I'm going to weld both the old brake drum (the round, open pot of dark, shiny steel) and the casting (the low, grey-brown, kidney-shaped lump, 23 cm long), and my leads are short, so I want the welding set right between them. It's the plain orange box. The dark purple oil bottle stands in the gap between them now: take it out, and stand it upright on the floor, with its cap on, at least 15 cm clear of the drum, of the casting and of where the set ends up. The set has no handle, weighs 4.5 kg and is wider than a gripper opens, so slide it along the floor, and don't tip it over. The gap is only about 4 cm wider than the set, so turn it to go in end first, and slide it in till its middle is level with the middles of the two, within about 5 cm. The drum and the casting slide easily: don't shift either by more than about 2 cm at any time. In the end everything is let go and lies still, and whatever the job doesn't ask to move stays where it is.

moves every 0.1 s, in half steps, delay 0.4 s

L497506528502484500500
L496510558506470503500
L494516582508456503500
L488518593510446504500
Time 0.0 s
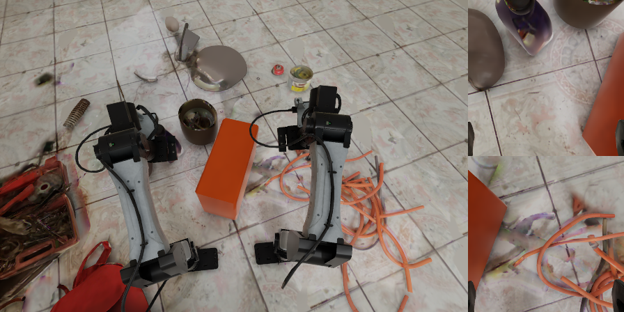C561 R546653347498589546600499507098 L439652339495588548599499511098

L481508566510454504500
L478500559513456504500
L478490555515458507500
L482488558513460506500
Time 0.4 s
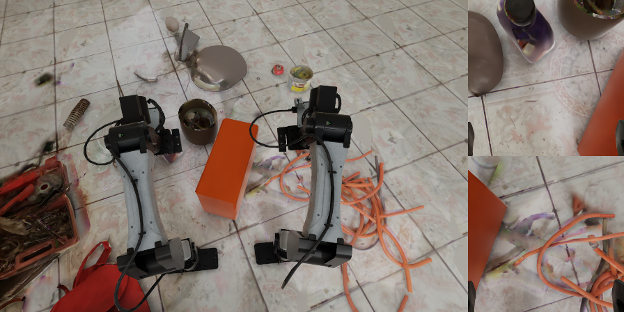C561 R546653347498589546600499507098 L441654345491587548598500518098

L486492544511470504500
L486494534510472504500
L485492526508474503500
L491494529507478505500
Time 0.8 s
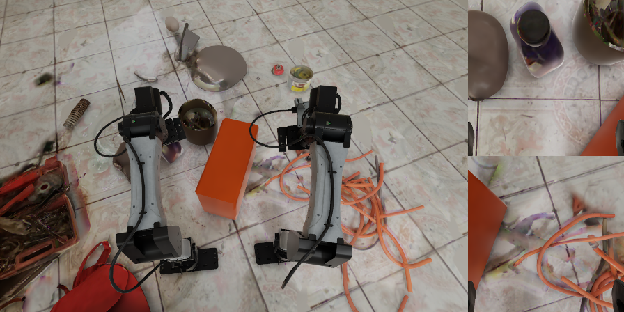C561 R546653347498589546600499507098 L439658356480586546592501539098

L491496529505480505500
L492496523505482505500
L490492521505482505500
L491492519505484505500
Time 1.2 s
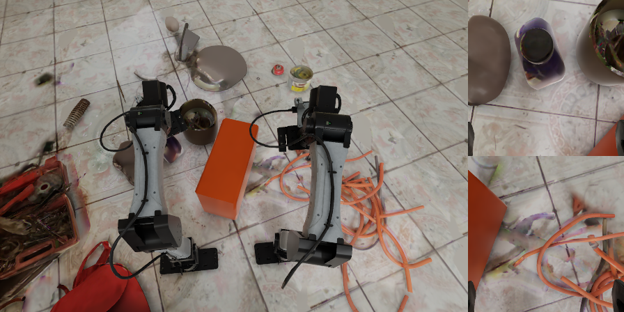C561 R546653347498589546600499507098 L438658362474585546587500550098

L490494521505484505500
L491494515504488503500
L494494509504490503500
L495492505504494503500
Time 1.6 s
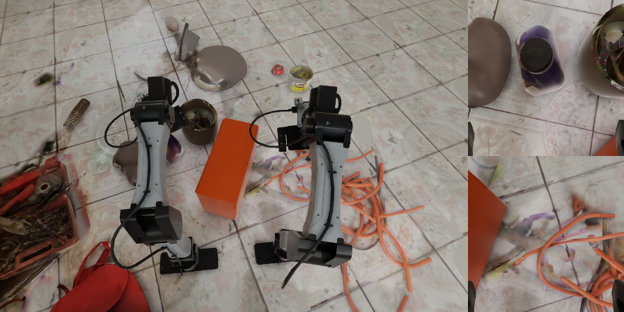C561 R546653347498589546600499507098 L438659365470584545583500555098

L495492503503494505500
L495492503501496504500
L496492501501496504500
L496494501
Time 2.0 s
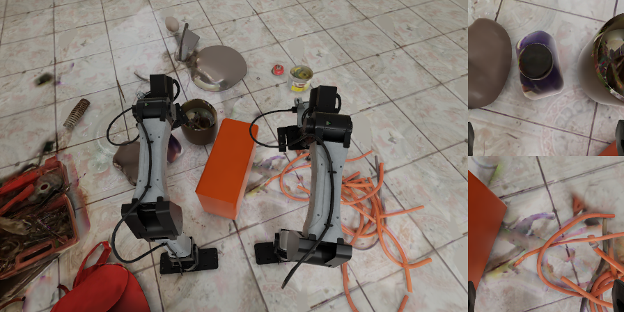C561 R546653347498589546600499507098 L438659367468584545581500559098

L496498499
hold
hold
hold
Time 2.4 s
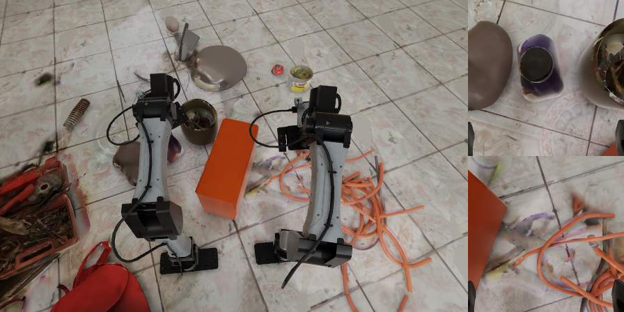C561 R546653347498589546600499507098 L438658368467583545580500560098

L501502496
hold
L493530507498494500500
L487556518500490500500
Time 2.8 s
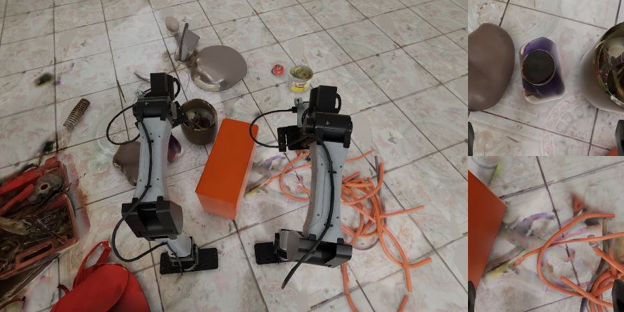C561 R546653347498589546600499507098 L437658368465582545579500561098

L484566520500488500500
L479578527500484500500
L476574534504482501500
L476562532506484501500
L472568532506482501500
L466572533506480501500
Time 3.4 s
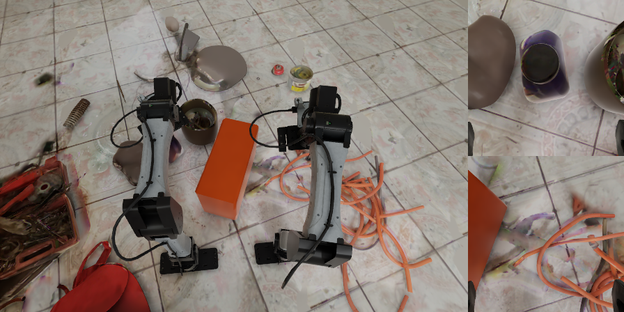C561 R546653347498589546600499507098 L436665369464583542577502563098

L467564529506482501500
L462566530504486501500
L463560528506492501500
L463556526506494501500
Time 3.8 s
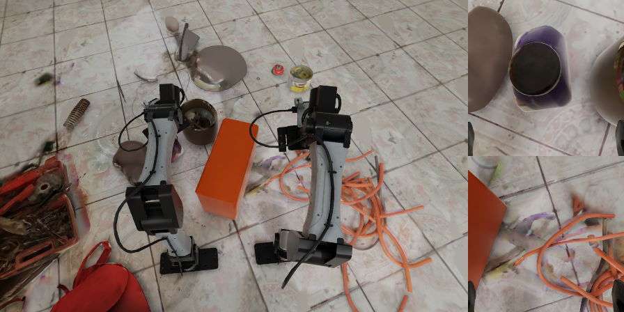C561 R546653347498589546600499507098 L434676373461583539573502568098

L473542518
L477536516
L479532515
L478534512
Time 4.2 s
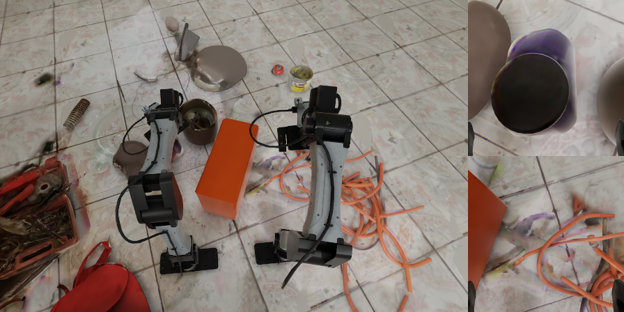C561 R546653347498589546600499507098 L430685377459583537569502573098

L480538509
L483536507
L485532506
L485530506
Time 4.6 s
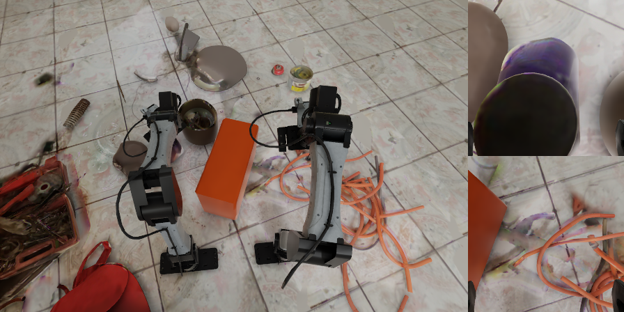C561 R546653347498589546600499507098 L428689380458582539567500574098

L485532504
L487530502
L490526498
L492522497
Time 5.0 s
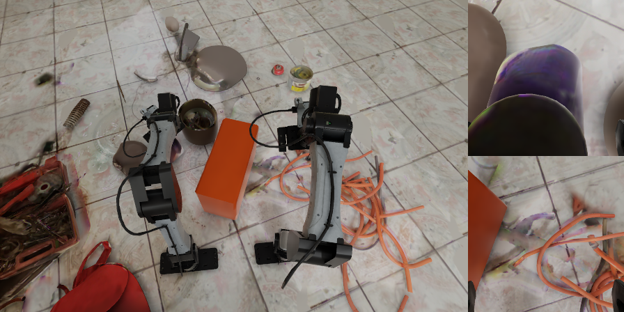C561 R546653347498589546600499507098 L426692382457582539567500574098

L495520495
L495520495
L497516495
L498508500
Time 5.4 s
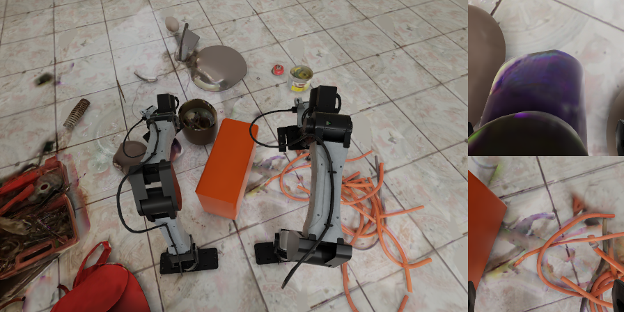C561 R546653347498589546600499507098 L425694383457581539567500574098

L502504500
hold
hold
hold
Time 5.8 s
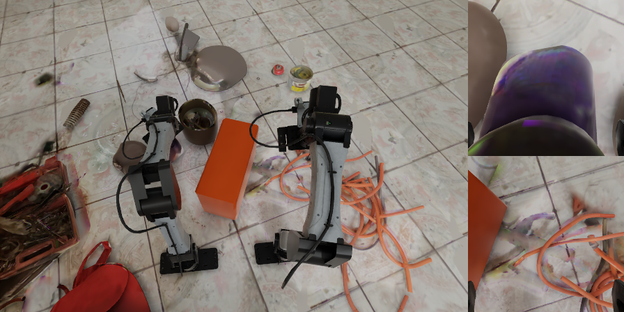C561 R546653347498589546600499507098 L424696382457582538567501574098

hold
hold
L500500500500500500460
L500500500500500500460
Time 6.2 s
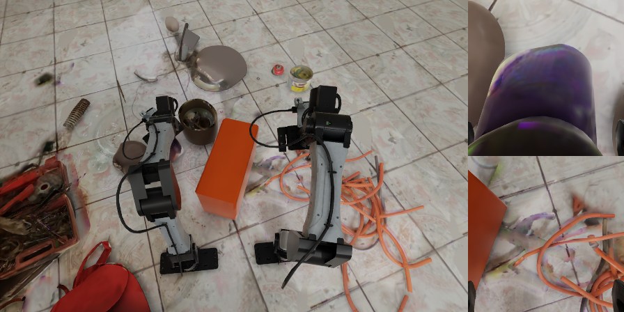C561 R546653347498589546600499507098 L424696382458582538568500574098

L500500500500500500460
L500500500500500500460
L500500500500500500460
L500500500500500500460
L500500500500500500460
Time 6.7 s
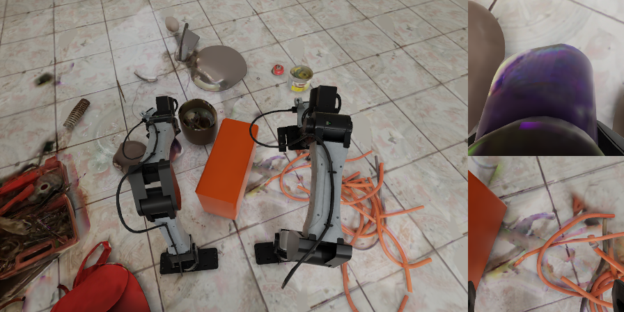C561 R546653347498589546600499507098 L424696382458582538568501573063

L500500500500500500460
hold
hold
hold
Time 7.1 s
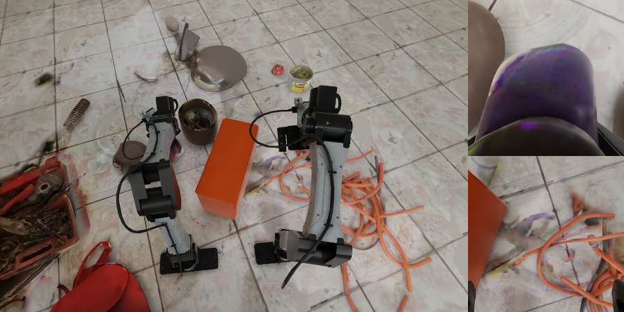C561 R546653347498589546600499507098 L424696382458582538568501573061

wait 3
L500484500
L500468500
L500432500
L500398502
L497364506
L495346507508498503490
L496386499
L497438491
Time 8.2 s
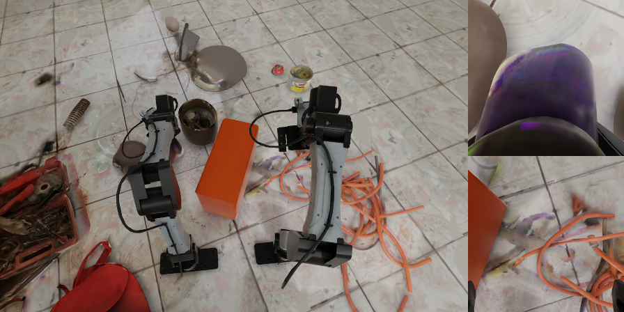C561 R546653347498589546600499507098 L425694381459584536568502573061

L499482484
L498492487
L496482497
L496476501508498503490
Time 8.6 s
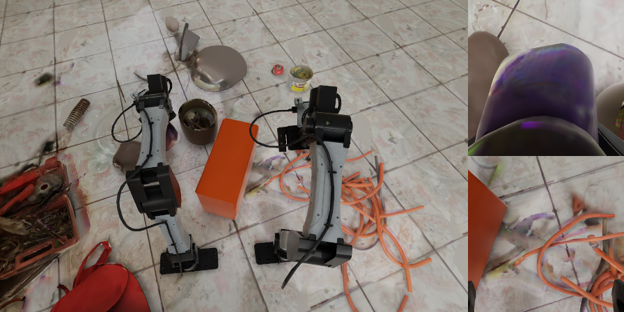C561 R546653347498589546600499507098 L424675384459582540568499573061

L495474503508498503490
L495474505508498503490
L495474503508498503490
L495476503508498503490
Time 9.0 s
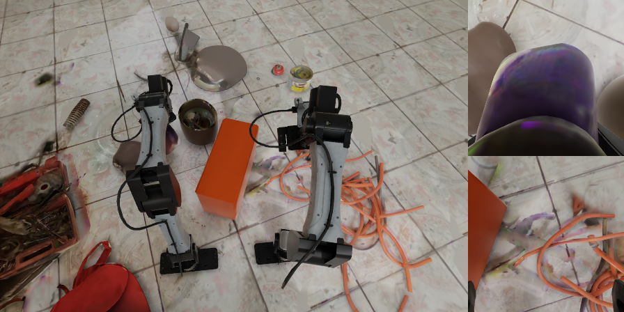C561 R546653347498589546600499507098 L425676382460584535568502573061

L496484501
L496486499
L498486500
L498488500
L500488502
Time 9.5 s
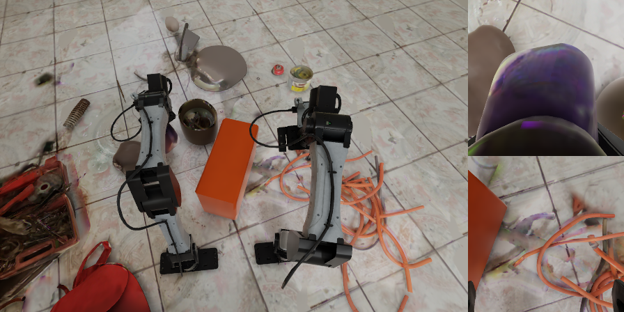C561 R546653347498589546600499507098 L425675382459584536568502573061

L500490502
L500494502
hold
hold
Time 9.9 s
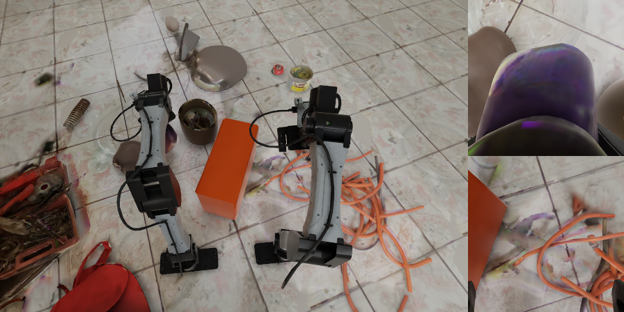C561 R546653347498589546600499507098 L424675382458583536568502573061

hold
L497500471500494500490
L494502440500486500490
L493504412498480500490
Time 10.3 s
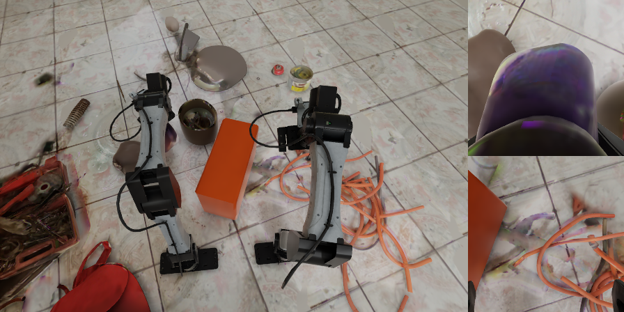C561 R546653347498589546600499507098 L424673382458583538568501574061

L492508430496484499490
L488514431496482499490
L489524425492480499490
L488534405488476498490
L490526427490480498490
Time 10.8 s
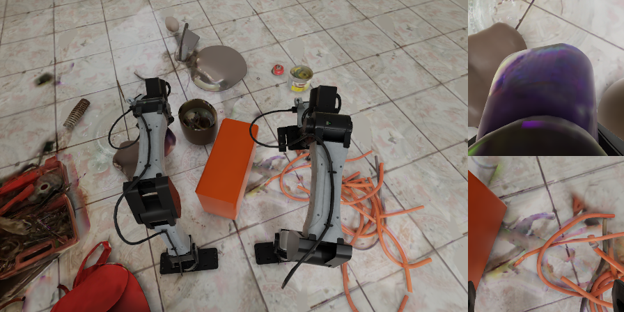C561 R546653347498589546600499507098 L424671374456582538564499577061

L489522423490480498490
L490524417490478498490
L491530401488476498490
L491528421486482500490
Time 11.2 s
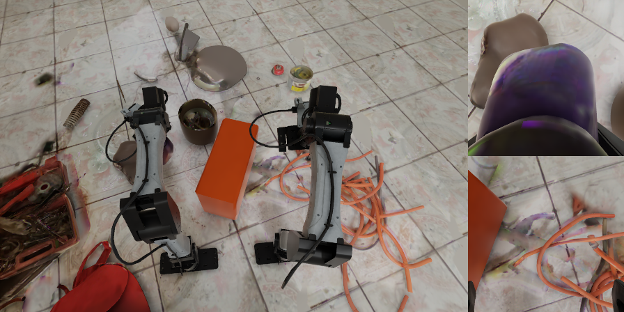C561 R546653347498589546600499507098 L423671364453581535556498583060

L492526419486480500490
L490530415486478500490
L491536397484476497490
L492532415484482497490
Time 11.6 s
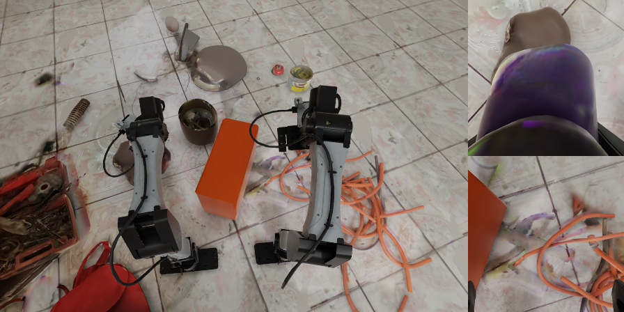C561 R546653347498589546600499507098 L422670354450581532549496587060

L492526415484480497490
L493530413484480497490
L491536397482476497490
L494534416480482497490
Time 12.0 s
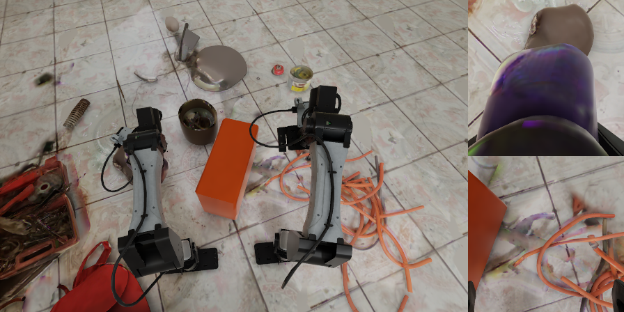C561 R546653347498589546600499507098 L421670342447580527539495592060

L494530416482482497490
L495532414482480497490
L494536395480476497490
L496532416478482496490
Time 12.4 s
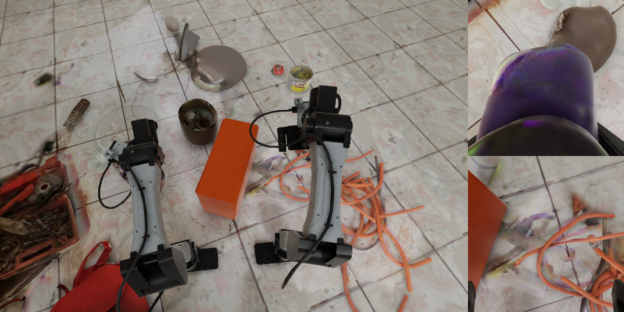C561 R546653347498589546600499507098 L420669331445580523530493595060

L496530416478482496490
L495534412479480494490
L494536395479478494490
L498532416479484494490
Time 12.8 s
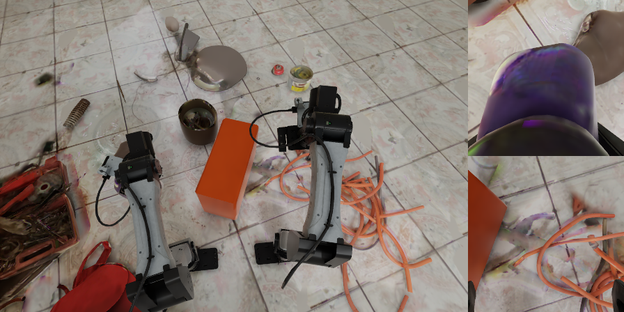C561 R546653347498589546600499507098 L418669319443580518520492598060

L502538419479482492490
L500548419479480492490
L498556408477474490490
L502574417479484490490
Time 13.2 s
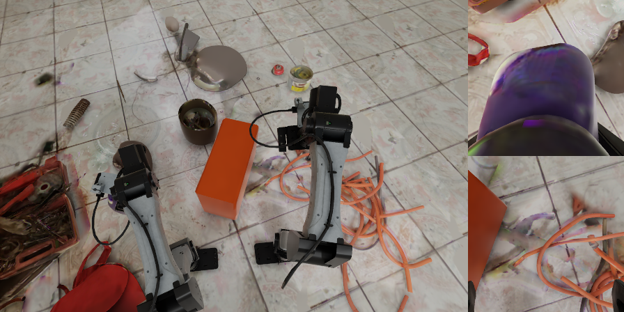C561 R546653347498589546600499507098 L417669307441580512509491599060

L505586436479494490490
L504594452481504491490
L504568478484508489490
L500558498490508490490
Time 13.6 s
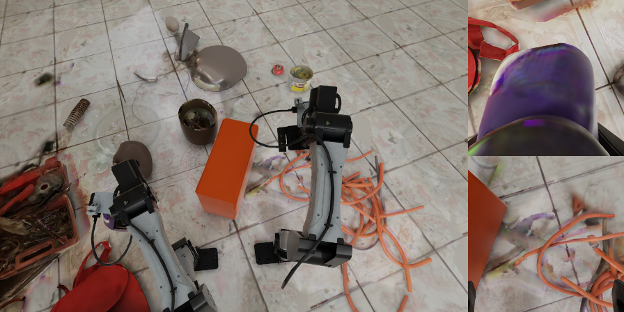C561 R546653347498589546600499507098 L416672297440580505497492600060

L500556510490510490490
L503564509490508490490
L506560503490508488490
L506552503492506490490
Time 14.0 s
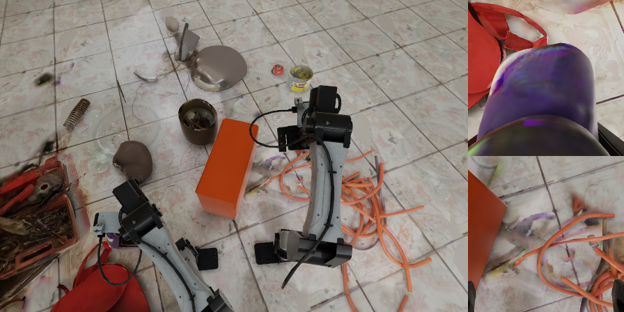C561 R546653347498589546600499507098 L416681287439579498491495599060

L505546505492506490490
L506544503492506490490
L506544501492506490490
L508546499492506490490
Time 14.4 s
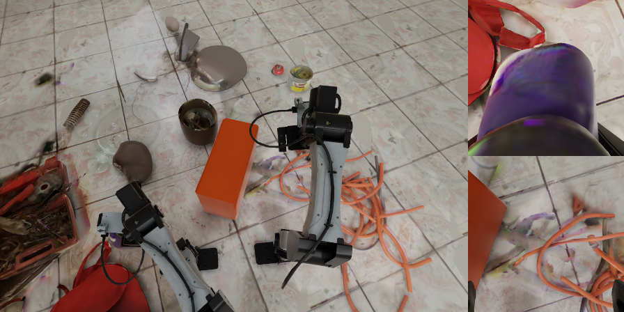C561 R546653347498589546600499507098 L416687287439579498492496600060

L508544499490506488490
L508538499490504488490
L508532501490504488490
L508530499490504488490
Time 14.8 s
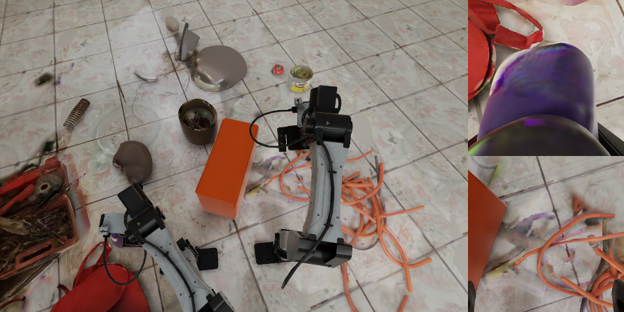C561 R546653347498589546600499507098 L415690288439579499493495600060

L509532497488504488490
L509532497488504488490
L509532497488504488490
L509526497490504488490
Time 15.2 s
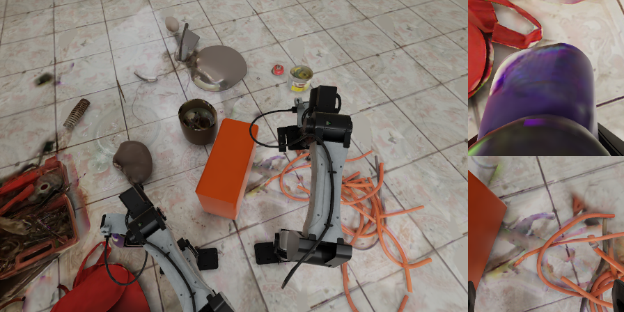C561 R546653347498589546600499507098 L415691288438579500493495600060

L508516499495504493490
L504506499
L505504497
L502502498
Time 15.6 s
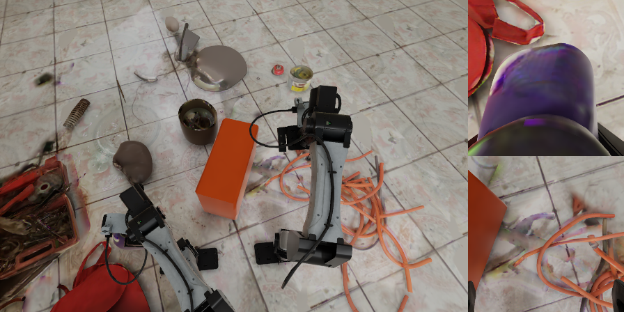C561 R546653347498589546600499507098 L415693288441581498493498600060

hold
hold
hold
L500500498498500500539
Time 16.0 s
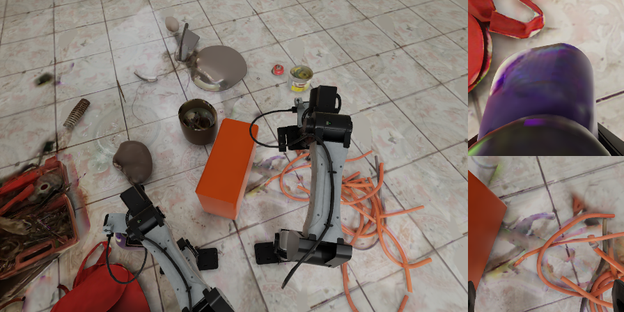C561 R546653347498589546600499507098 L416695288443582498495499600060

L500500498498500500539
L500500498498500500532
hold
hold
hold
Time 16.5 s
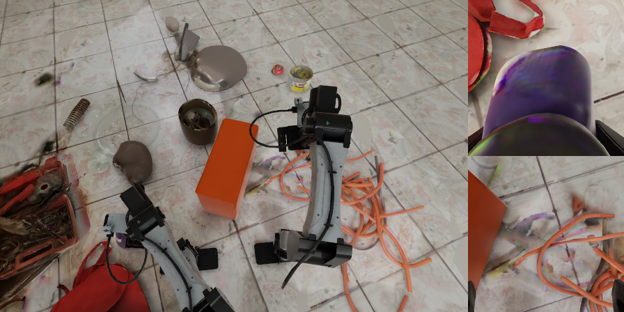C561 R546653347498589546600499507098 L416695288442582498495499600081

L501500496
hold
hold
hold
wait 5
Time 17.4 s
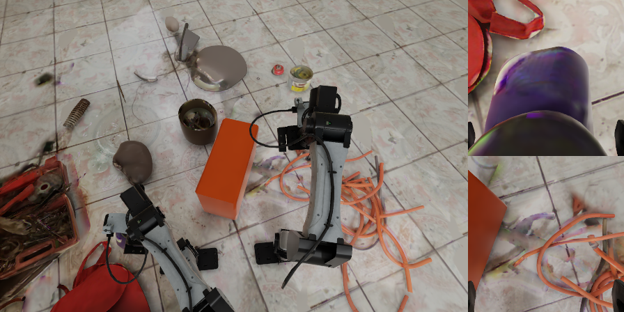C561 R546653347498589546600499507098 L416695288442582497495499600097

R493510503502492502500 L504468501
R487522504505482505500 L508438501
R479530506509474508500 L510414502
R479518506511476506500 L511436498
R478508510515474507500 L514444492
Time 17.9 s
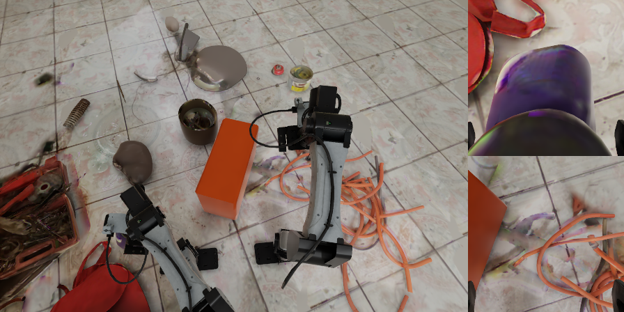C561 R546653347498589546600499507098 L416695288443582497495500600097

R477510514517472509500 L514442490497494495500
R475520514516468511500 L513422496499496496500
R478512512515474509500 L509440495
R471516513517468509500 L493454505497508495500
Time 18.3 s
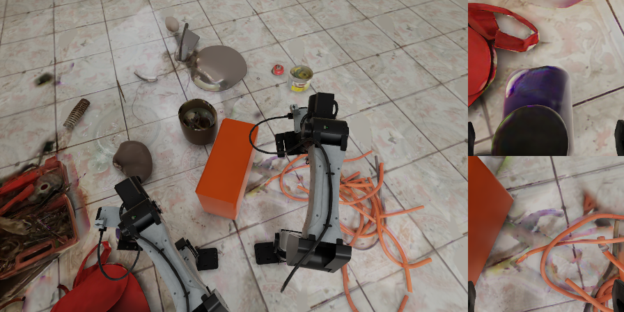C561 R544659347492589545599501516098 L417682289441581499496498600097

R465522514520460512500 L479464515495522495500
R461534514520454514500 L455466535497538495500
R459534515522452516500 L442472555501550496500
R467516517520462512500 L456484555503546496500
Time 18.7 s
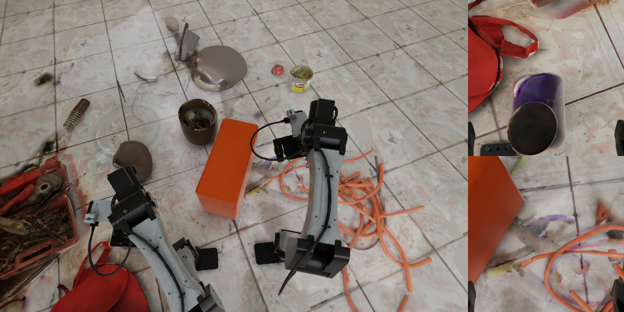C561 R542663348483587546596504527098 L417670290441581499497498600097

R465514516522460512500 L452484567506552499500
R463518516524458514500 L445480572508554499500
R469518513518464513500 L451478561510544502500
R468524511518462513500 L444472565511548504500
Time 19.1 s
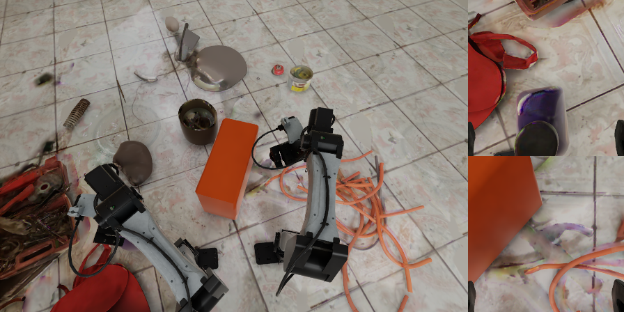C561 R538670348472584546590507542098 L411666290443582500504503600097

R465526514520460516500 L441472571511552504500
R468524511514466515500 L449474558511544504500
R468528511514464515500 L444474565511548504500
R465528512518460515500 L444472567511552504500
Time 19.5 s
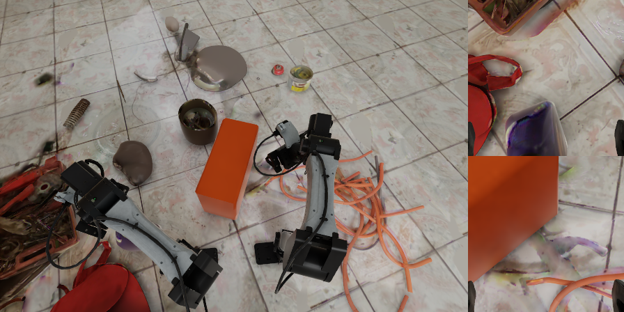C561 R534675350459579546581508559098 L403665298448585510527504596097

R468524507514466515500 L451470561511542504500
R466528506513462517500 L446472564511546504500
R464528506517460517500 L446472566512550502500
R469524503513466517500 L454474555512542502500
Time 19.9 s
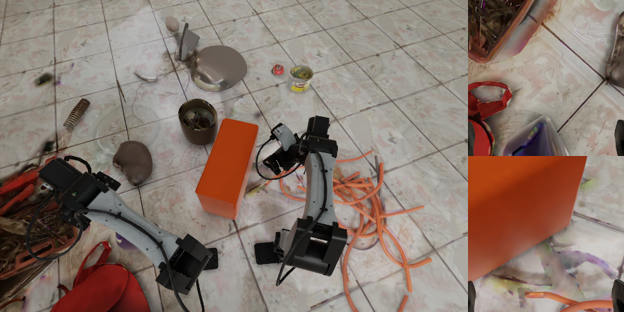C561 R531680351449575542570507571098 L394663304453586520545503589097

R467526500513466517500 L456480553510542502500
R467520502513466517500 L465482551508542499500
R467522500513466517500 L461476550510540500500
R472516497508476514500 L475484538508530499500
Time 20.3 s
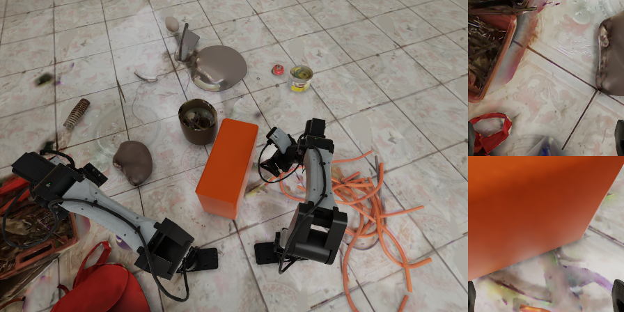C561 R527686352439571536557507582098 L384660311457585530561503579097

R474512496508478514500 L486490532509528497500
R474508496508480514500 L491490529509526495500
R472510495504480515500 L485488530509524497500
R473510493502482514500 L485492528509520495500
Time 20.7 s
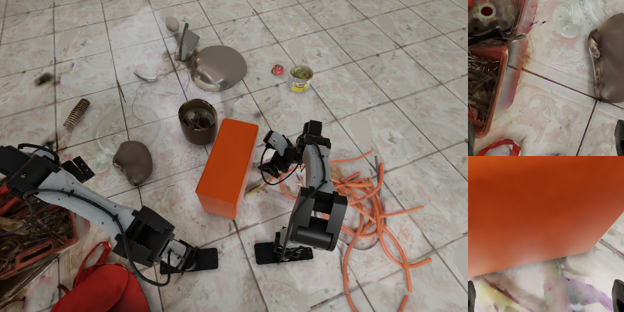C561 R525691354432567531545504589098 L376658317463585537574503568097

R475506492502484514500 L492494525509518495500
R477504492502484514500 L494492525509516495500
R477504492502486514500 L492492523509516495500
R477504494500486512500 L492492523509516495500
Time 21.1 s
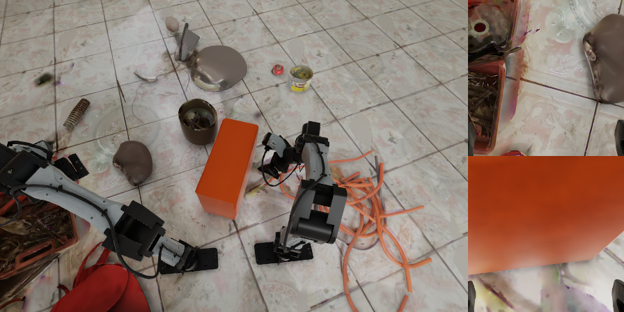C561 R524693354429565528538502592098 L373657320466585540579503561097

R477500494500488512500 L494496521509514495500
R479496492500490512500 L499498516509510495500
R483492495500494512500 L504498513511508496500
R485490495498496512500 L504496513511506496500
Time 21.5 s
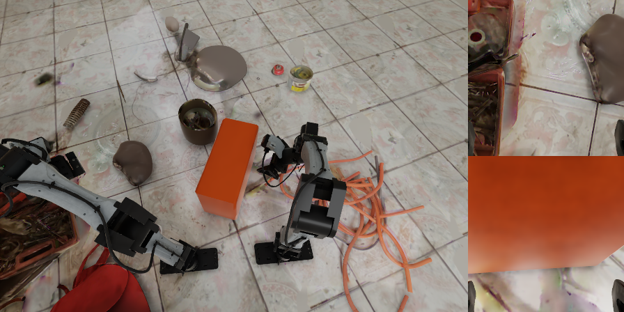C561 R523695354427563525532500595098 L371656322470586542584503555097

R485492495498496512500 L502494513511504498500
R485492493498496512500 L502494513511504498500
R487492494496496510500 L500496512509504497500
R491494494497498508500 L499496508506502499500
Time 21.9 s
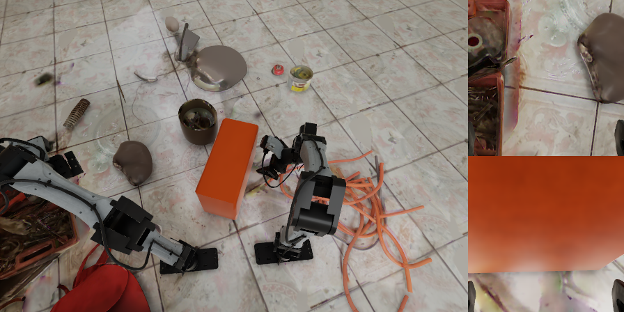C561 R522696354426563523529499596098 L370656323472586542585502552097

R495496495 L497498506
R498496498 L497498504
L498500502
L496500501
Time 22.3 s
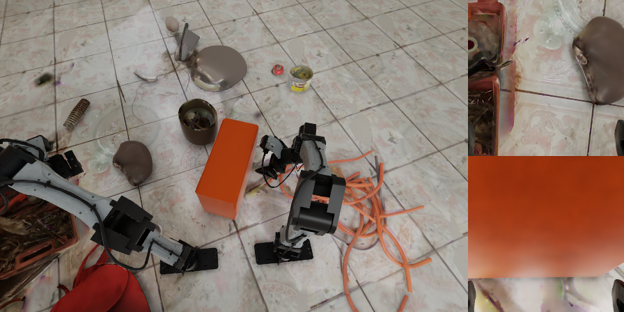C561 R521696354423560522528500596098 L371656324474585545586500551097

hold
hold
hold
hold
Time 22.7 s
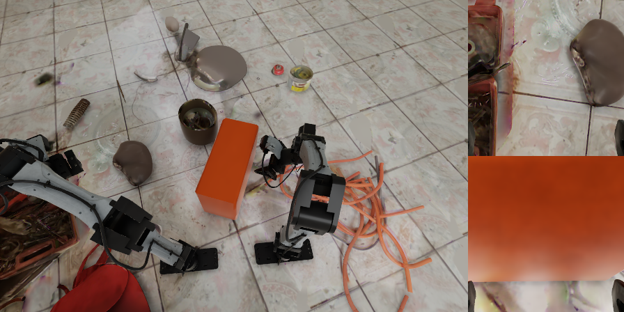C561 R520695354422558521528502596098 L371656325474584547586499550097

hold
R493500503
R485502506
R478502508
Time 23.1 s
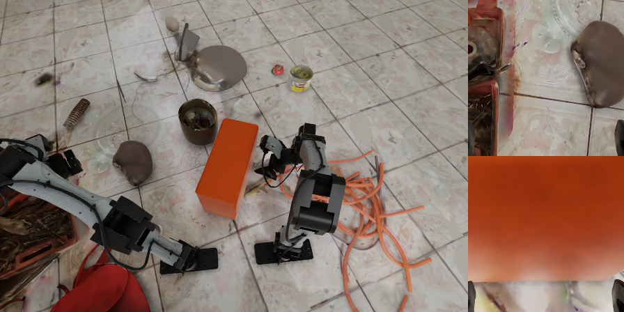C561 R520695354422558521528502596098 L370655325474584547586499550097

R476502510
R478502510
R480502509
R482502501500502498500
R479502492500498500500
R473500489502492500500
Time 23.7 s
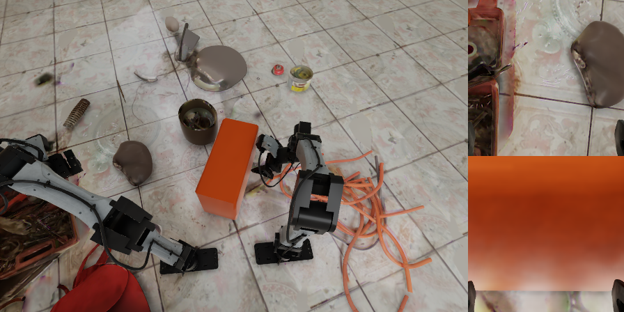C561 R517695354421558520526502597098 L370655325473584547586499550097

R466500488502490502500
R460498485501486504500
R452496484501484506500
R448492485500480510500
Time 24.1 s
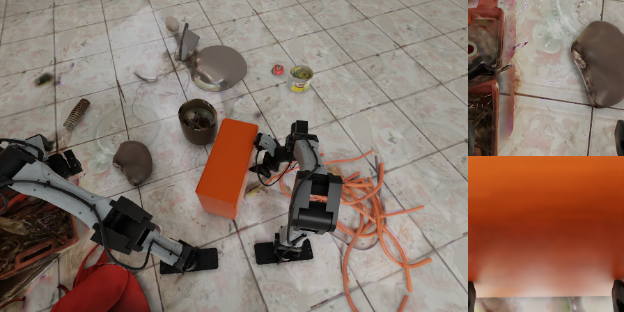C561 R515695355422559520528504596098 L370655325473584547586499550097

R444490484500480512500
R442488484500478514500
R440486482497478516500
R438486481497476518500
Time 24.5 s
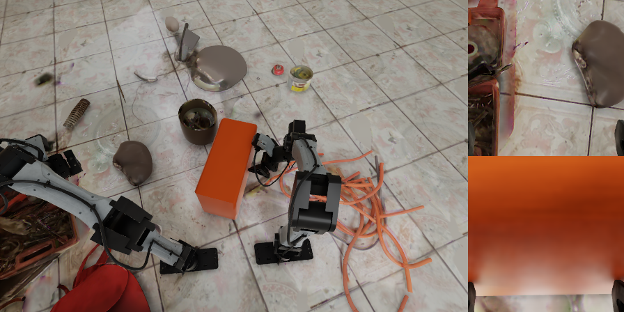C561 R513696355423561519526503596098 L370655325473584547586500550097

R437486479495476517500
R435484477495474519500
R433484474495474519500
R432482472495474519500
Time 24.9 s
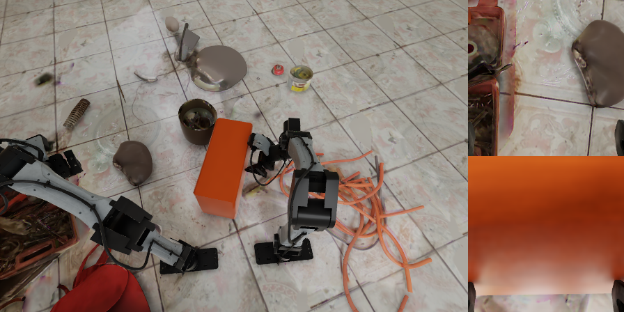C561 R510695355422561515521503598098 L370656325473584547586499550097

R430482472494474521500
R428482469492472521500
R428482469492472521500
R427482467490472521500
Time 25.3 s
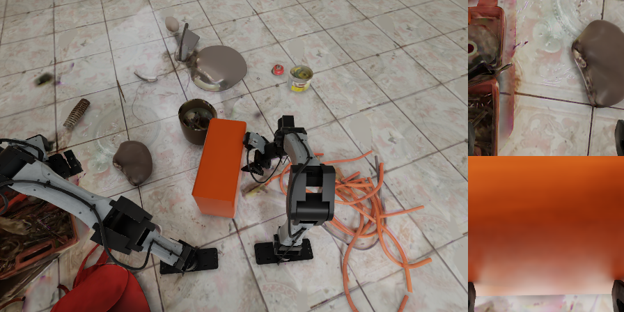C561 R506695356421560509515505599098 L370656325473584547586499550097

R427480467490472521500
R425480465488470520500
R425480463488470522500
R423480462488470522500
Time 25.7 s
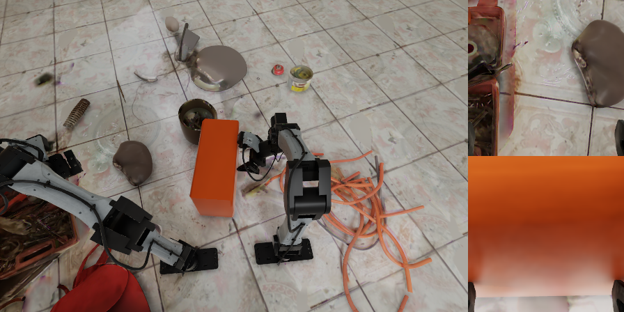C561 R501695356419559502507506600098 L370656325473584547586499550097

R422480460486470522500
R422480460486470520500
R423482462489470518500
R426484461489470518500
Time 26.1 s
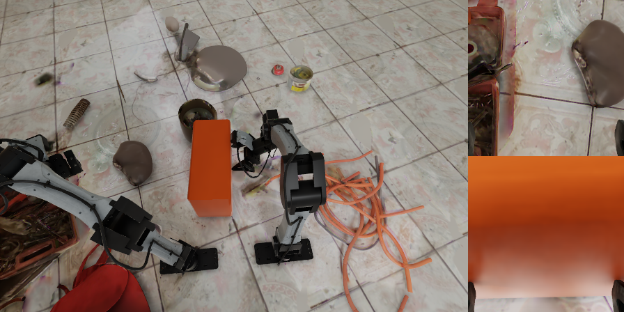C561 R495695356419558493497508600098 L370656325473584547586499550097

R427484463487472516500
R430486461487472516500
R430486461487472514500
R430488461489472514500
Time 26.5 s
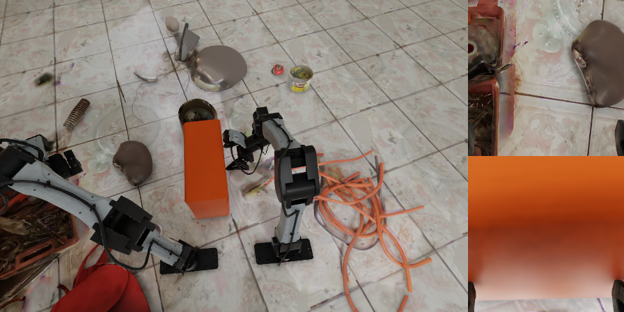C561 R488694356419557484487509599098 L370656325473584547586499550097

R430488459490472512500
R430490461490472512500
R429490465490474510500
R451498479497480508500
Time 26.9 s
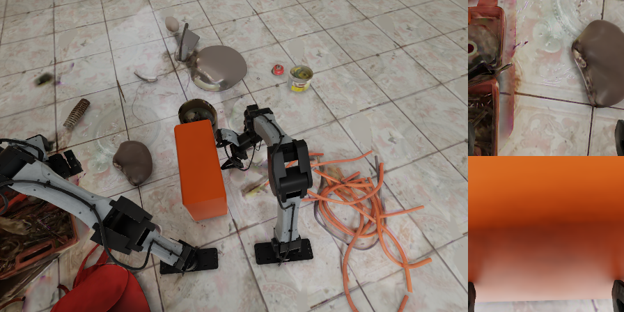C561 R482694356420556476478510597098 L370656325473584547586499550097

R471502491503488505500
R488506500506494503500
R490506498506494503500
R495508505508496501500
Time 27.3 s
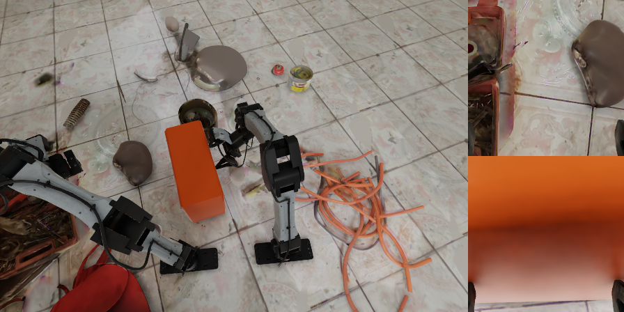C561 R476693356423555469469510594098 L370656325473584547586499550097

R500510512510496500500
R501512516512498500500
R505514519513498498500
R508516522511500498500
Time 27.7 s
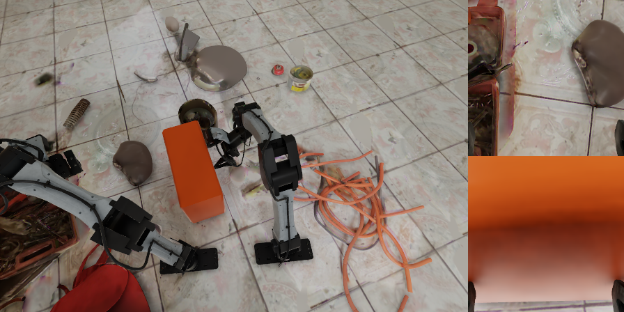C561 R475693356423555468467509594098 L370656325473584547586499550097

R512518522511502496500
R514520523511502494500
R513518518509502493500
R514518515505502493500
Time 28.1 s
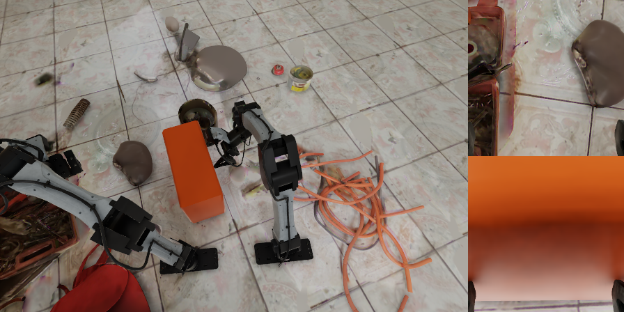C561 R475693357423556469466506594098 L370656325473584547586499550097

R512516512503502494500
R512516510503502494500
R512516510503502494500
R512516510503502494500
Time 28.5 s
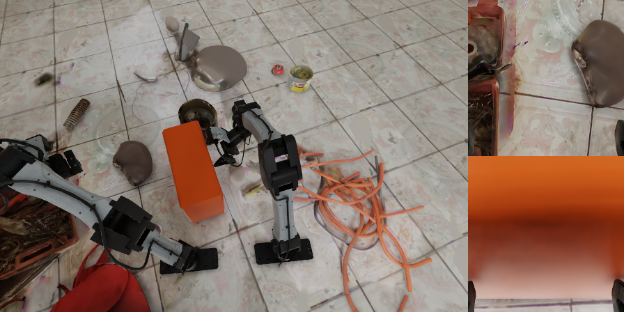C561 R475694359423557471466502594098 L370656325473584547586499550097

R511514508
R507512505
R502508500
R500504498
hold
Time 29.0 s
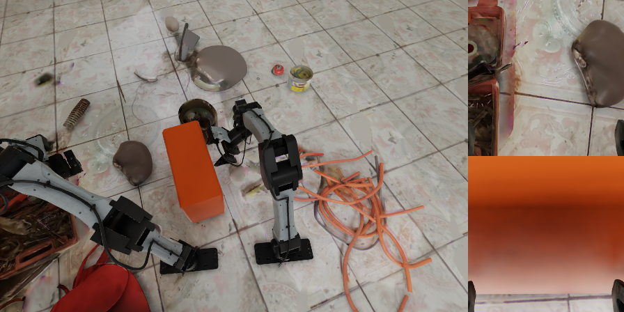C561 R476694360423558472467502594098 L370656325473584547586499550097

hold
hold
R491500507498500500492
R483500515498502500492
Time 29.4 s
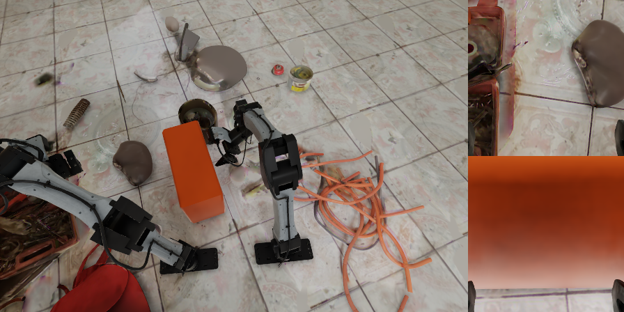C561 R477696361424559473467501594098 L370656325473584547586499550097

R477500518498500500495
R475496516
R469492505498496502500
R466488494495494503500
R465488490495492503500
R466486484493492505500
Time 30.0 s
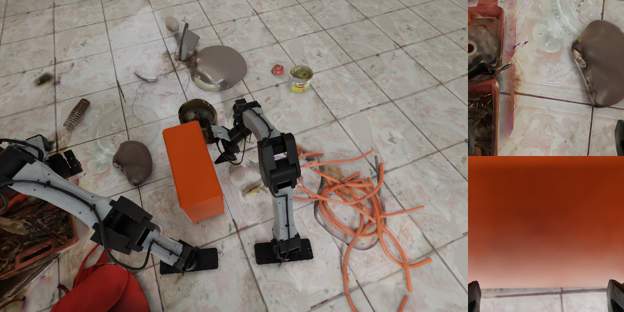C561 R476697363424559473468502595091 L370656325473584547586499550097

R463484479491490507500
R456482474492486509500
R448482471492484509500
R441480465492482513500
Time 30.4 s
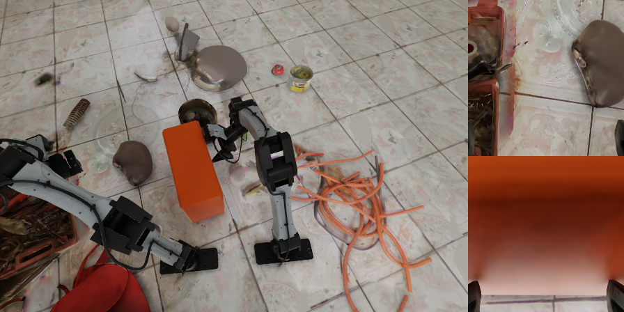C561 R473697364425559472466501594090 L370656325473584547586499550097

R432480460494478513500
R427478453491476515500
R422476448491474517500
R421474442489474518500
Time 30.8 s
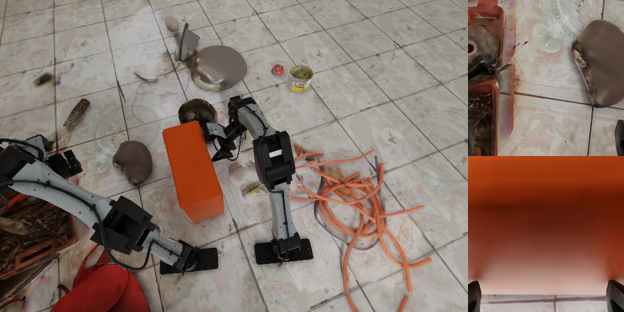C561 R472696365426560469465504594090 L370656325473584547586499550097

R421472438487472518500
R420470433485472518500
R423470438485474518500
R427472441485478516500
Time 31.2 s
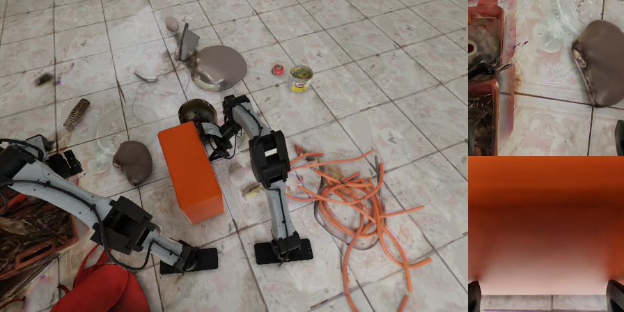C561 R468696365427560466460504592090 L370656325473584547586499550097

R437474444485482516500
R444474448485484516500
R476472461490490510500
R507472473495496505500
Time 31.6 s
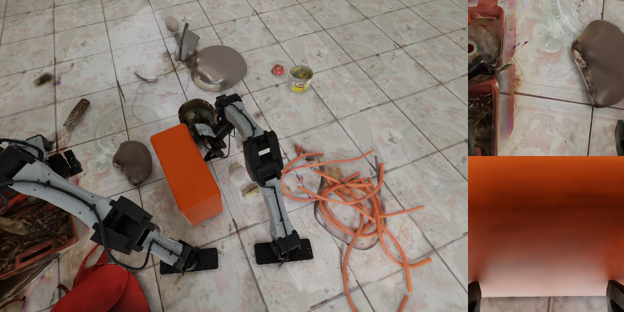C561 R463696363430559460453503588090 L370656325473584547586499550097

R533470485500500500500
R533468485
R547456474505510495500
R566448461510520492500
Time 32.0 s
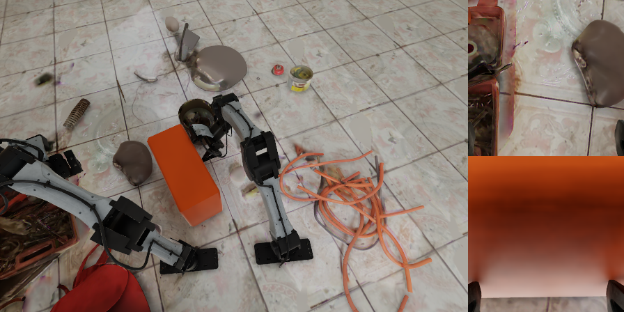C561 R461696363430558458450503587090 L370656325473584547586499550097

R566446457512524488500
R555444463518528489500
R547456461516530489500
R547472449511532486500
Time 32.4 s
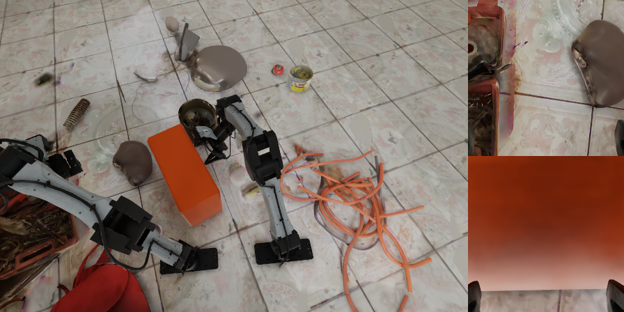C561 R466697359431559457451507587090 L370656325473584547586499550097

R550472448511534486500
R551468450513536486500
R551468452512536488500
R550470448511538486500
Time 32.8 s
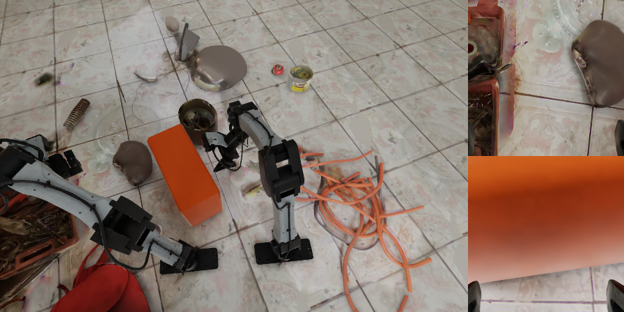C561 R477691349431565468463506593090 L370656325473584547586499550097

R546474443509540485500
R542478446507538485500
R532480445506542489500
R524484443506548491500
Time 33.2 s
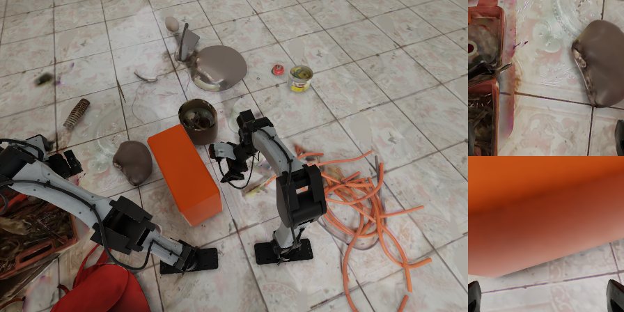C561 R485687339432571482478505598090 L370656325473584547586499550097

R511488439503554496500
R502484443504556503500
R492486454503562507500
R486488461503564509500
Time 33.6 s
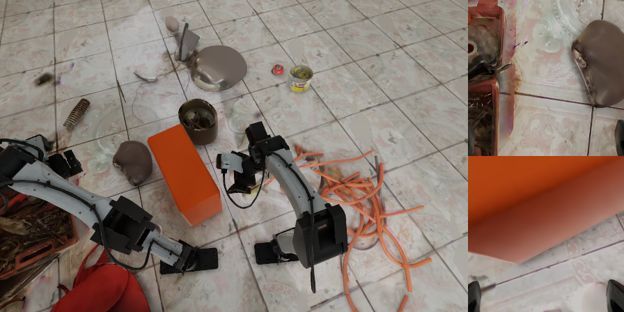C561 R492685328436577496497503600090 L370656325473584547586499550097

R479490468503568509500
R477486478504572511500
R475486490506576513500
R474482500509580518500
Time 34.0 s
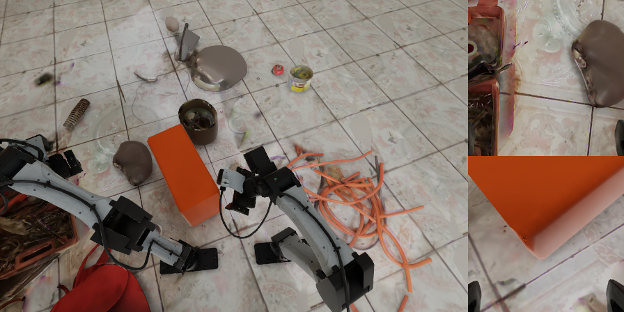C561 R493684314438578511518501598090 L370656325473584547586499550097

R468482509514582523500
R463480514519582530500
R473476528517568529500
R472472534519564532500
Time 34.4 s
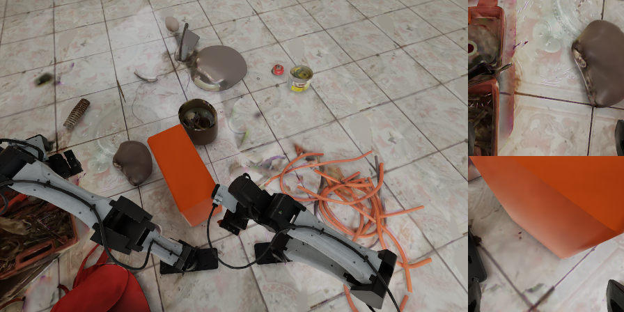C561 R489685303442578524538500593090 L370656325473584547586499550097

R470466533519560534500
R464468520519550532500
R470464519515538531500
R472460520513536531500
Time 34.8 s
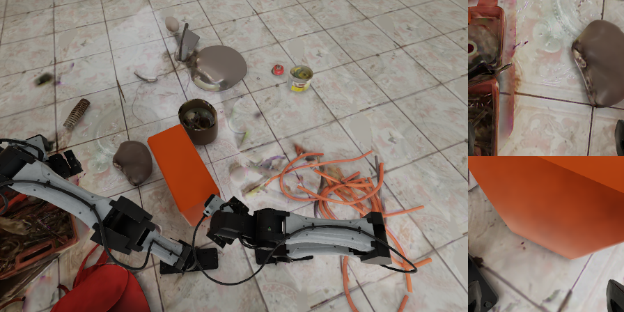C561 R484687299450576542559495580090 L370656325473584547586499550097

R473456516513530533500
R468456509513528531500
R468458509513526531500
R466458506513526531500
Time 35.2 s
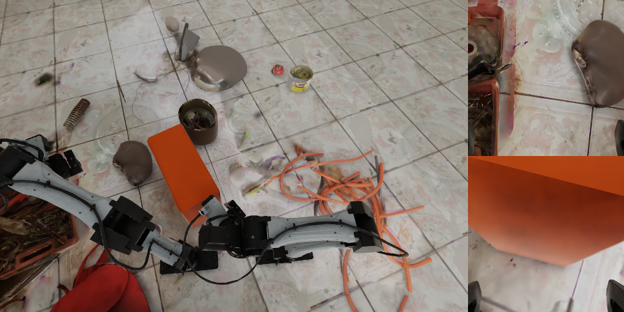C561 R481689301457571556573491567090 L370656325473584547586499550097

R470458507511524528500
R474458508510520526500
R482458509508514526500
R488460508506510521500
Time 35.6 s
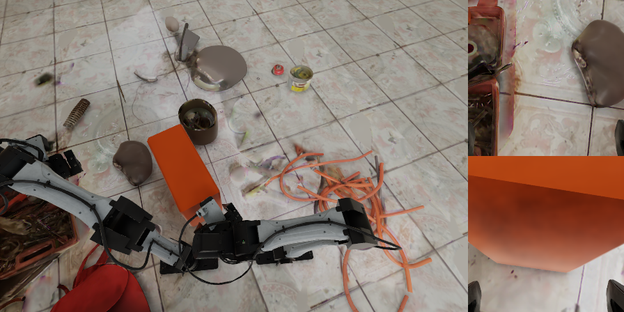C561 R479689301460568562579491561090 L370656325473584547586499550097

R489462506507508519500
R489462506507506519500
R489468504505504517500
R493476505504502513500
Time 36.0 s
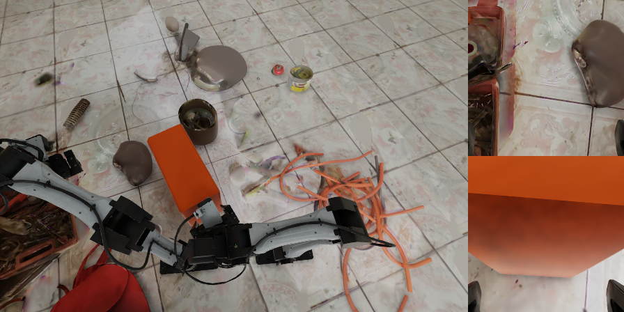C561 R476689301462564567584493554090 L370656325473584547586499550097

R494486501501502508500
R496494499
hold
hold
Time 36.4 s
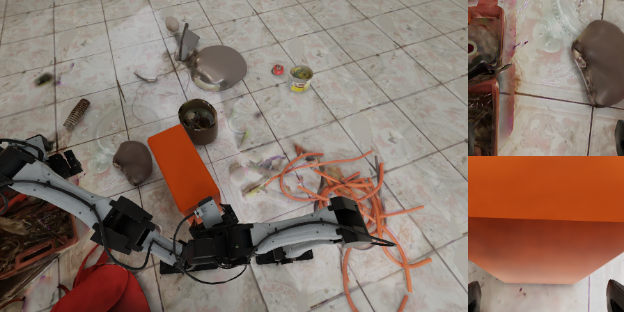C561 R476686302460560569585497552090 L370656325473584547586499550097

R500504498
R500504498
R500504498
R500504500
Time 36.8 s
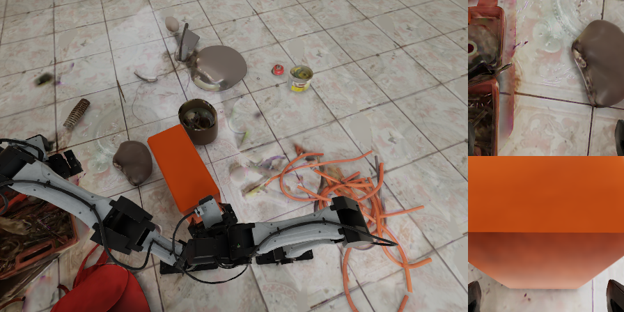C561 R475684302459559570586500551090 L370656325473584547586499550097

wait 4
R497508506
R492514511500502498500
R490518512
R489522514498504498500
R487518516498500498500
R483516515498496498500
R485512516498494498500
R487512518500492498500
R487506526502496500500
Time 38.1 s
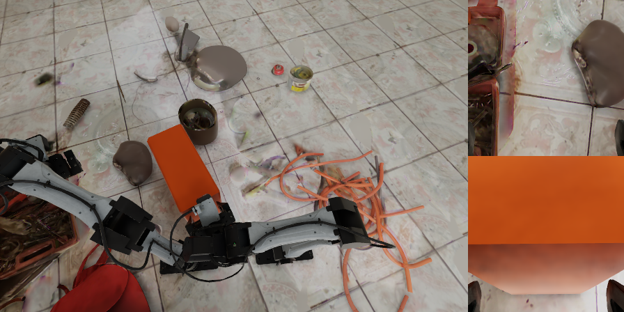C561 R473685303460558571587500549090 L370656325473584547586499550097

R483498538505500507500
R480488545510504512500
R478482547511504516500
R474474546515504519500
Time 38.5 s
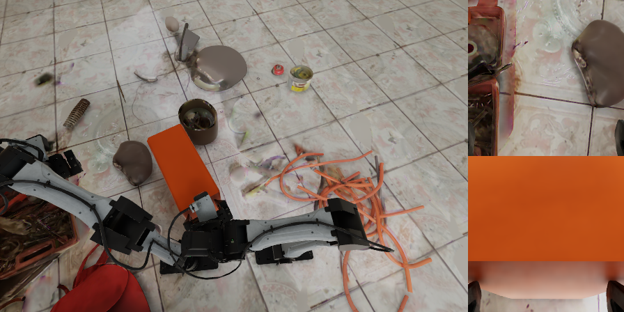C561 R471685305459559570586499551090 L370656325473584547586499550097

R471466550514506523500
R470458556518506527500
R469452560517508529500
R469452560519508530500
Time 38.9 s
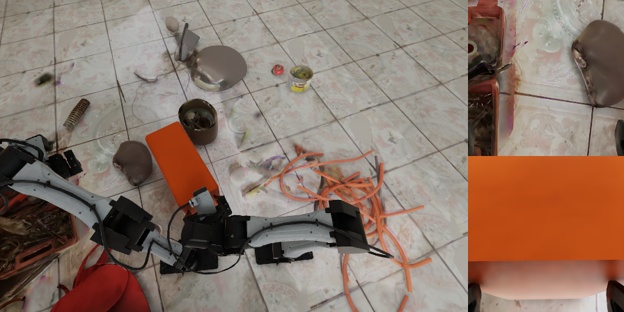C561 R470686309459559570586499551090 L370656325473584547586499550097

R469450560517506529500
R469452560517506529500
R469452562517506529500
R469452562519506530500
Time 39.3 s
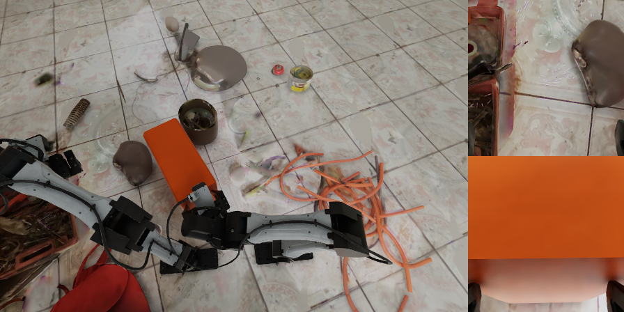C561 R468685314457556571585499552090 L370656325473584547586499550097

R471452562517506529500
R471454560518506527500
R470454558518506527500
R468456557518508527500
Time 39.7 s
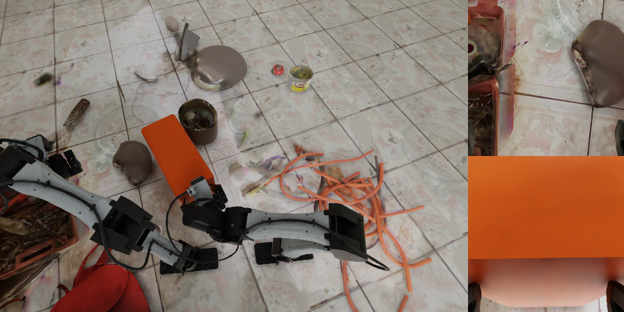C561 R467685318455553572585500553090 L370656325473584547586499550097

R467456559518508527500
R469456560518506527500
R470456558516506525500
R470456556516506525500
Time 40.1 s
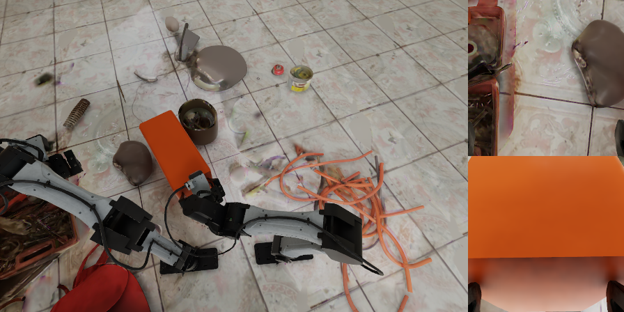C561 R464684324453549573584500554090 L370656325473584547586499550097

R470456556516506525500
R470456556516504525500
R472456556516504523500
R472456556516504523500
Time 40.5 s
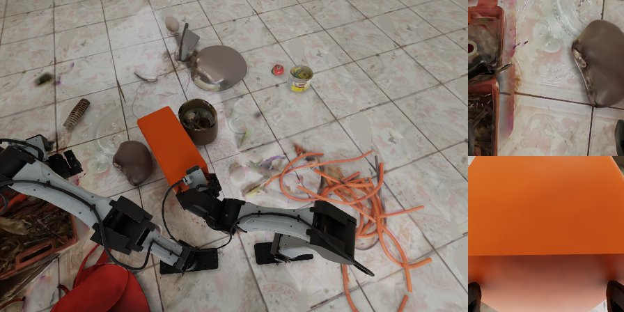C561 R461684329452546575585501553090 L370656325473584547586499550097

R472456556516504523500
R470456558516504523500
R470454558515504521500
R470454558515504521500
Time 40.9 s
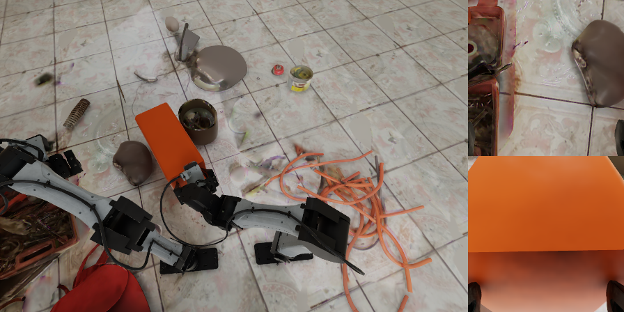C561 R458685334451542577585501553090 L370656325473584547586499550097

R470452558515502521500
R472454556517502521500
R472454556517502521500
R472454556517502521500
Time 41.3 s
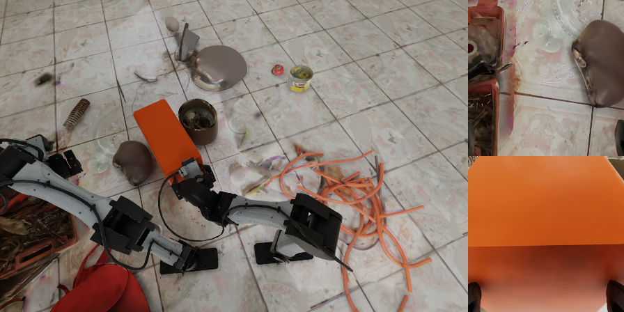C561 R456685338451540578585501553090 L370656325473584547586499550097

R472454556517502521500
R472456556515502521500
R472458556515502519500
R474460556513502518500
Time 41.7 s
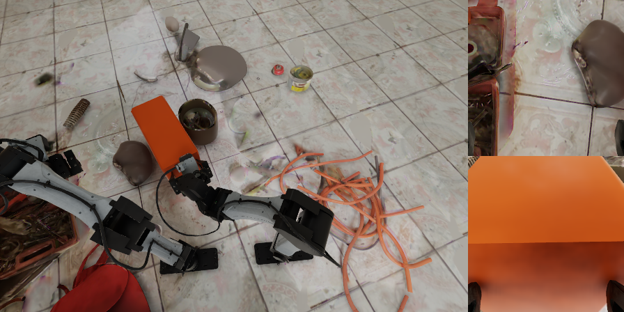C561 R453685343451537579585501553090 L370656325473584547586499550097

R474462556513502517500
R474460556511500516500
R474460556511500516500
R474460556509500516500
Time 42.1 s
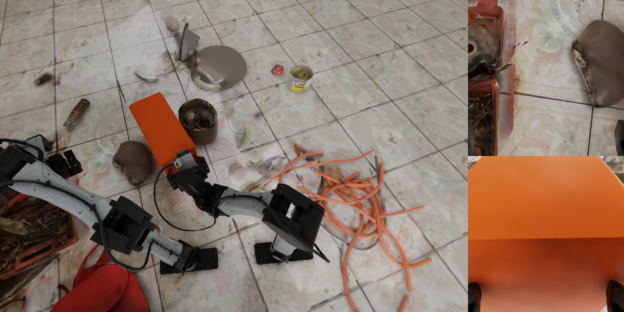C561 R450686348451534580585501553090 L370656325473584547586499550097

R474458558511502516500
R479458553511502516500
R481458550511502516500
R492482521503498505500
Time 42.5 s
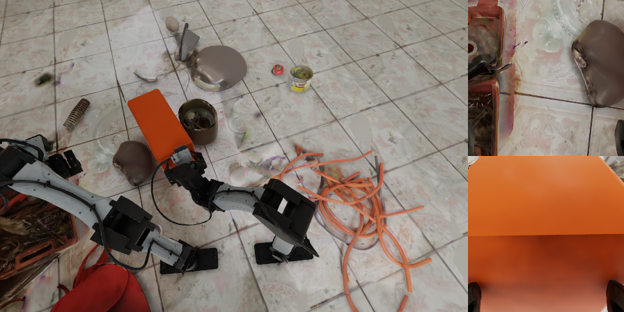C561 R447686352450534580585500552090 L370656325473584547586499550097

R501504496497496495500
R503504494497496495500
R517488472497496495500
R529468452
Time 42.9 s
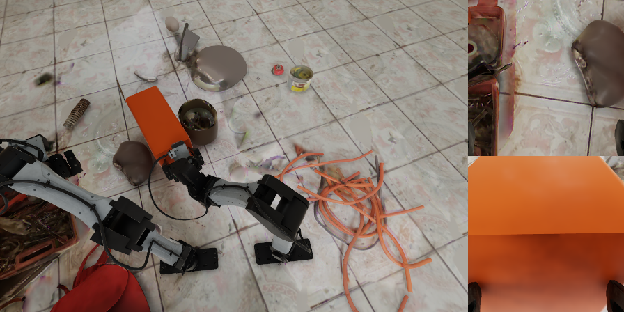C561 R445686356451534580585501552090 L370656325473584547586499550097

R533460451
R539440438
R546434431
R551430430
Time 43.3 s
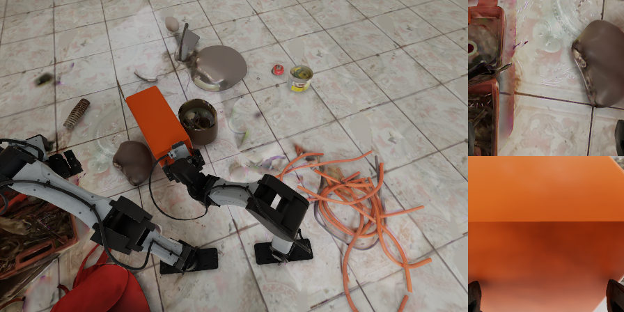C561 R446687355451537579585499553090 L370656325473584547586499550097

R552426436
R539460464497504495500
R523486484497504495500
R511506494497502495500
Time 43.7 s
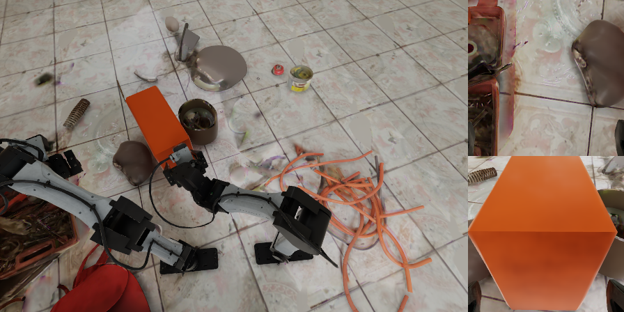C561 R450675346449534579584500554090 L370656325473584547586499550097

R507506495
R503500496
R503498496
R501496496
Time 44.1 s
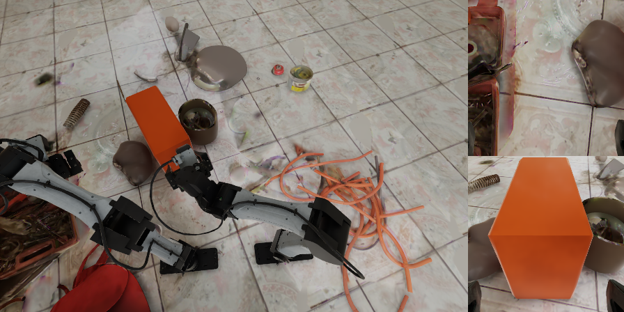C561 R455667340450534579584499554090 L370656325473584547586499550097

R500496498
R502496498
R502496498
R502496498
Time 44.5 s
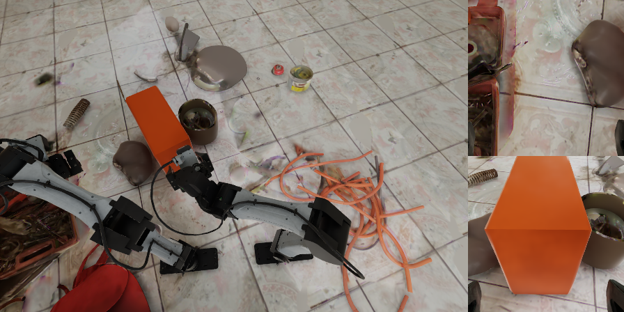C561 R456668340450536579584499554090 L370656325473584547586499550097

hold
hold
R500504500
R500504500
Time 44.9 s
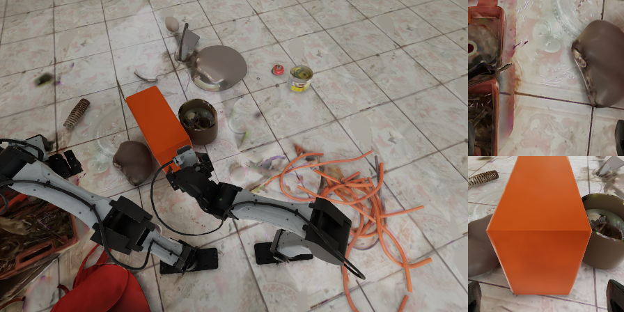C561 R456668340450535579584499554090 L370656325473584547586499550097

R500504500
hold
R500504500
hold
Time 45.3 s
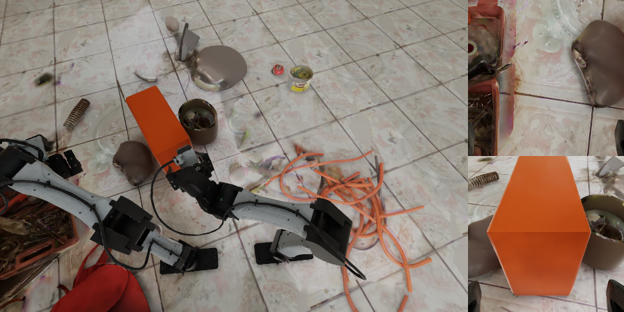C561 R456667340450535579584500554090 L370656325473584547586499550097

hold
hold
hold
hold
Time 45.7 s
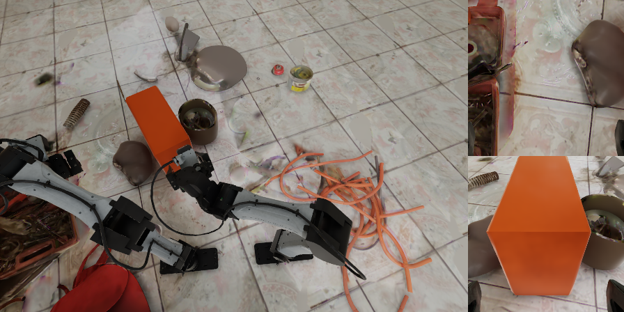C561 R456667340450535579584500554090 L370656325473584547586499550097

hold
hold
hold
hold
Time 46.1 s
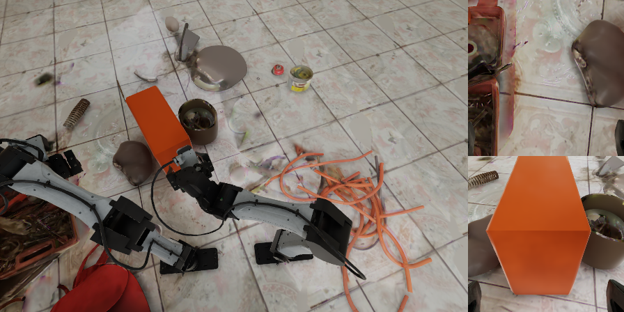C561 R456668340450535579584499554090 L370656325473584547586499550097

done
